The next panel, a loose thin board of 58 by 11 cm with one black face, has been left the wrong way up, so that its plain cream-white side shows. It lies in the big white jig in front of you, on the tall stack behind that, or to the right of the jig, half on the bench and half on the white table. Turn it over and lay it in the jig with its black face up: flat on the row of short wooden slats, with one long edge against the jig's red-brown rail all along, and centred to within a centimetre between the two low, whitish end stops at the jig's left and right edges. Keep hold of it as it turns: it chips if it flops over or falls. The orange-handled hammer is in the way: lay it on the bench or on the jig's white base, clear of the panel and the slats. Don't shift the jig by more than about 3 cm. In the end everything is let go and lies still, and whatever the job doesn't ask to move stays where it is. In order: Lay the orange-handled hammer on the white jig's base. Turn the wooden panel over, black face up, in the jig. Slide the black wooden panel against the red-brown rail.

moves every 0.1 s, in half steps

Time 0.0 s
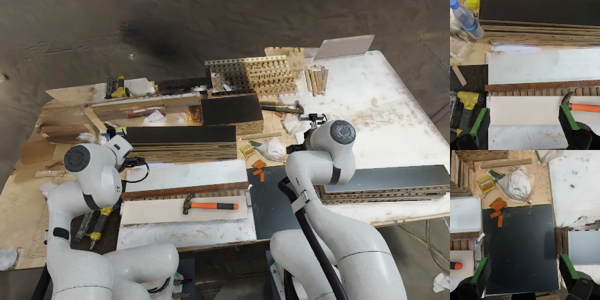C556 R569714397496590543600501507091e567665249 L402710382498587549600497509090e431666234

L510510499498492498500
L521520496496486496500
L541540494493474493500
L555552491491464491500
L565562491489456489494
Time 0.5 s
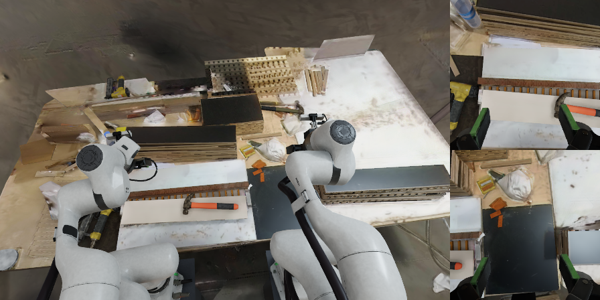C556 R569714397496590543600501507091e567665249 L407714382497589545598495518090e433666235

L567566489489452489494
L547548491493462491500
L547548491491462491500
L551552491491458489500
L543540494493466491500
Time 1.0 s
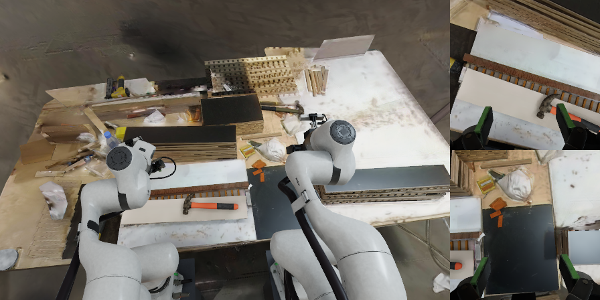C556 R569714397496590543600501507091e567665249 L418726380491592537590491543084e439665236

L547548493491464491500
L553552491489460489500
L543542492491466489500
L549548493489464489493
L555552491489460489493
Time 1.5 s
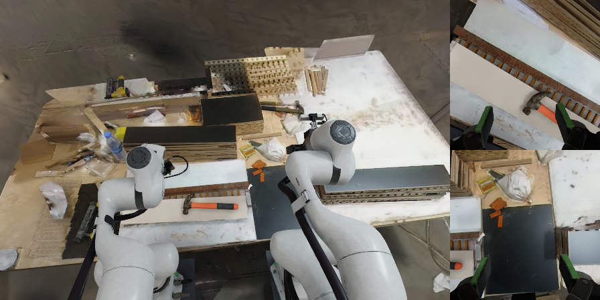C556 R569714397496590543600501507091e567665249 L427735378490595530578489562080e441663239

L545542492491468491495
L551548491489464491500
L555552491489460489500
L547542495491466491500
L551546495489464491496e529480535
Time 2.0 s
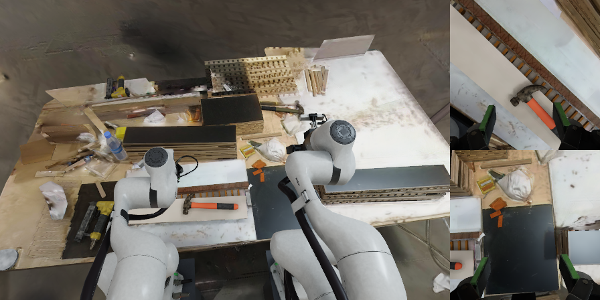C556 R569714397496590543600501507091e567665249 L436744376490597522563489577077e444660244

L559550496489460489500e530476543
L548538501491468491500
L556540502491466491500
L564544502489460489500
L554534505493468491500
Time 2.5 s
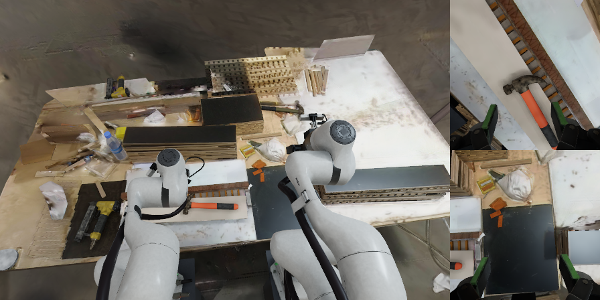C556 R569714397496590543600501507091e567665249 L444753374491599513544492589073e447657249

L558540506491466491500
L562544506491462489500
L568550507491460487494
L565548509493462489494
L551534513495472491495
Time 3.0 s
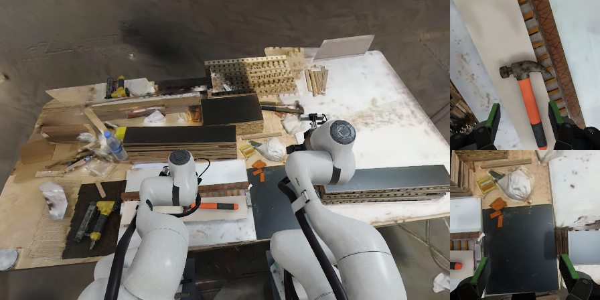C556 R569714397496590543600501507091e567665249 L453762372494600505524497597067e449652257

L545528515497476492500
L541524514499478492500e516486540
L539522514499480494500e516490536
L535518512499482494500
L531514513500484496500
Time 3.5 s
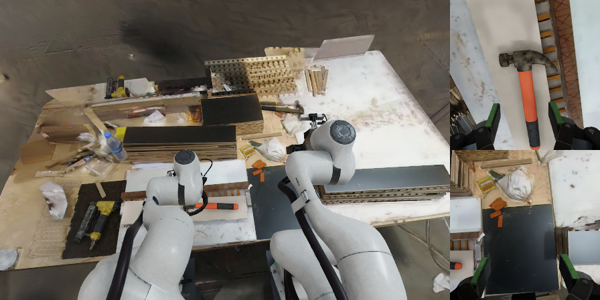C556 R569714397496590543600501507091e567665249 L458767371497600501513500599067e450650263

L529512515500486496500
L527510515502488496500
L527510515502488496500
L527510513500488496500
L523506512502490496500
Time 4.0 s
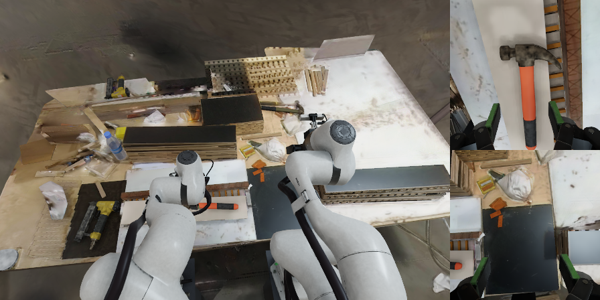C556 R569714397496590543600501507091e567665249 L461770371499600499506501600067e451649266

L519502514502494496500
L515500516504496498500
L513498515
L513498515
L513496515
L513496515
L511496515
L511496515
L511496515
L511496515
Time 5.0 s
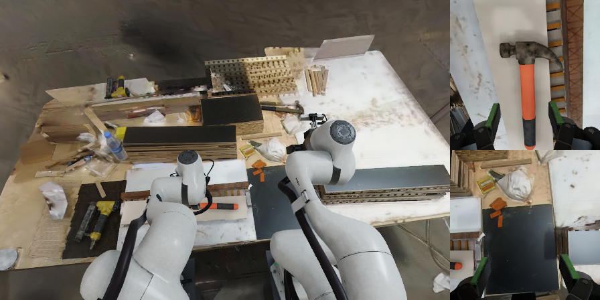C556 R569714397496590543600501507091e567665249 L462770371499600498504502600067e451648267

L511496515
L509498511
L507500507
L504500504
hold
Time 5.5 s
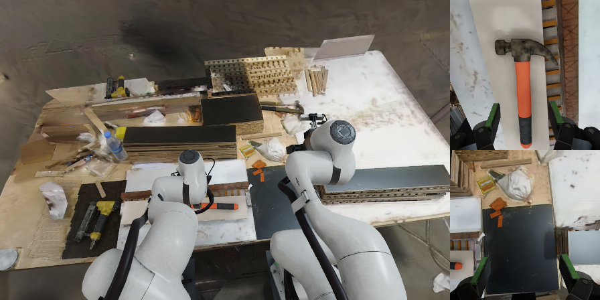C556 R569714397496590543600501507091e567665249 L463770373499600500503500600067e451648268

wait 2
L502518498
L502536498
L501558494500500500494
L499572492498500500494
L495560489498500498495
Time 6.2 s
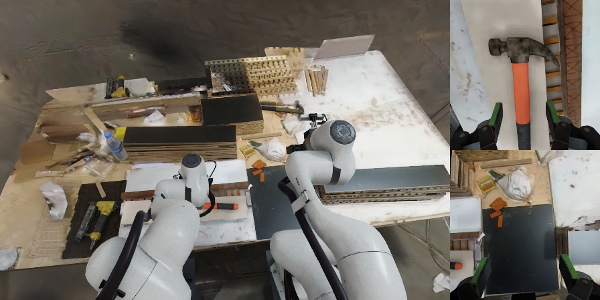C556 R569714397496590543600501507091e567665249 L464776373499600501504499600061e451646274

L497556490
L497550492
L495544491
L495540491
L493536491
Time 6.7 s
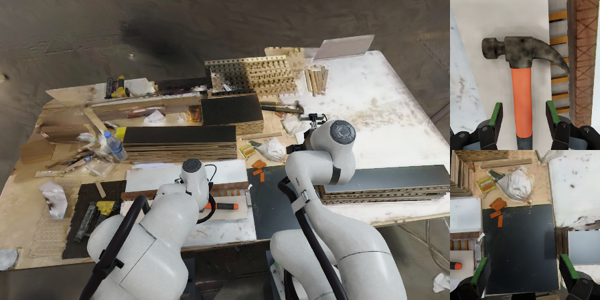C556 R569714397496590543600501507091e567665249 L465784373501600501503499600061e450644283

L493532491
L491528491e501498528
L489526491e503498526
L489526493
L489522493
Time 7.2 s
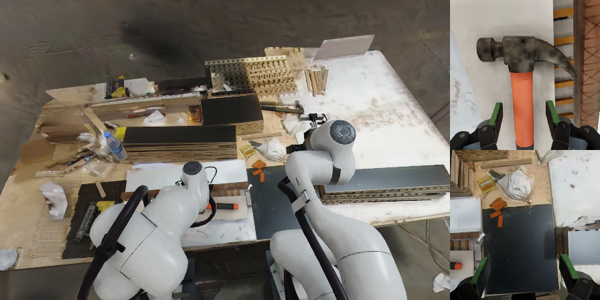C556 R569714397496590543600501507091e567665249 L465788373501600500503500600061e449643289

L489518493
L489512493
L487508493500500504460
L487506493500502504460
L487506493500502504460
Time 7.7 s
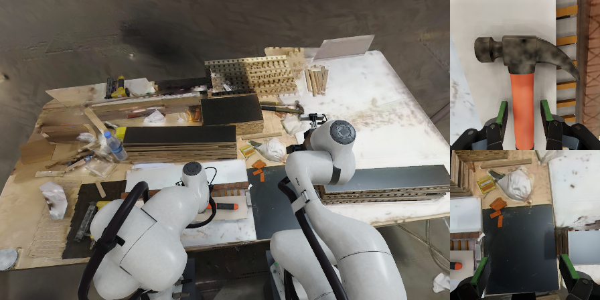C556 R569714397496590543600501507091e567665249 L465789373502600500503500600042e449642291

L487506493500502504460
L487504493500502504462
L486504495500502504472
L486504495500502504472
L486504495500502504472
L486504495
L486504495
L486504495
L486504495
L486504495
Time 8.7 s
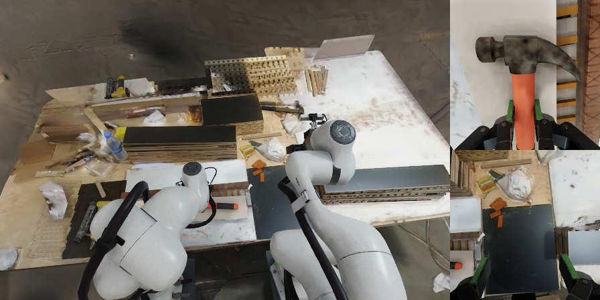C556 R569714397496590543600501507091e567665249 L465789372502600500503500600027e449642291

L486504495
L486504495
L488504495
L488504495
L488504495
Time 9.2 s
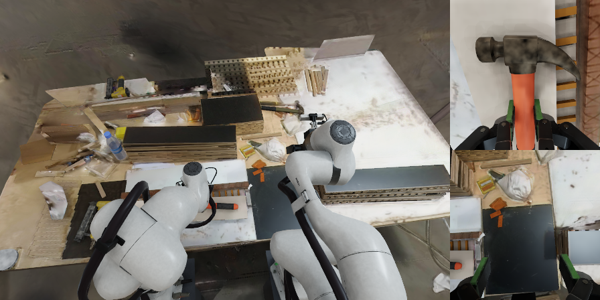C556 R569714397496590543600501507091e567665249 L465789373501600500503500600027e449643291

L488504495
L488504495
L489504493
L489504493
L489504493
L489504493
L489504493
L489504493
L489504493
L489504493
L489504493
L489482493
L489460493
L471434505
L461406524
L449414547506504501490
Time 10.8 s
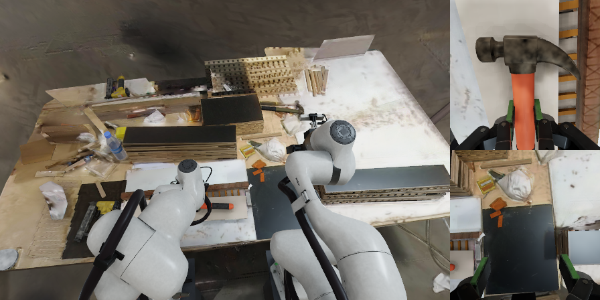C556 R569714397496590543600501507091e567665249 L458785372500600497501503600027e449643286

L440430556506506501490
L438452560504508498490
L461466544502506496490
L459472548501506494490
L458476554501506494490
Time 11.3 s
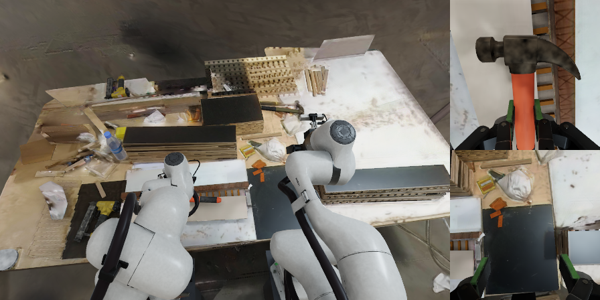C556 R569714397496590543600501507091e567665249 L446781377497600499502501600027e451644284

L447476565501506494490
L468476561503506492490
L465478567503506490490
L461480570503506490490
L446480577505506492490
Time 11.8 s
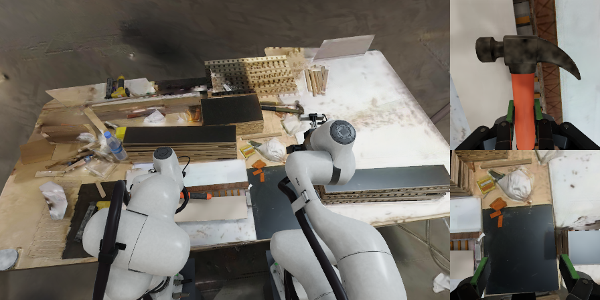C556 R569714397496590543600501507091e567665249 L433781383496600498503502600027e448642293

L463480569505506492490
L459480572505506490490
L452480574505506490490
L440480580505506492490
L455480570505504492490
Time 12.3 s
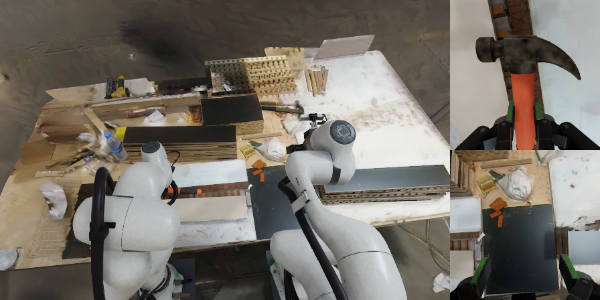C556 R569714397496590543600501507091e567665249 L421781390497600498505502600027e440641302

L453480572505504492490
L446482575505504492490
L436480580505504494490
L427480585505504494490
L423482587505502492490
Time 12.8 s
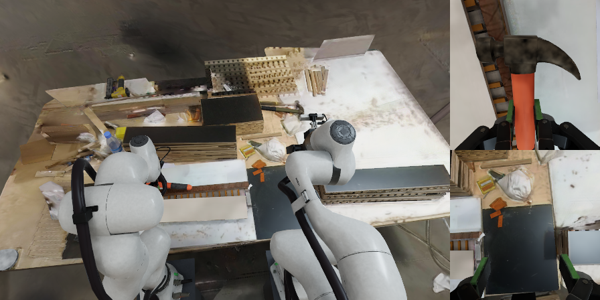C556 R569714397496590543600501507091e567665249 L410781396497600497507503600027e431640310

L434482580505500492490
L434488580505498492490
L430492579505498494490
L449490567505498494490
L460510560505498494490
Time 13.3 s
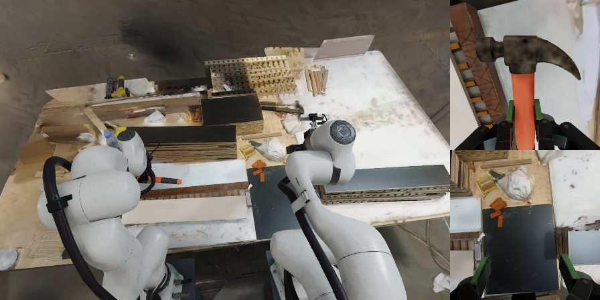C556 R569714397496590543600501507091e567665249 L396783405499600498509502600027e414642317

L469526551
L477520544
L486526541504496496490
L492526539
L492518537
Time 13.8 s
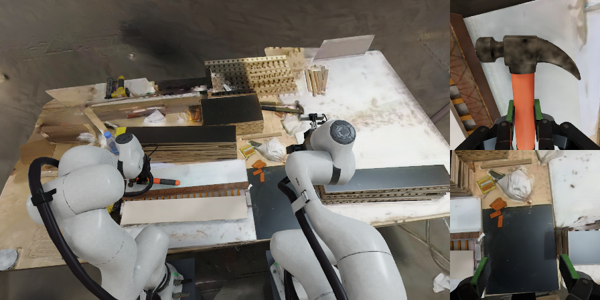C556 R569714397496590543600501507091e567665249 L394791407501600499509501600027e403646322

L492514535
L491510533
L489506533
L489504533
L487502533
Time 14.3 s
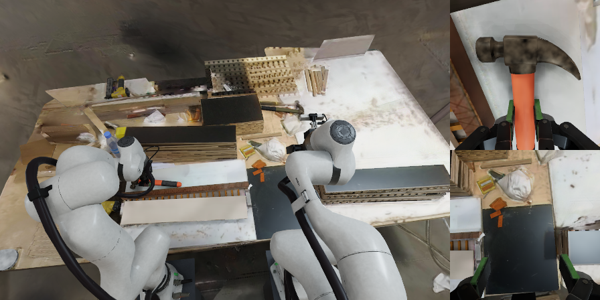C556 R569714397496590543600501507091e567665249 L395795407502600499509501600027e399648325

L487498533
L485498531
L485498531504496504490
L485494531504496504490
L487492529
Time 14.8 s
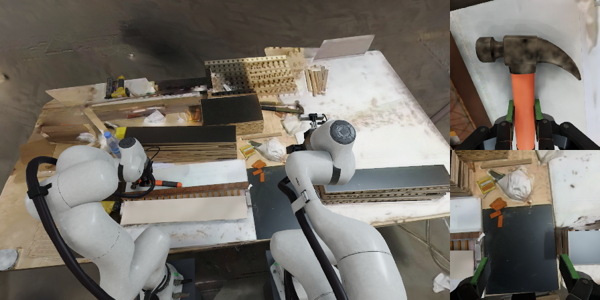C556 R569714397496590543600501507091e567665249 L394798408501600499509501600027e397650327

L487492527
L487492525
L490492523
L490492519
L490492517
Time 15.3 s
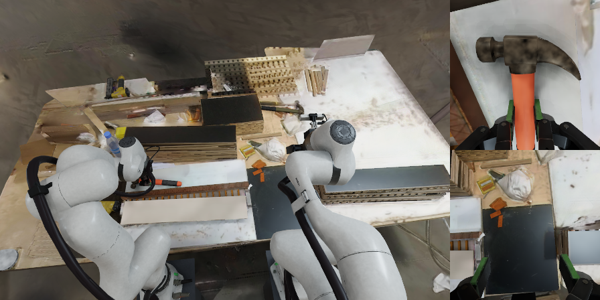C556 R569714397496590543600501507091e567665249 L394798409501600500508500600027e397650327

L490492517
L490492517
L492492515
L493492511
L493492511
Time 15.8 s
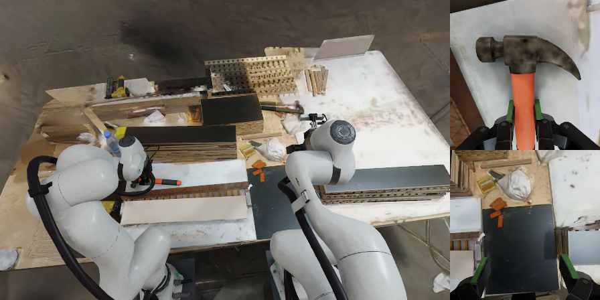C556 R569714397496590543600501507091e567665249 L394798410501600500508500600027e397650328

L493492509
L495492508
L495492506
L495492506
L495492506
L495492506
L496492504
L496494502
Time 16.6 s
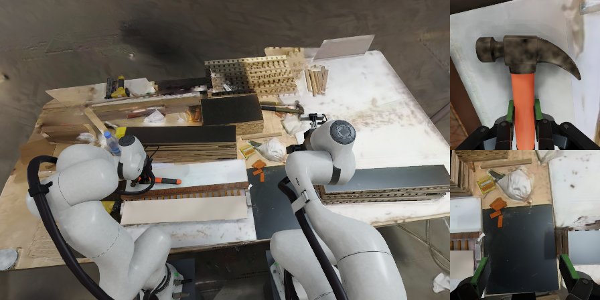C556 R569714397496590543600501507091e567665249 L393797411500600501508499600027e397650328

L496496498
L496496498
L498496496
L498496496
L498496496
L498496496
L498496496
L498496496
L498496496
L498496496
L498496496498500502522
L498496496498500502522
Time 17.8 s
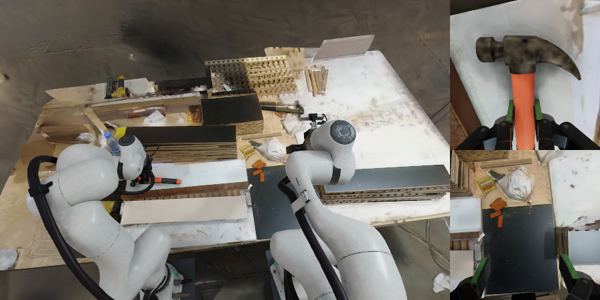C556 R569714397496590543600501507091e567665249 L393797411500600501508499600031e397650328

L498496498498500500522
L499500494498500500515
L503506490496500498506
L507510489
L507510489
L507510489
L507510489
L507510489
L507510489
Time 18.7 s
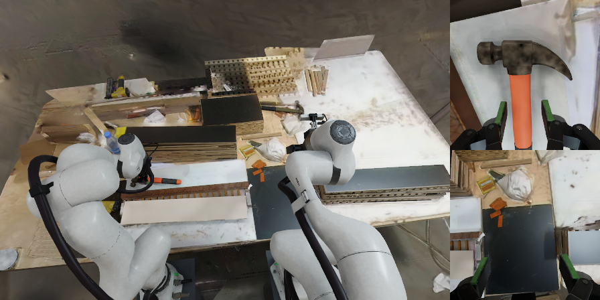C556 R569714397496590543600501507091e567665249 L392795412499600501508499600049e398650327

L507510489
L509510491
L509510493
L509488493
L509468493
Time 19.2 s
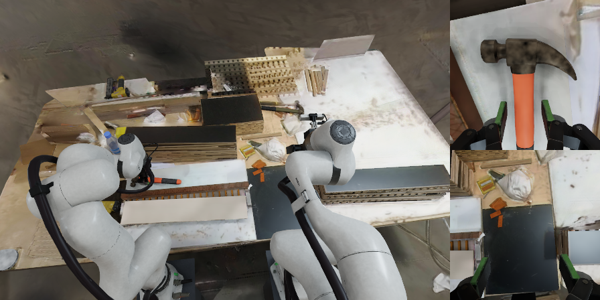C556 R569714397496590543600501507091e567665249 L393795411500600500506500600049e399649327

L506440482
L501418470
L495432467
L493434447501504506500
L495436431499504506500
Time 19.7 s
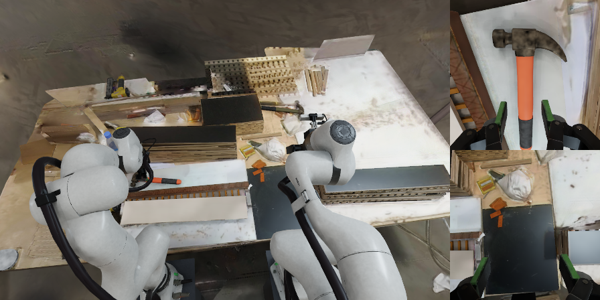C556 R569714397496590543600501507091e567665249 L395783410503600500506500600049e409644319

L496432421499504506500
L489446433499506510500
R486504503498496498500 L487440434503512512500
R471510505498490496500 L489432435505516513500
R459514508497486494500 L491422431505520513500
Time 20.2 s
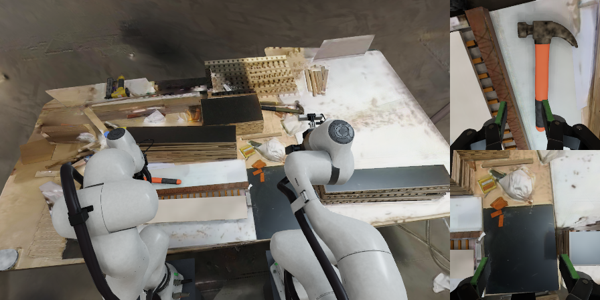C556 R568714397496590543600501509091e568664249 L396774401503600500509499600049e428640310

R465512509496488496500 L488438444505516513500
R450520513497482494500 L487442454507520515506
R436524518495476491500 L488448463509526513506
R421528522495470489500 L489452467509532511505
R411532523493466487493 L489452469511534511500
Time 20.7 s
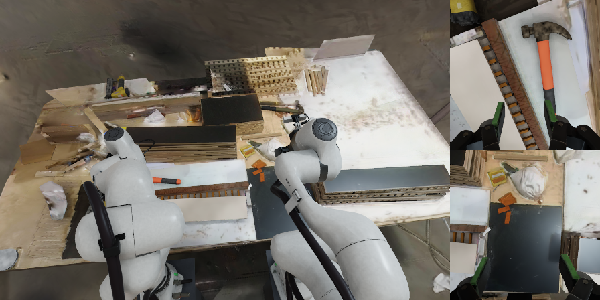C556 R558718398495592540598497520091e572661253 L396762395497600504522496597056e444641298

R407532525493466487493 L489452471511534511500
R405532527493464487494 L491452471511534511500
R431520523495474491500 L490468475507526509500
R429520525493474491500 L492468475507526509508e524514446
R427520525493472491500 L492468475507528509508
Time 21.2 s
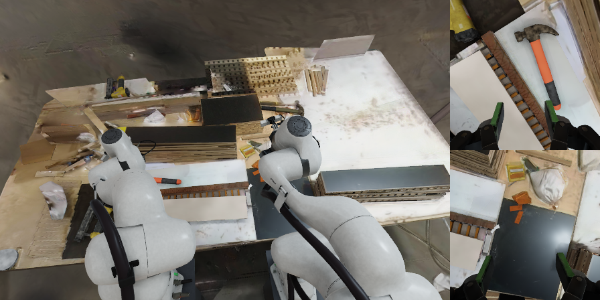C556 R543724401495593535592491537083e574654262 L395753393493599511540492591058e451644288

R413524527493468489500 L492462475509532509506
R429518523495474491500 L490472477507526507500
R425522525493472491495 L490470477507526509500
R423522524493470491495 L492470475507528509500
R411526527491468489500 L492464475507532509500
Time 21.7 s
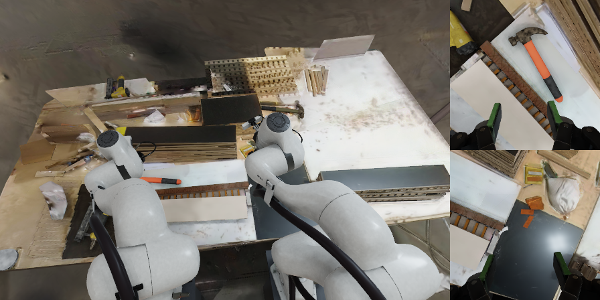C556 R529728404496595531583486554078e573647273 L395745391491598519556489582064e454646279

R429520523493474493500 L492474477505524507500
R425524523493474493500 L492472477507524509507
R421526522493472491500 L492470477507528509507
R409530521493468491500 L492466477507532509506
R426524519495474491500 L492474479505524509500
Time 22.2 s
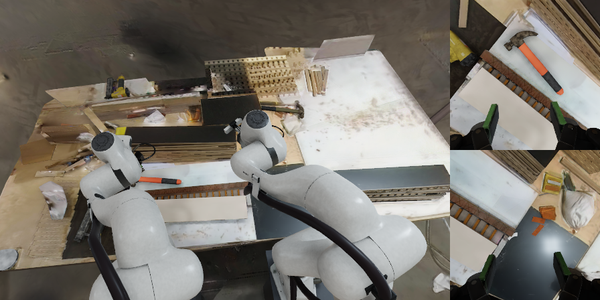C556 R515733406497597526572484567078e570642286 L395738390491596525569488571071e456649271

R424528516493474493495 L492474477507526509500
R422530514493472491495 L492474477507528509500
R412534511491468491500 L490468475507532511500
R427528509493474493500 L490476477505524509500
R425532506493474493500 L490474477505526509508
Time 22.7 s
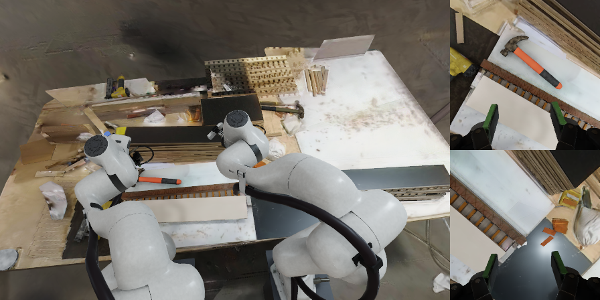C556 R502739406498598521560485578073e565639297 L395731388491594532580487558072e457653263

R423536504493474493500 L490474477505528511508
R416540500493470493500 L488470477505530511506
R430532501494476495500 L488478479503524510500
R430536497494476495500 L488478479505524511500
R428538495492476495500 L488476479505526511500
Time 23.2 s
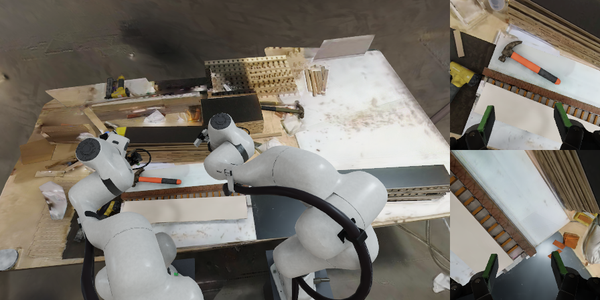C556 R489746404498599516548487587073e559639307 L395724386493592538589488545079e457656257

R419542488492474495500 L488474477505530511500
R433534491494478495500 L488482479503524510500
R433538487494478497500 L488482481503522510506
R431540485492478497500 L488484483503522510506
R426546478492476497500 L488482483503524510505
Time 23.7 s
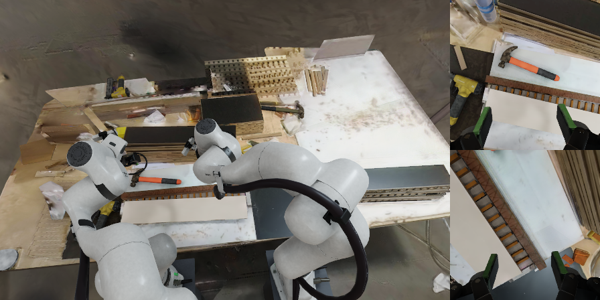C556 R477753400499599511536490593073e553639315 L395717385495590543595491531086e456659251

R437536484494480497500 L487488485501518508500
R436540479492480499500 L487488485501518508500e497508486
R434542475492480499500 L487486487501518508500
R427546470492478499500 L487484487501518508500
R438538476494482501500 L489488489501514506500
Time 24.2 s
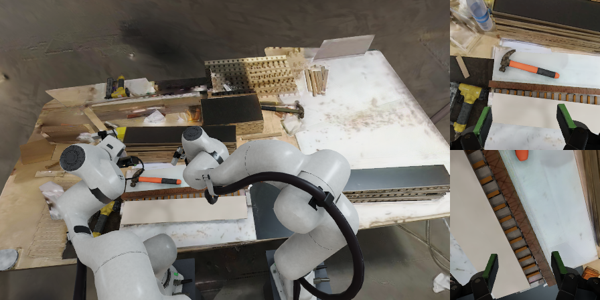C556 R465761394499600506526495597073e547641322 L395714383496588547598493520086e455662248

R436540473492482501500 L489488491499514506500
R434542473492482501500 L489488491499514506500
R427548466490480501500 L489488493499514506500
R438540474492484501500 L487490493499510506500
R435542471492482501500 L487492493500508504505
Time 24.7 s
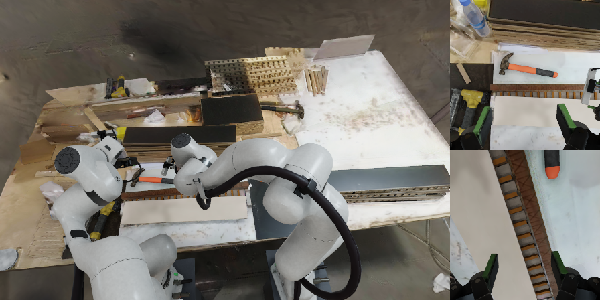C556 R455768387499600500516500599073e540644328 L395711382498587549599495513086e455663245

R433544471492482501500 L487494493498508504505
R429546469492480501500 L487494493497508506500
R423550464490478501500 L486496495497506506500
R421552464490478499500 L486500497496504504500
R434544473492482499500 L486502497496504504500
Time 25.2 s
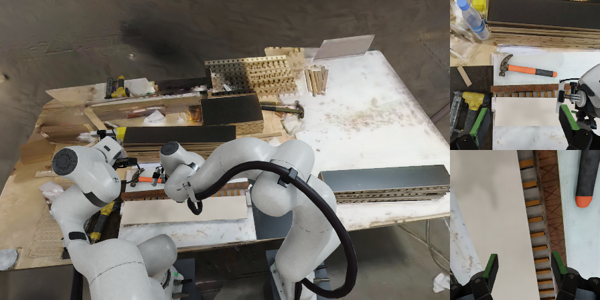C556 R443776380499600494506506600073e533649335 L396709382499587550599495510090e454664244

R442542478494484499500 L484504496496502504500
R449536483494484499500 L484504496
R457532486494486499500 L484506496
R469522491496488500500 L484506496
R479524494498492500500 L484504496
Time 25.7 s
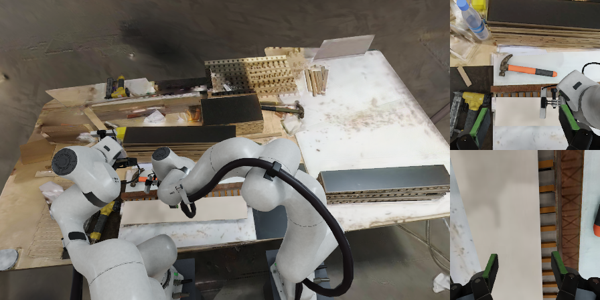C556 R435783376500600491499509600073e527654340 L396709382499587550599495510090e454664244

R486522497498494498500 L484504496
R490524499498494498500 L484504496
R490522499 L484504496
R492520501 L484504496
R494520501 L486504499
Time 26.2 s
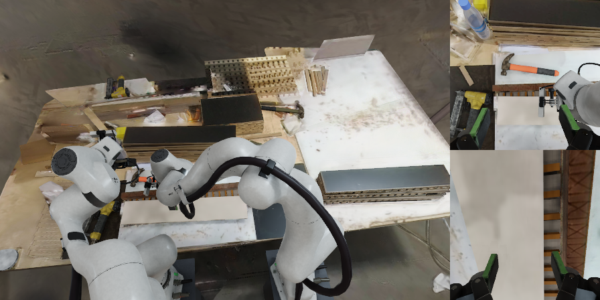C556 R434786375501599490498511599073e525656342 L394709381498587550599497510090e454664244

R494520501 L492504501
R494520503 L496504504e505490513
R494514503 L498504504e505490513
R496510504 L498502504
R496504504 L497502506
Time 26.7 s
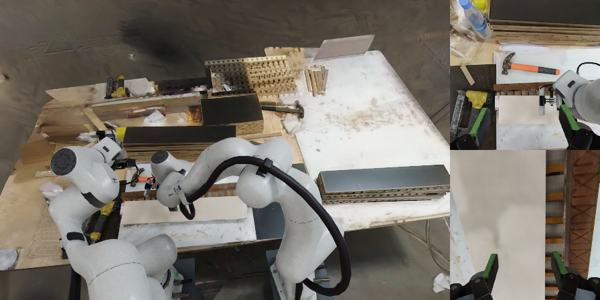C556 R434789375501599489497511599073e524657343 L394709381498587549600497509090e454664244

R495502506 L497502506
R495502506 L495502506
R498502504 L495504506
R498504504 L495504506
R498504504 L495502506
R498504504 L495502506
R498504504 L497502506
R498504504 L497502506
R498502504 L498502504
L498502504
L498504504
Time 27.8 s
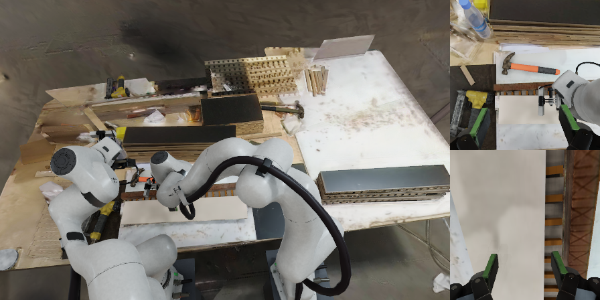C556 R433789375501599490496510599073e523657343 L394709381498587549600497509090e454664244

L495502506
L495502506
L495502506
L495504506
L495504506
L496502504
L498502504
R500506498 L498500504
R500512498 L498502504
R498516496 L498502504
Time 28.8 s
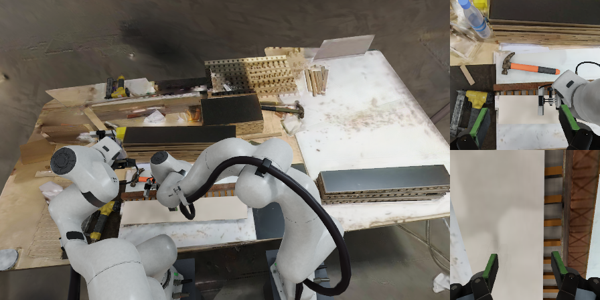C556 R433789375501600490496510599073e523658343 L394710381498587549600497509090e454663245

R498520496 L498502504
R498518496 L498502504
R498516496 L498502504
R498516496 L498502504
R500510498 L498500504
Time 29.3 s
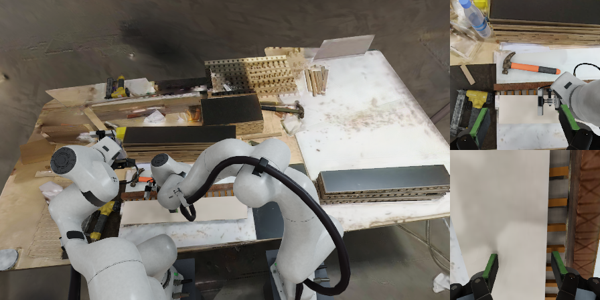C556 R433792375501599490495510599073e522659344 L394710381498587548600497509090e454663245

R500506498
hold
hold
hold
R501500492
R501500486
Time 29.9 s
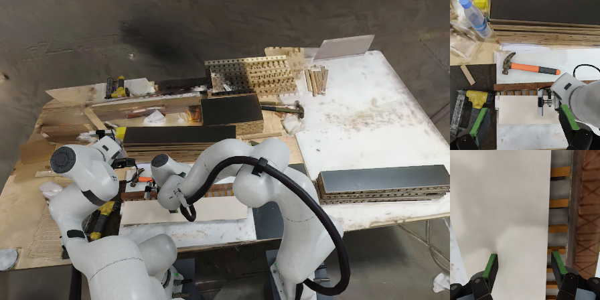C556 R433793374501599490495510599073e522659344 L393710381498588548600497509090e455662246

R502500478
R503500472
R504500476
R509500475
R513500475
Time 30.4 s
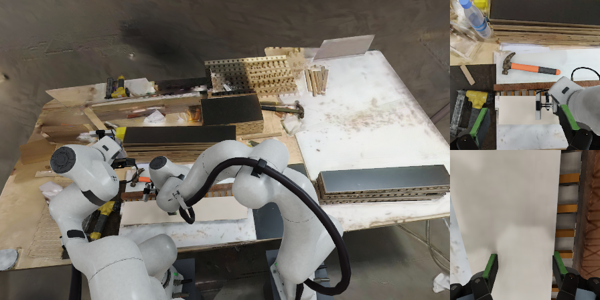C556 R431793372501599490495510599073e521659343 L393710381498587548600497509090e455662246

R513500471
R513500467
R514500461
R516500463
R517500468
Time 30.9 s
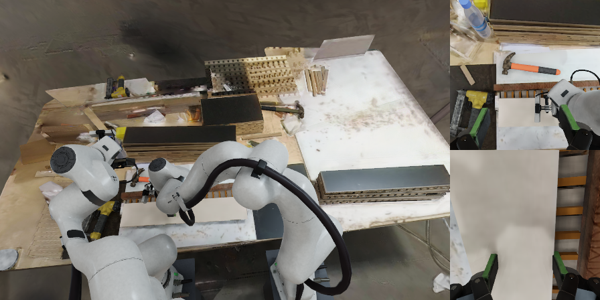C556 R431793370500600490495510599073e521659343 L393710381498587548600497509090e455662246

R519500474
R518500478
R520500478
R518500480
R518500484
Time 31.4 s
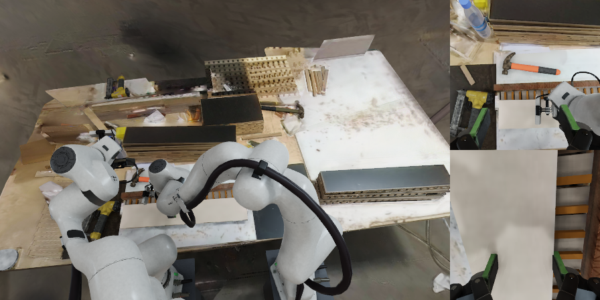C556 R431793369500600491495509599073e521658342 L393710381498587548600497509090e455662246

R516500485
R516500485
R516500485
R516500485
R516500485
R516500485
R513500487
R513500489
R511500493
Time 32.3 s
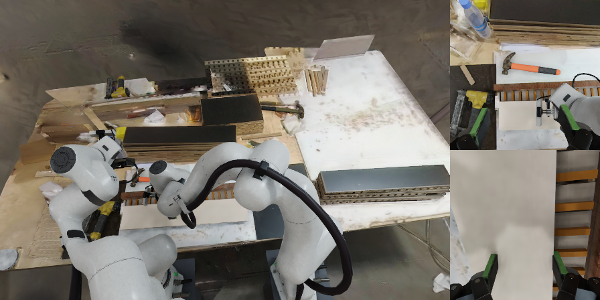C556 R432793368501600491496509599073e522658342 L393710381498587548600497509090e455663246

R509500495
R506500497
R506500497
R506500497
R506500497
R506500497
R506500497
R506500497
R506500499
R504500498
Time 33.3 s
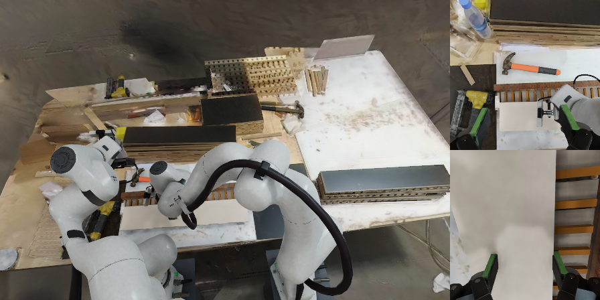C556 R433793367501600490496510599073e522657341 L393710381498587549600497509090e455663246

hold
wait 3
R500482504
R499466508
R509450513508500503500
R516436518518498504500
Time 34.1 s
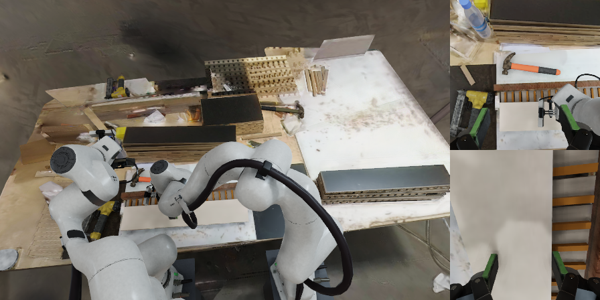C556 R434791368501600491496509600073e523656340 L393710381498587549600497509090e455663246

R532438519531496507500
R544446523545494509500
R554458522553494511500
R557462518555494512500
R555462516555494514500
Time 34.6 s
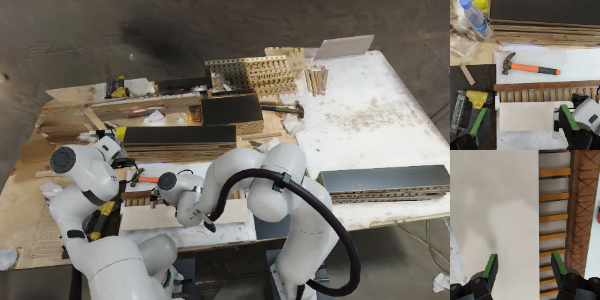C556 R441786371497599514494486599073e530649332 L393710381498587549600497509090e455663246

R553458515555492514500
R549456515555492516500
R547454517553494515500
R543454516553494515500
R539454516553494517500
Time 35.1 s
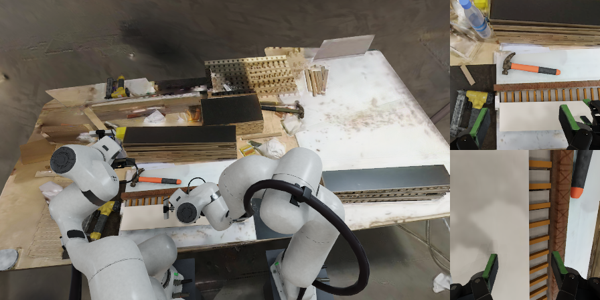C556 R455784372489587548491451587073e537644323 L393710381498587549600497509090e455663246

R519458488553492517495
R500462458552492519495
R475468433542492520488
R456472419534492520492
R449474430526492519494
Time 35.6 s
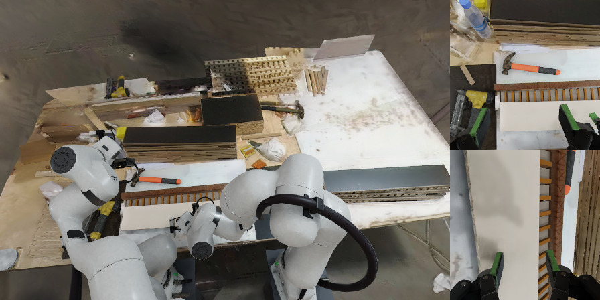C556 R458783361480572566493432573060e538643316 L394710381498587548600497509090e455663246

R444478434522492516494
R444484438520492516494
R449488451517494514494
R450500459515494512500
R451508467515496510500
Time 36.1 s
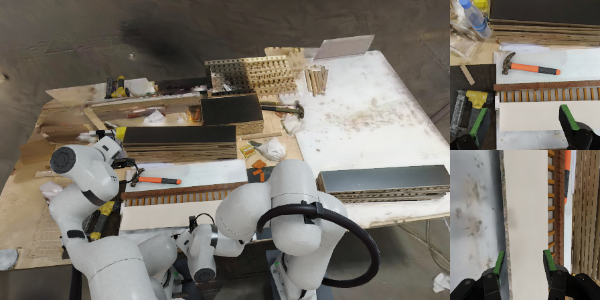C556 R455783349474565571495425566054e535643313 L394710381498587548600497509090e455663246

R450512473515496510500
R449516483513496507500
R448516493511496507500
R450514501509496507500
R451512505507498507500
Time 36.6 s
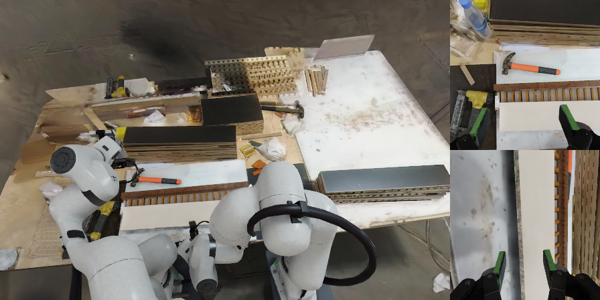C556 R454788347472561574495422562054e529646313 L394710381498587548600497509090e455663246

R451508503507498507500
R453506503508498505500
R453506503508496505500
R453506503508496505500
R454502501507496507500
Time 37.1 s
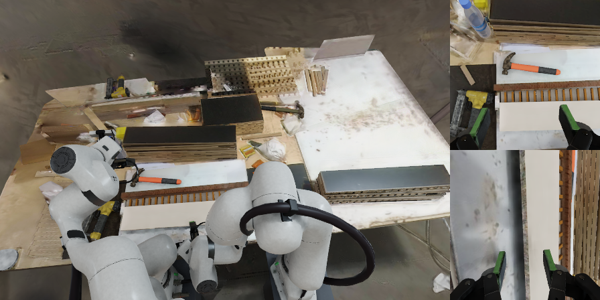C556 R454791347472560575495421561054e526648314 L394710381498587548600497509090e455663246

R454498501507498507500
R454494501505498507500
R454490499505496507500
R454490501506496505500
R456488502506496505500
R456490502506496505500
R456490502506496505500
R456490502506496505500
R456490502506498505500
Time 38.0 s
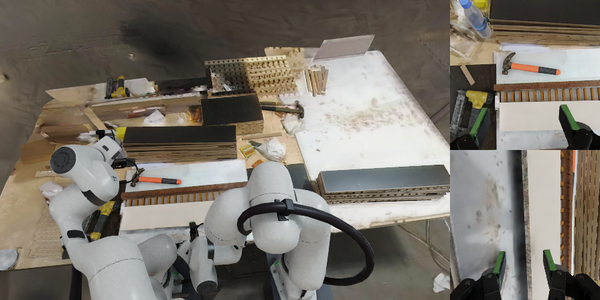C556 R453791348472559576496420560054e524648315 L394710381498587548600497509090e455663246

R456490502506498505500
R462492500504498504500
R472494501
R476494502
R476494502
R476494502
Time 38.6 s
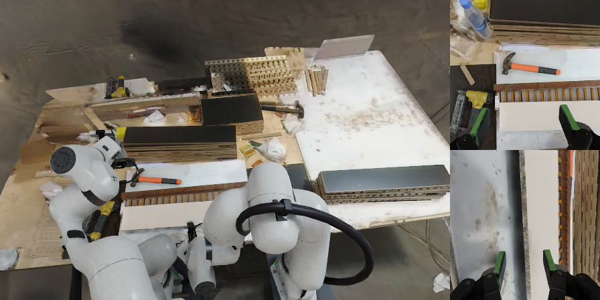C556 R451791347471558576496420560054e524649315 L394710381498587548600497509090e455663246

R476494502
R478496502
R484498502
R492502503
R498502502
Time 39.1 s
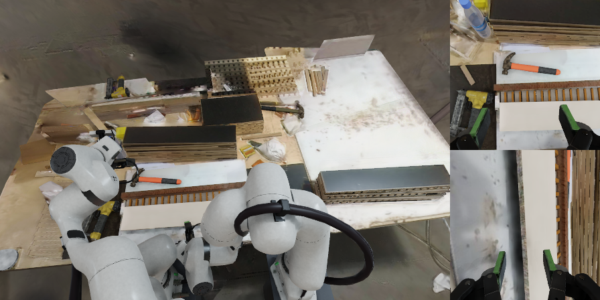C556 R448790347470557576497419559054e523649315 L394710381498587548600497509090e455663246

R498500502
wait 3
R499502510
R500506516500498500500
R500508524
R501510528500496500500
R501510532
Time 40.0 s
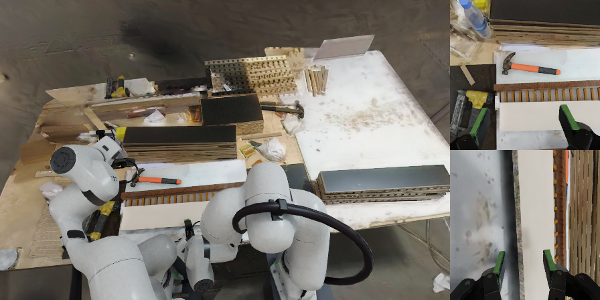C556 R448790351469556577496418557054e522650316 L394710381498587549600497509090e455663246

R501508534
R501508526
R500506522494502499500
R500508518494502499500
R500508518492500499500
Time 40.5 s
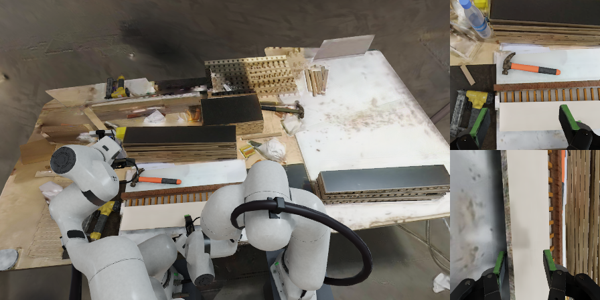C556 R448790356468554578496417556054e522650317 L393710381498587549600497509090e455663246

R500508516492500499500
R500508518492500499500
R500508518494500499500
R500508516494500499500
R501508512494500499500
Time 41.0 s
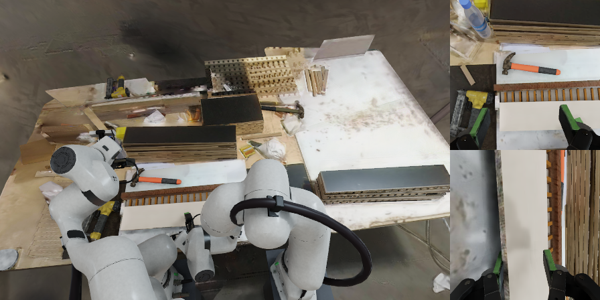C556 R447790358468554578496417556054e522650318 L393710381498587549600497509090e455663246

R501508508494502499500
R501506506494502499500
R502506504494502499500
R504506504494502499500
R504506504494502499500
R504506504494502499500
R504506504494502499500
R504506504494502499500
R504504504494500499500
hold
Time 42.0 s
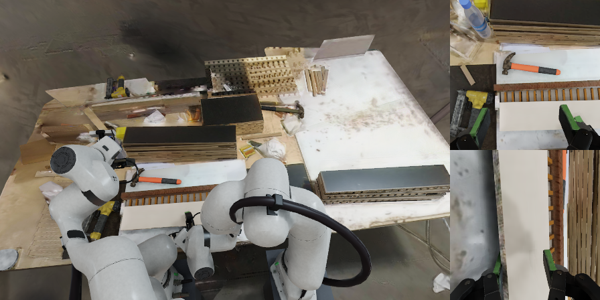C556 R448791360469556577496419558054e522650319 L393710381498587549600497509090e455663246

hold
R498498496
R499498494
R499498494
R498486498
R498474500
R500458502
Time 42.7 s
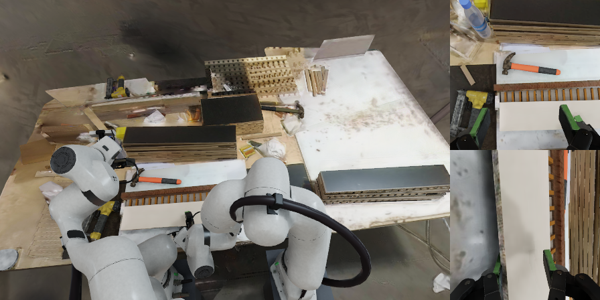C556 R448792360469557576496419559054e522650319 L393710381498587549600497509090e455663246

R499444506
R501432510
R505426515
R511432513
R515440512
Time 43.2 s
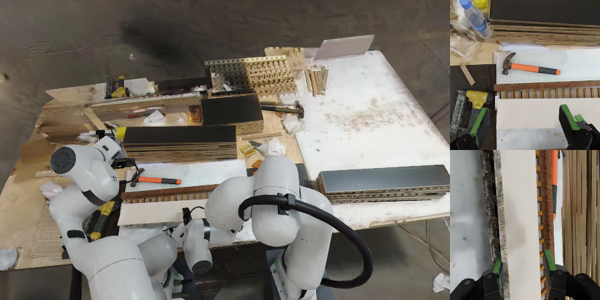C556 R445784362467557575497420560054e527647318 L393710381498587549600497509090e455663246

R518454506502500496460
R518466504502500496460
R518474502502500496460
R518478502505500494460
R518480502505500494470
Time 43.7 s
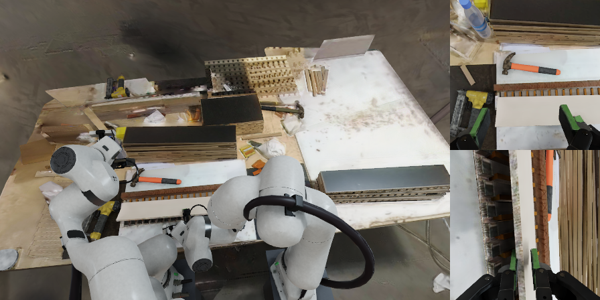C556 R445782362467557575497420560017e530646318 L393710381498587549600497509090e455663246

R516480502505500494480
R516480500502502496486
R518486498502502496487
R519490496502502496488
R519492496
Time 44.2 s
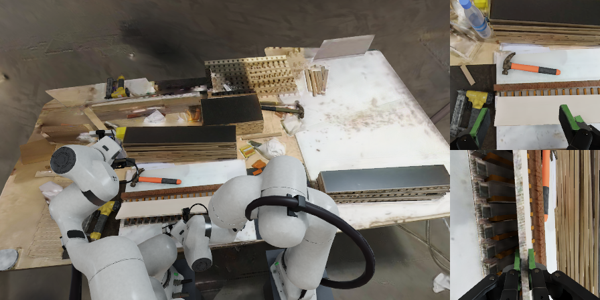C556 R445780363467557576497419559012e531645317 L393710381498587549600497509090e455663246

R519492494
R519492494
R519492494
R519492494
R519492494
R519494494
R517498494
R515500495
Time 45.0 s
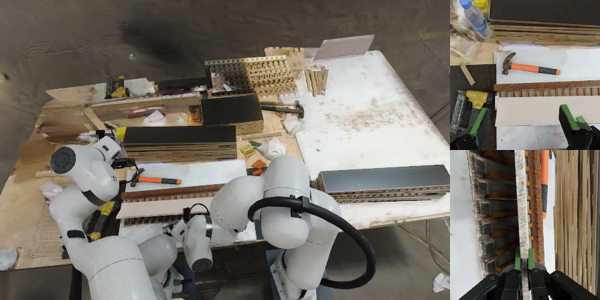C556 R446779363468557576497419559010e532645317 L393710381498587549600497509090e455663246

R510502497
R506502497
R506502497
R504502496
R504502496
R504502498
R504502498
R504502498
R504502498
R504502496
R504502498
R504502498
R503482508
R502464520
R496434542490502499490
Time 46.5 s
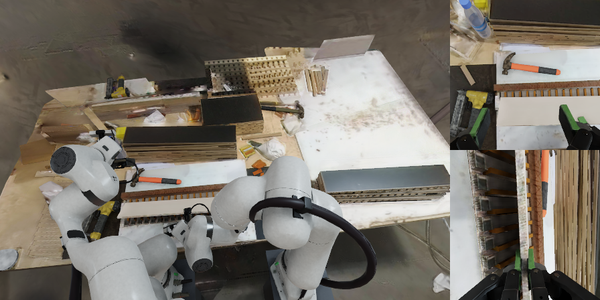C556 R448779363470558576496420560010e534644316 L393710381498587549600497509090e455663246

R487406565482504500490
R477388586472508501490
R466378597465512505490
R458382594461512506490
R455390588459510506490
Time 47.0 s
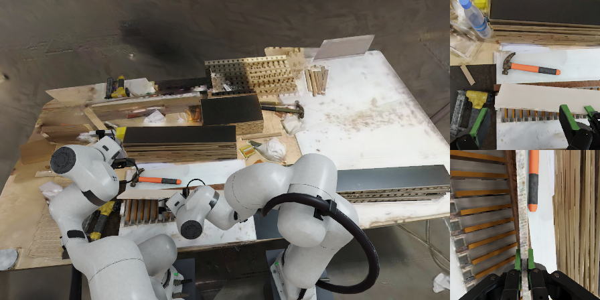C556 R447765375478575562501436577010e545641316 L393710381498587549600497509090e455663246

R458408576457506506490
R463424567455502506490
R473444550455498506490
R480458538455494506490
R485472527457490504490
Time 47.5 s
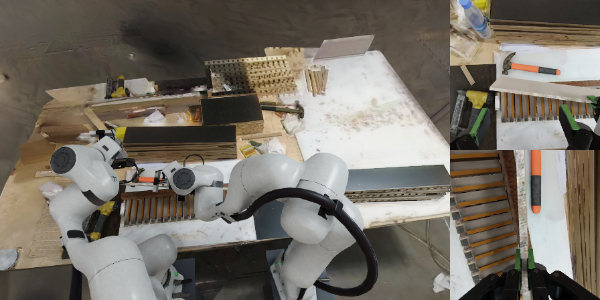C556 R445758382479592534506466594010e548640317 L393710381498587549600497509090e455663246

R488478519457486504490
R489482513457486504490
R489484509456486502490
R487486507454486501490
R485488511454486501490
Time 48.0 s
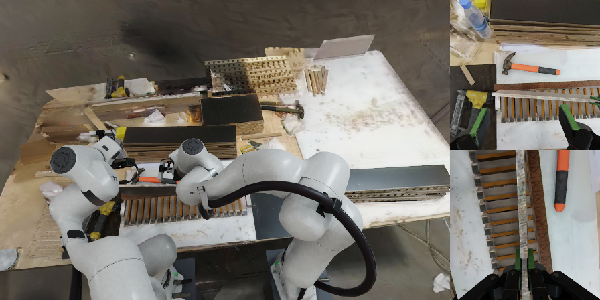C556 R447758381476597506501494600010e548640318 L393710381498587549600497509090e455663246

R482490514454486501490
R484494518454486501490
R484498520452488499490
R485502525450490499490
R483508524450492499490
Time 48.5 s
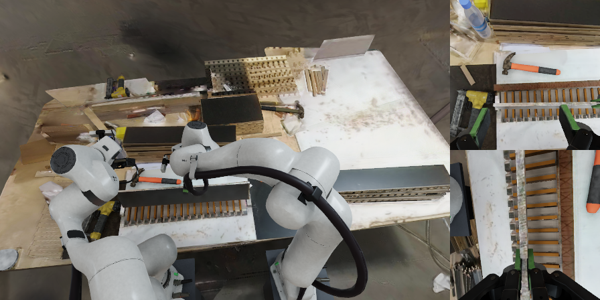C556 R449758378477593470493529595010e542643325 L393710381498587549600497509090e455663246

R483516526452494497490
R483522526454496497490
R483526524454498495490
R484526522458498496490
R486524523460498496490
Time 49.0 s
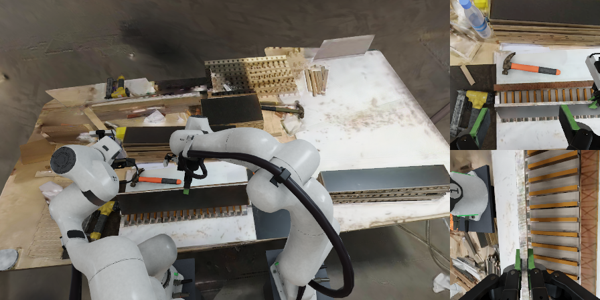C556 R448763377479580445492555583010e533649337 L393710381498587549600497509090e455663246

R486522523462498496490
R488518523466498495490
R490512523476498496490
R492510523478498496490
R492508517478498498490
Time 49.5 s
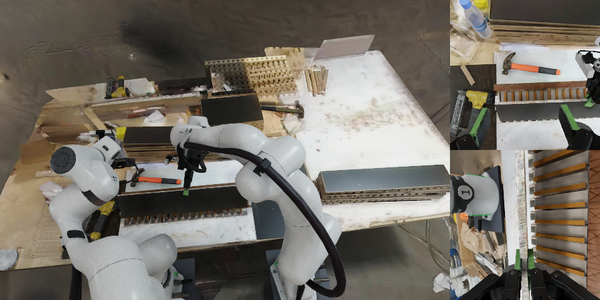C556 R447767377480570432493569572010e527657345 L393710381498587549600497509090e455663246

R494506516476500498490
R496508516478500496490
R496508518480500496490
R496506518482498496490
R496502516486498497490
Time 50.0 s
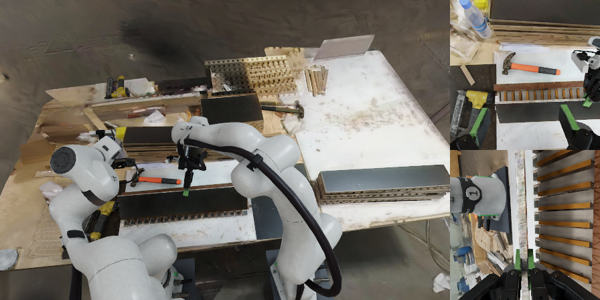C556 R447769377481563425493576565010e524661350 L393710381498587549600497509090e455663246

R498498516490500497490
R498496516494500497490
R501494514
R501492514
R503494512
R503494512
R503494512494500497490
R503494512494500497490
R503494512494500497490
R503494512
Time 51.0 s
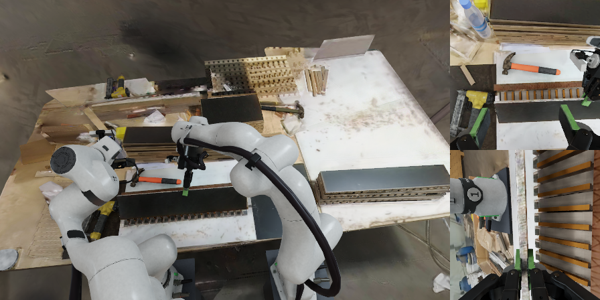C556 R446770377480562424493576564010e524662351 L393710381498587549600497509090e455663246

R503494512
R503498512
R501500510
R501502506
hold
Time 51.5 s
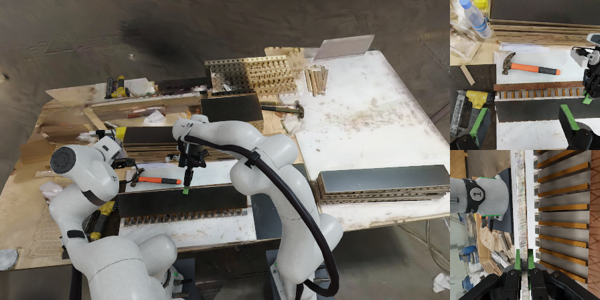C556 R447769379480560423493578562010e524664353 L393710381498587549600497509090e455663246

hold
hold
hold
hold
hold
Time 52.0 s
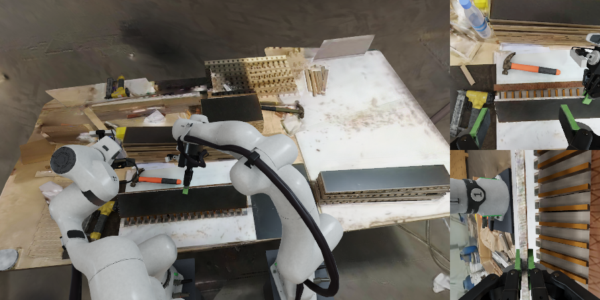C556 R447769379480560422493578562010e524664353 L393710381498587549600497509090e455663246

hold
hold
hold
hold
hold
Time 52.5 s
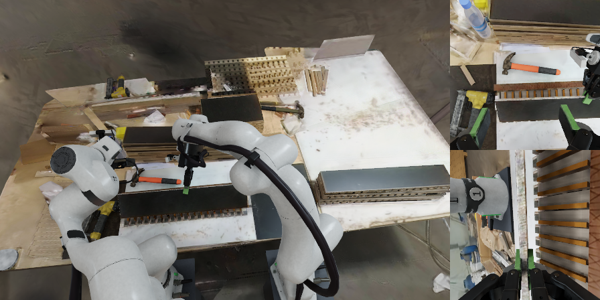C556 R447769379481560422494578562010e523665354 L393710381498587549600497509090e455663246

hold
R498520498494500499490
R494538497488500499490
R494552497482500498490
R490560499480500498490
R490554503482502500490
R487542507484502502490
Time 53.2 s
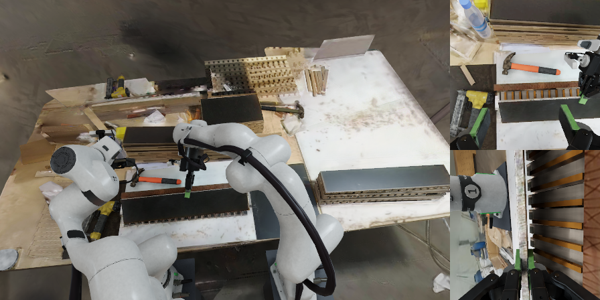C556 R448778378484554417496583555010e520671358 L393710381498587549600497509090e455663246

R487522507490502503490
R487510507494502503490
R487508505498502504514
R488510503500504504507
R489516507502504502515
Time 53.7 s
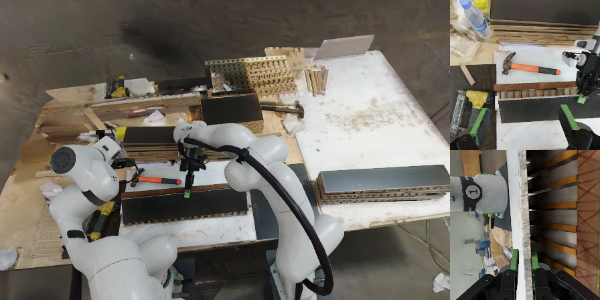C556 R447779379484551415495585552018e519675361 L393710381498587549600497509090e455663246

R491524509502504502507
R491532507504504502512
R492538503506504503507
R492540497508504503506
R493538491510502503500
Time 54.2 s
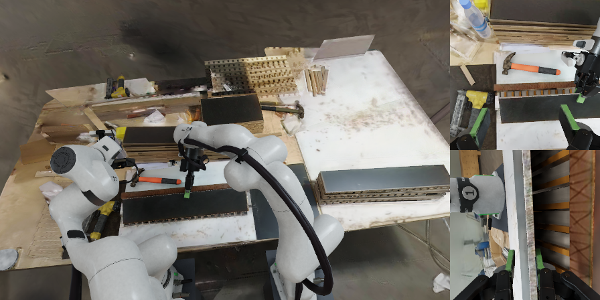C556 R446782380484552416496585553031e519676362 L393710381498587549600497509090e455663246

R495536485510502505500
R498534480512502505500
R502534476512502505500
R505530474512500505500
R506522477512500505500
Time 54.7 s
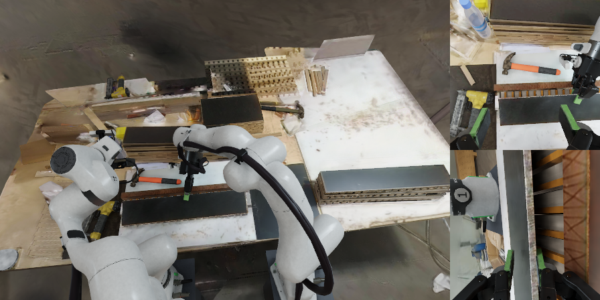C556 R445785378483554417496584555032e518676361 L393710381498587549600497509090e455663246

R506516481510500505500
R506510484510500505500
R507510489510500505500
R507510491508500505500
R509512491508500505500
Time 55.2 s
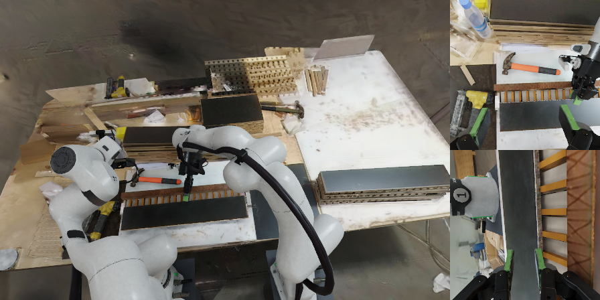C556 R445785378483554418496583556032e518676361 L393710381498587549600497509090e455663246

R509516489508502505500
R509516489508502505500
R509516489508500505500
R509516491508500505500
R509518491508502505500
R509518491508502505500
R509518491508502505500
R509518491508502505500
R509516491508502505500
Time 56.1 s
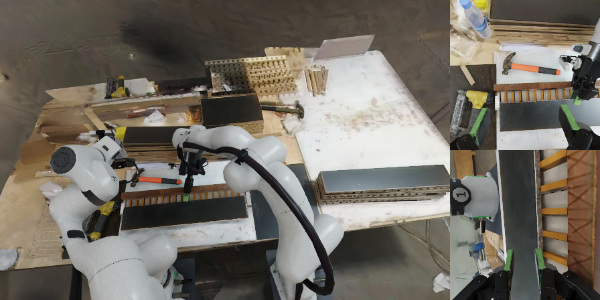C556 R445785378483555418495582556032e519675360 L393710381498587549600497509090e455663246

R507514491506502503500
R507512489
R507512491
R505514492
R505514492
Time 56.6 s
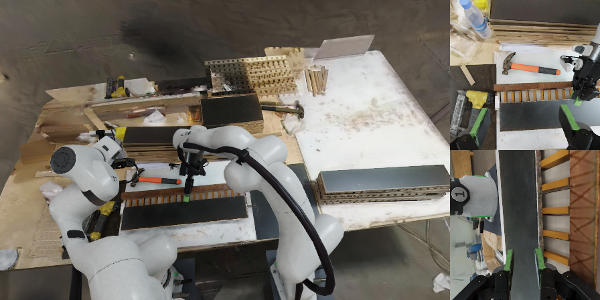C556 R446785377482556419495582557032e519674359 L393710381498587549600497509090e455663246

R505514494
R505514492
R504500500
R503488506
R503474510510500501500
R505466515516500502500
R507470511526500501506
R514480503534500499506
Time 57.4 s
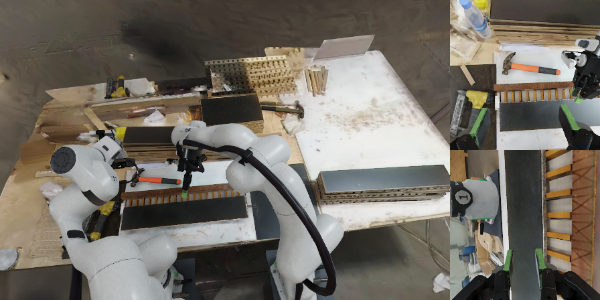C556 R444779380480561423493577563036e521669357 L393710381498587549600497509090e455663246

R519490494540500500507
R522494486542500498500
R524498480544498498505
R526500477544498500500
R526510462548498499509
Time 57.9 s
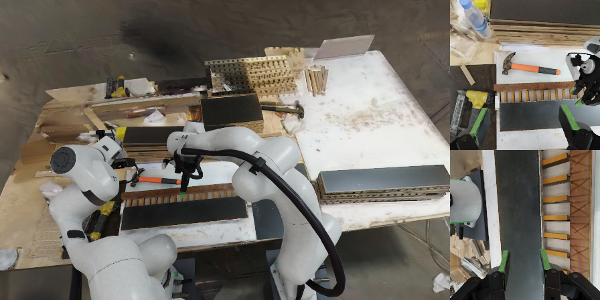C556 R442776379478578441492559580044e525658345 L393710381498587549600497509090e455663246

R525520448552498499507
R527526436555498497512
R526528426555498497507
R526526426555500497512
R523524428555502497506
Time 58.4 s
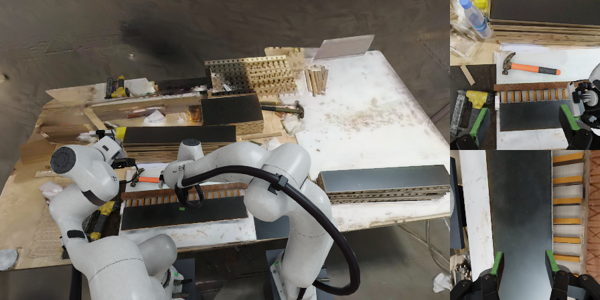C556 R442781369478593469490529595061e530649331 L393710381498587549600497509090e455663246

R523520436551502497510
R522518440546502499505
R519514450542502500509
R517512455538502500500
R514514461532502501507
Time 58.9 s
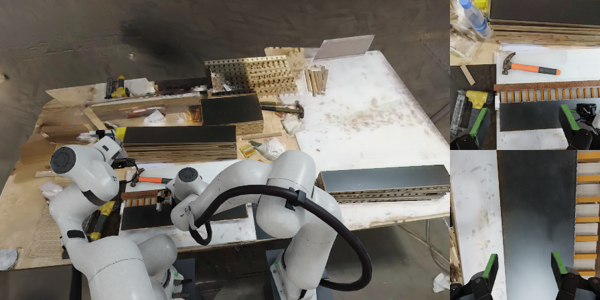C556 R443784358479598497489501599073e533645321 L393710381498587549600497509090e455663246

R511516467528504501500
R510524481518504502500
R509526491510504501500
R508528501
R503524506
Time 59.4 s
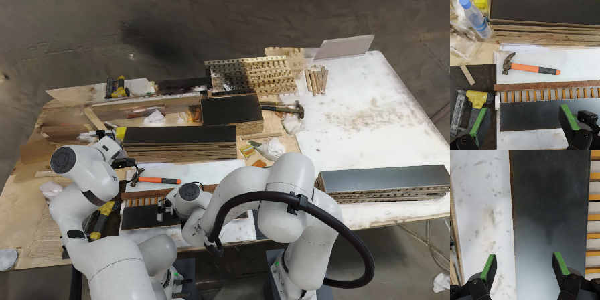C556 R444787354478597506489491599076e533645319 L393710381498587549600497509090e455663246

R501528508
R499530506
R499530506
R499530506
R497528506
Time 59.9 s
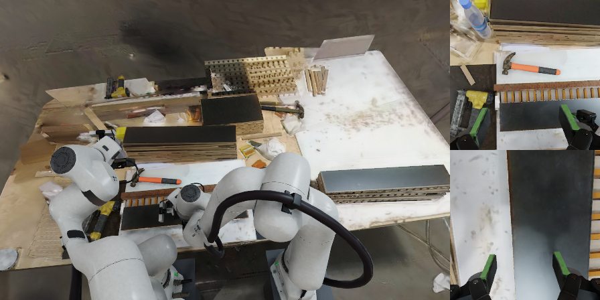C556 R445790355478597507490491599076e531646320 L393710381498587549600497509090e455663246

R497522506
R497518506
R495514506
R495512506
R495512506
R495512506
R495512506
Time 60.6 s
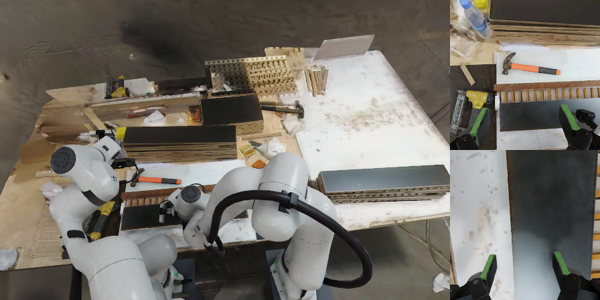C556 R445791355478597507490491599076e530646321 L393710381498587549600497509090e455663246

R495510506
R496508504
R496504504
R496500504
R494498503
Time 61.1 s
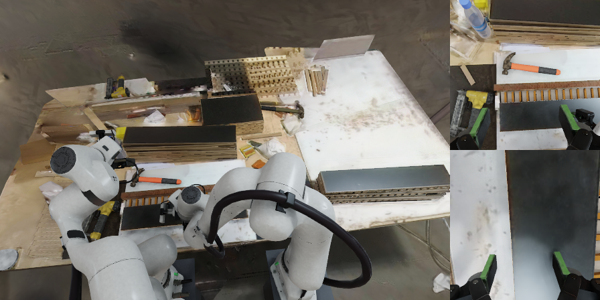C556 R445793355478597507490491599076e529647321 L393710381498587549600497509090e455663246

R494498503
R496498504
R496500504
R496500504
R496500504
R496500504
R496498504
R496498504
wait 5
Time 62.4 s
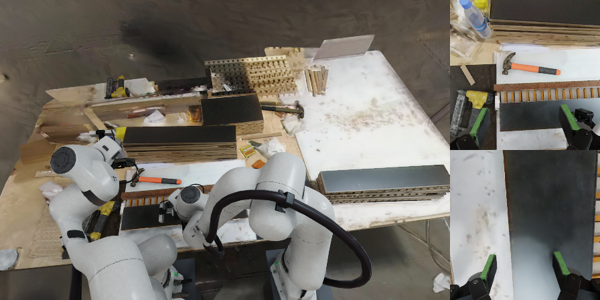C556 R444792355478597507491491599076e528647321 L393710381498587549600497509090e455663246

R501500508
R501500514
R498500520
R498502522
R498502524
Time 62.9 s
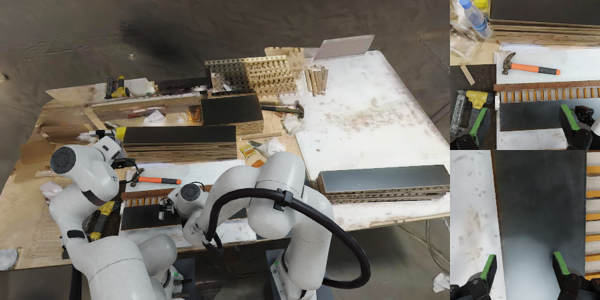C556 R444792359478597508493490599076e528647322 L393710381498587549600497509090e455663246

R498502524
R498502524500494498500
R498502524498494498500
R498502524498494498500
R497500526498494498500
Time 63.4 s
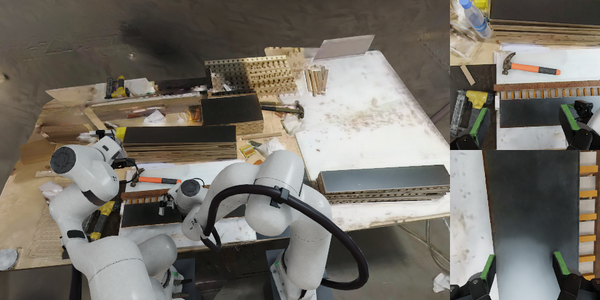C556 R443792364478597508493490599076e527648324 L393710381498587549600497509090e455663246

R497500528498494498500
R497500526498494498500
R497502526498494498500
R498502524498494498500
R498502516498494498500
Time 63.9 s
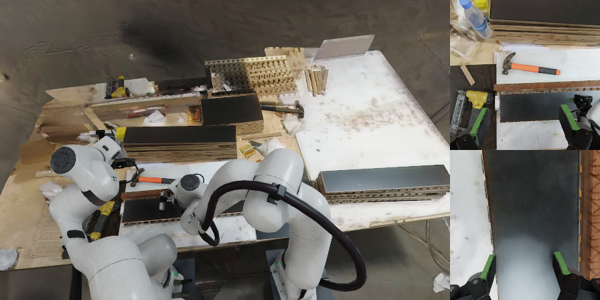C556 R443792369478597509493489599076e527649326 L393710381498587549600497509090e455663246

R497502514498494498500
R497502514498494498500
R499502510498494500500
R499500512498494500500
R499500512
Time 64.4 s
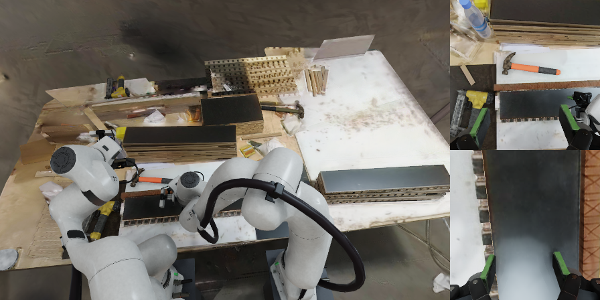C556 R443792372478597509493489599076e526650327 L393710381498587549600497509090e455663246

R499500512
R497502512
R497502506
R497502506
R497502506
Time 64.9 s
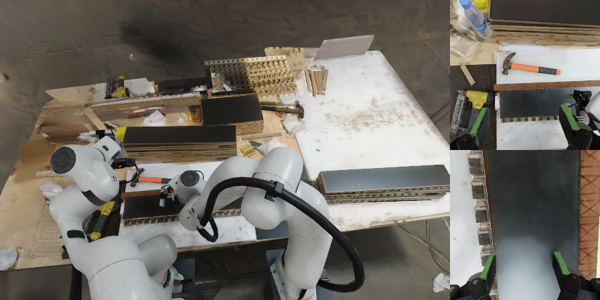C556 R443792373478597509492489599076e526650328 L393710381498587549600497509090e455663246

R497500506
R497500506
R497500506
R497500506
R497500506
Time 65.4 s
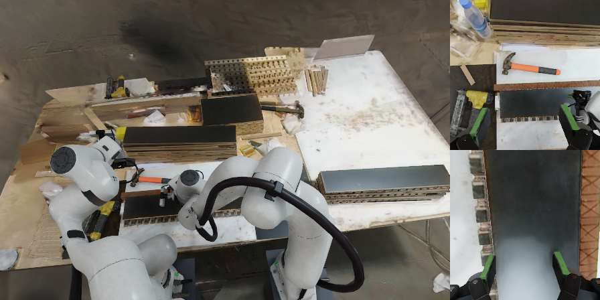C556 R443793373478597508492490599076e526650328 L393710381498587549600497509090e455663246

R499500506
R499500506
R499500506
R499500506
R499500506
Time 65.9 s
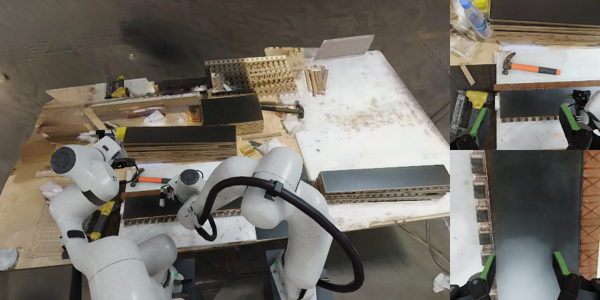C556 R443793373478597507490491599076e527649328 L393710381498587549600497509090e455663246

R500488496
R501476486
R502444484
R504412482
R522378496502504500500
R545358511502510498500
R576362522502516498500
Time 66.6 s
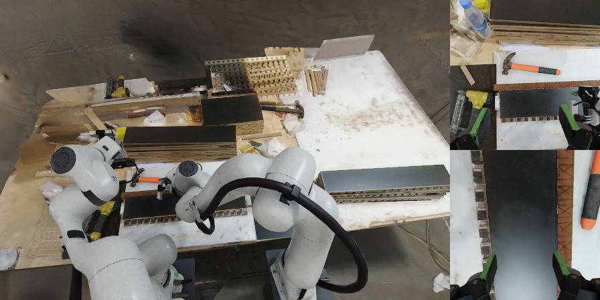C556 R443778377477597508491490599076e535645324 L393710381498587549600497509090e455663246

R598374528504520496500
R612388529504520496507
R618398528504522496507
R614406524504522498508
R608410521504522498500
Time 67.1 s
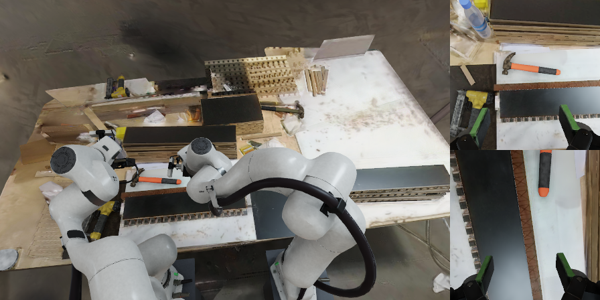C556 R458758390479597514502486599085e552640317 L393710381498587549600497509090e455663246

R599418514504520498500
R591426511504518498500
R580436506502516498500
R572444503502516498500
R562456498502514498505
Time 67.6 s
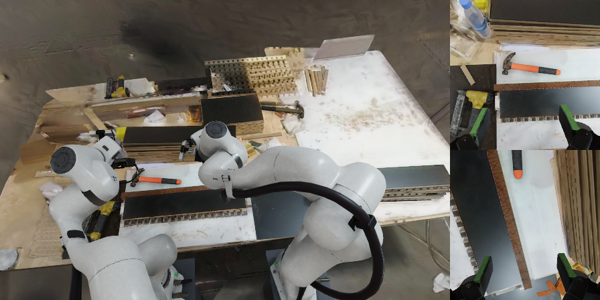C556 R471744399480596518510484598086e564638311 L393710381498587549600497509090e455663246

R555462495502514498505
R543470490502512498500
R537478488500510498500
R526488481500508498500
R518494478500506498500
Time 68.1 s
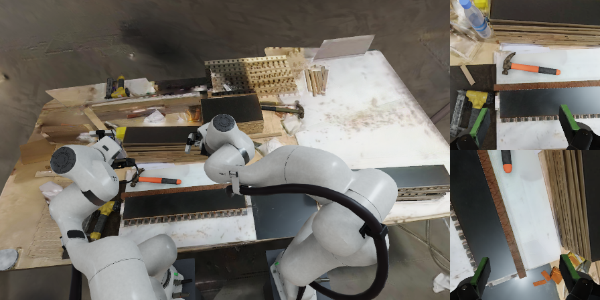C556 R477738402481596520514483598091e568639308 L393710381498587549600497509090e455663246

R513500475500506498500
R511502475
R511504473
R511504473
R511504475
R511504475
R511504473
R511504473
R511504473
R511504473
R511504473
R509502475
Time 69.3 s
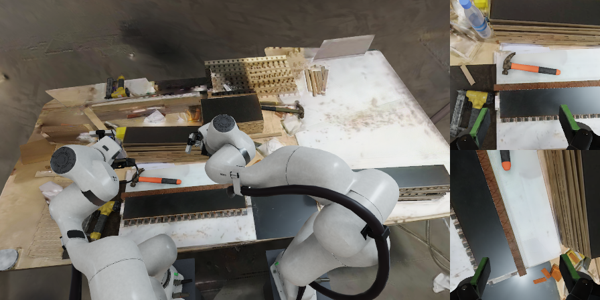C556 R478738401482596520515483597091e569639307 L393710381498587549600497509090e455663246

R504502476
R500500482
R499500488
R497500492
R497502494
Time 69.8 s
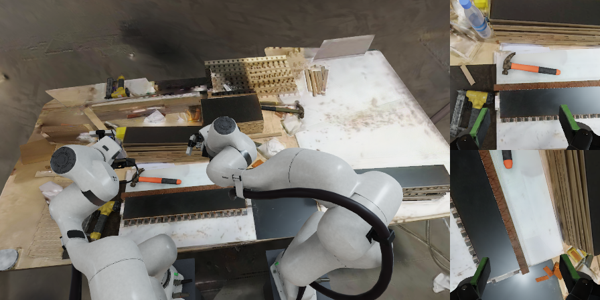C556 R479738399482596520516483597091e570639306 L393710381498587549600497509090e455663246

R497502494
R497502494
R497502494
R497502494
R497500494
R498500496
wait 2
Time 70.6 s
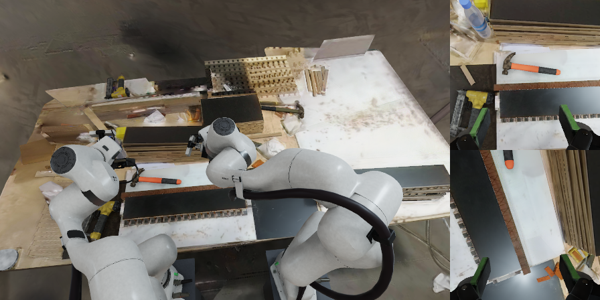C556 R479738399482596520516483597091e570639306 L393710381498587549600497509090e455663246

hold
hold
hold
hold
hold
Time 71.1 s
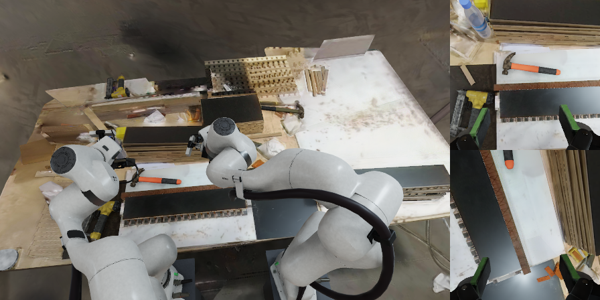C556 R479738399482596520516483597091e570639306 L393710381498587549600497509090e455663246

hold
hold
hold
hold
hold
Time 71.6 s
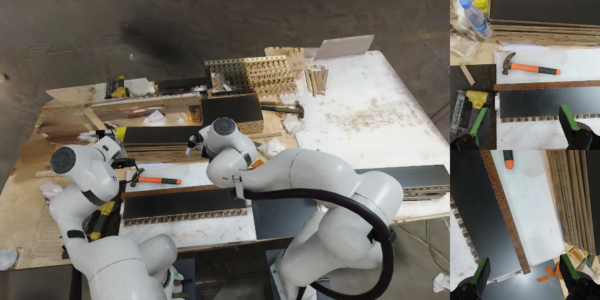C556 R479738399482596520516483597091e570639306 L393710381498587549600497509090e455663246

done
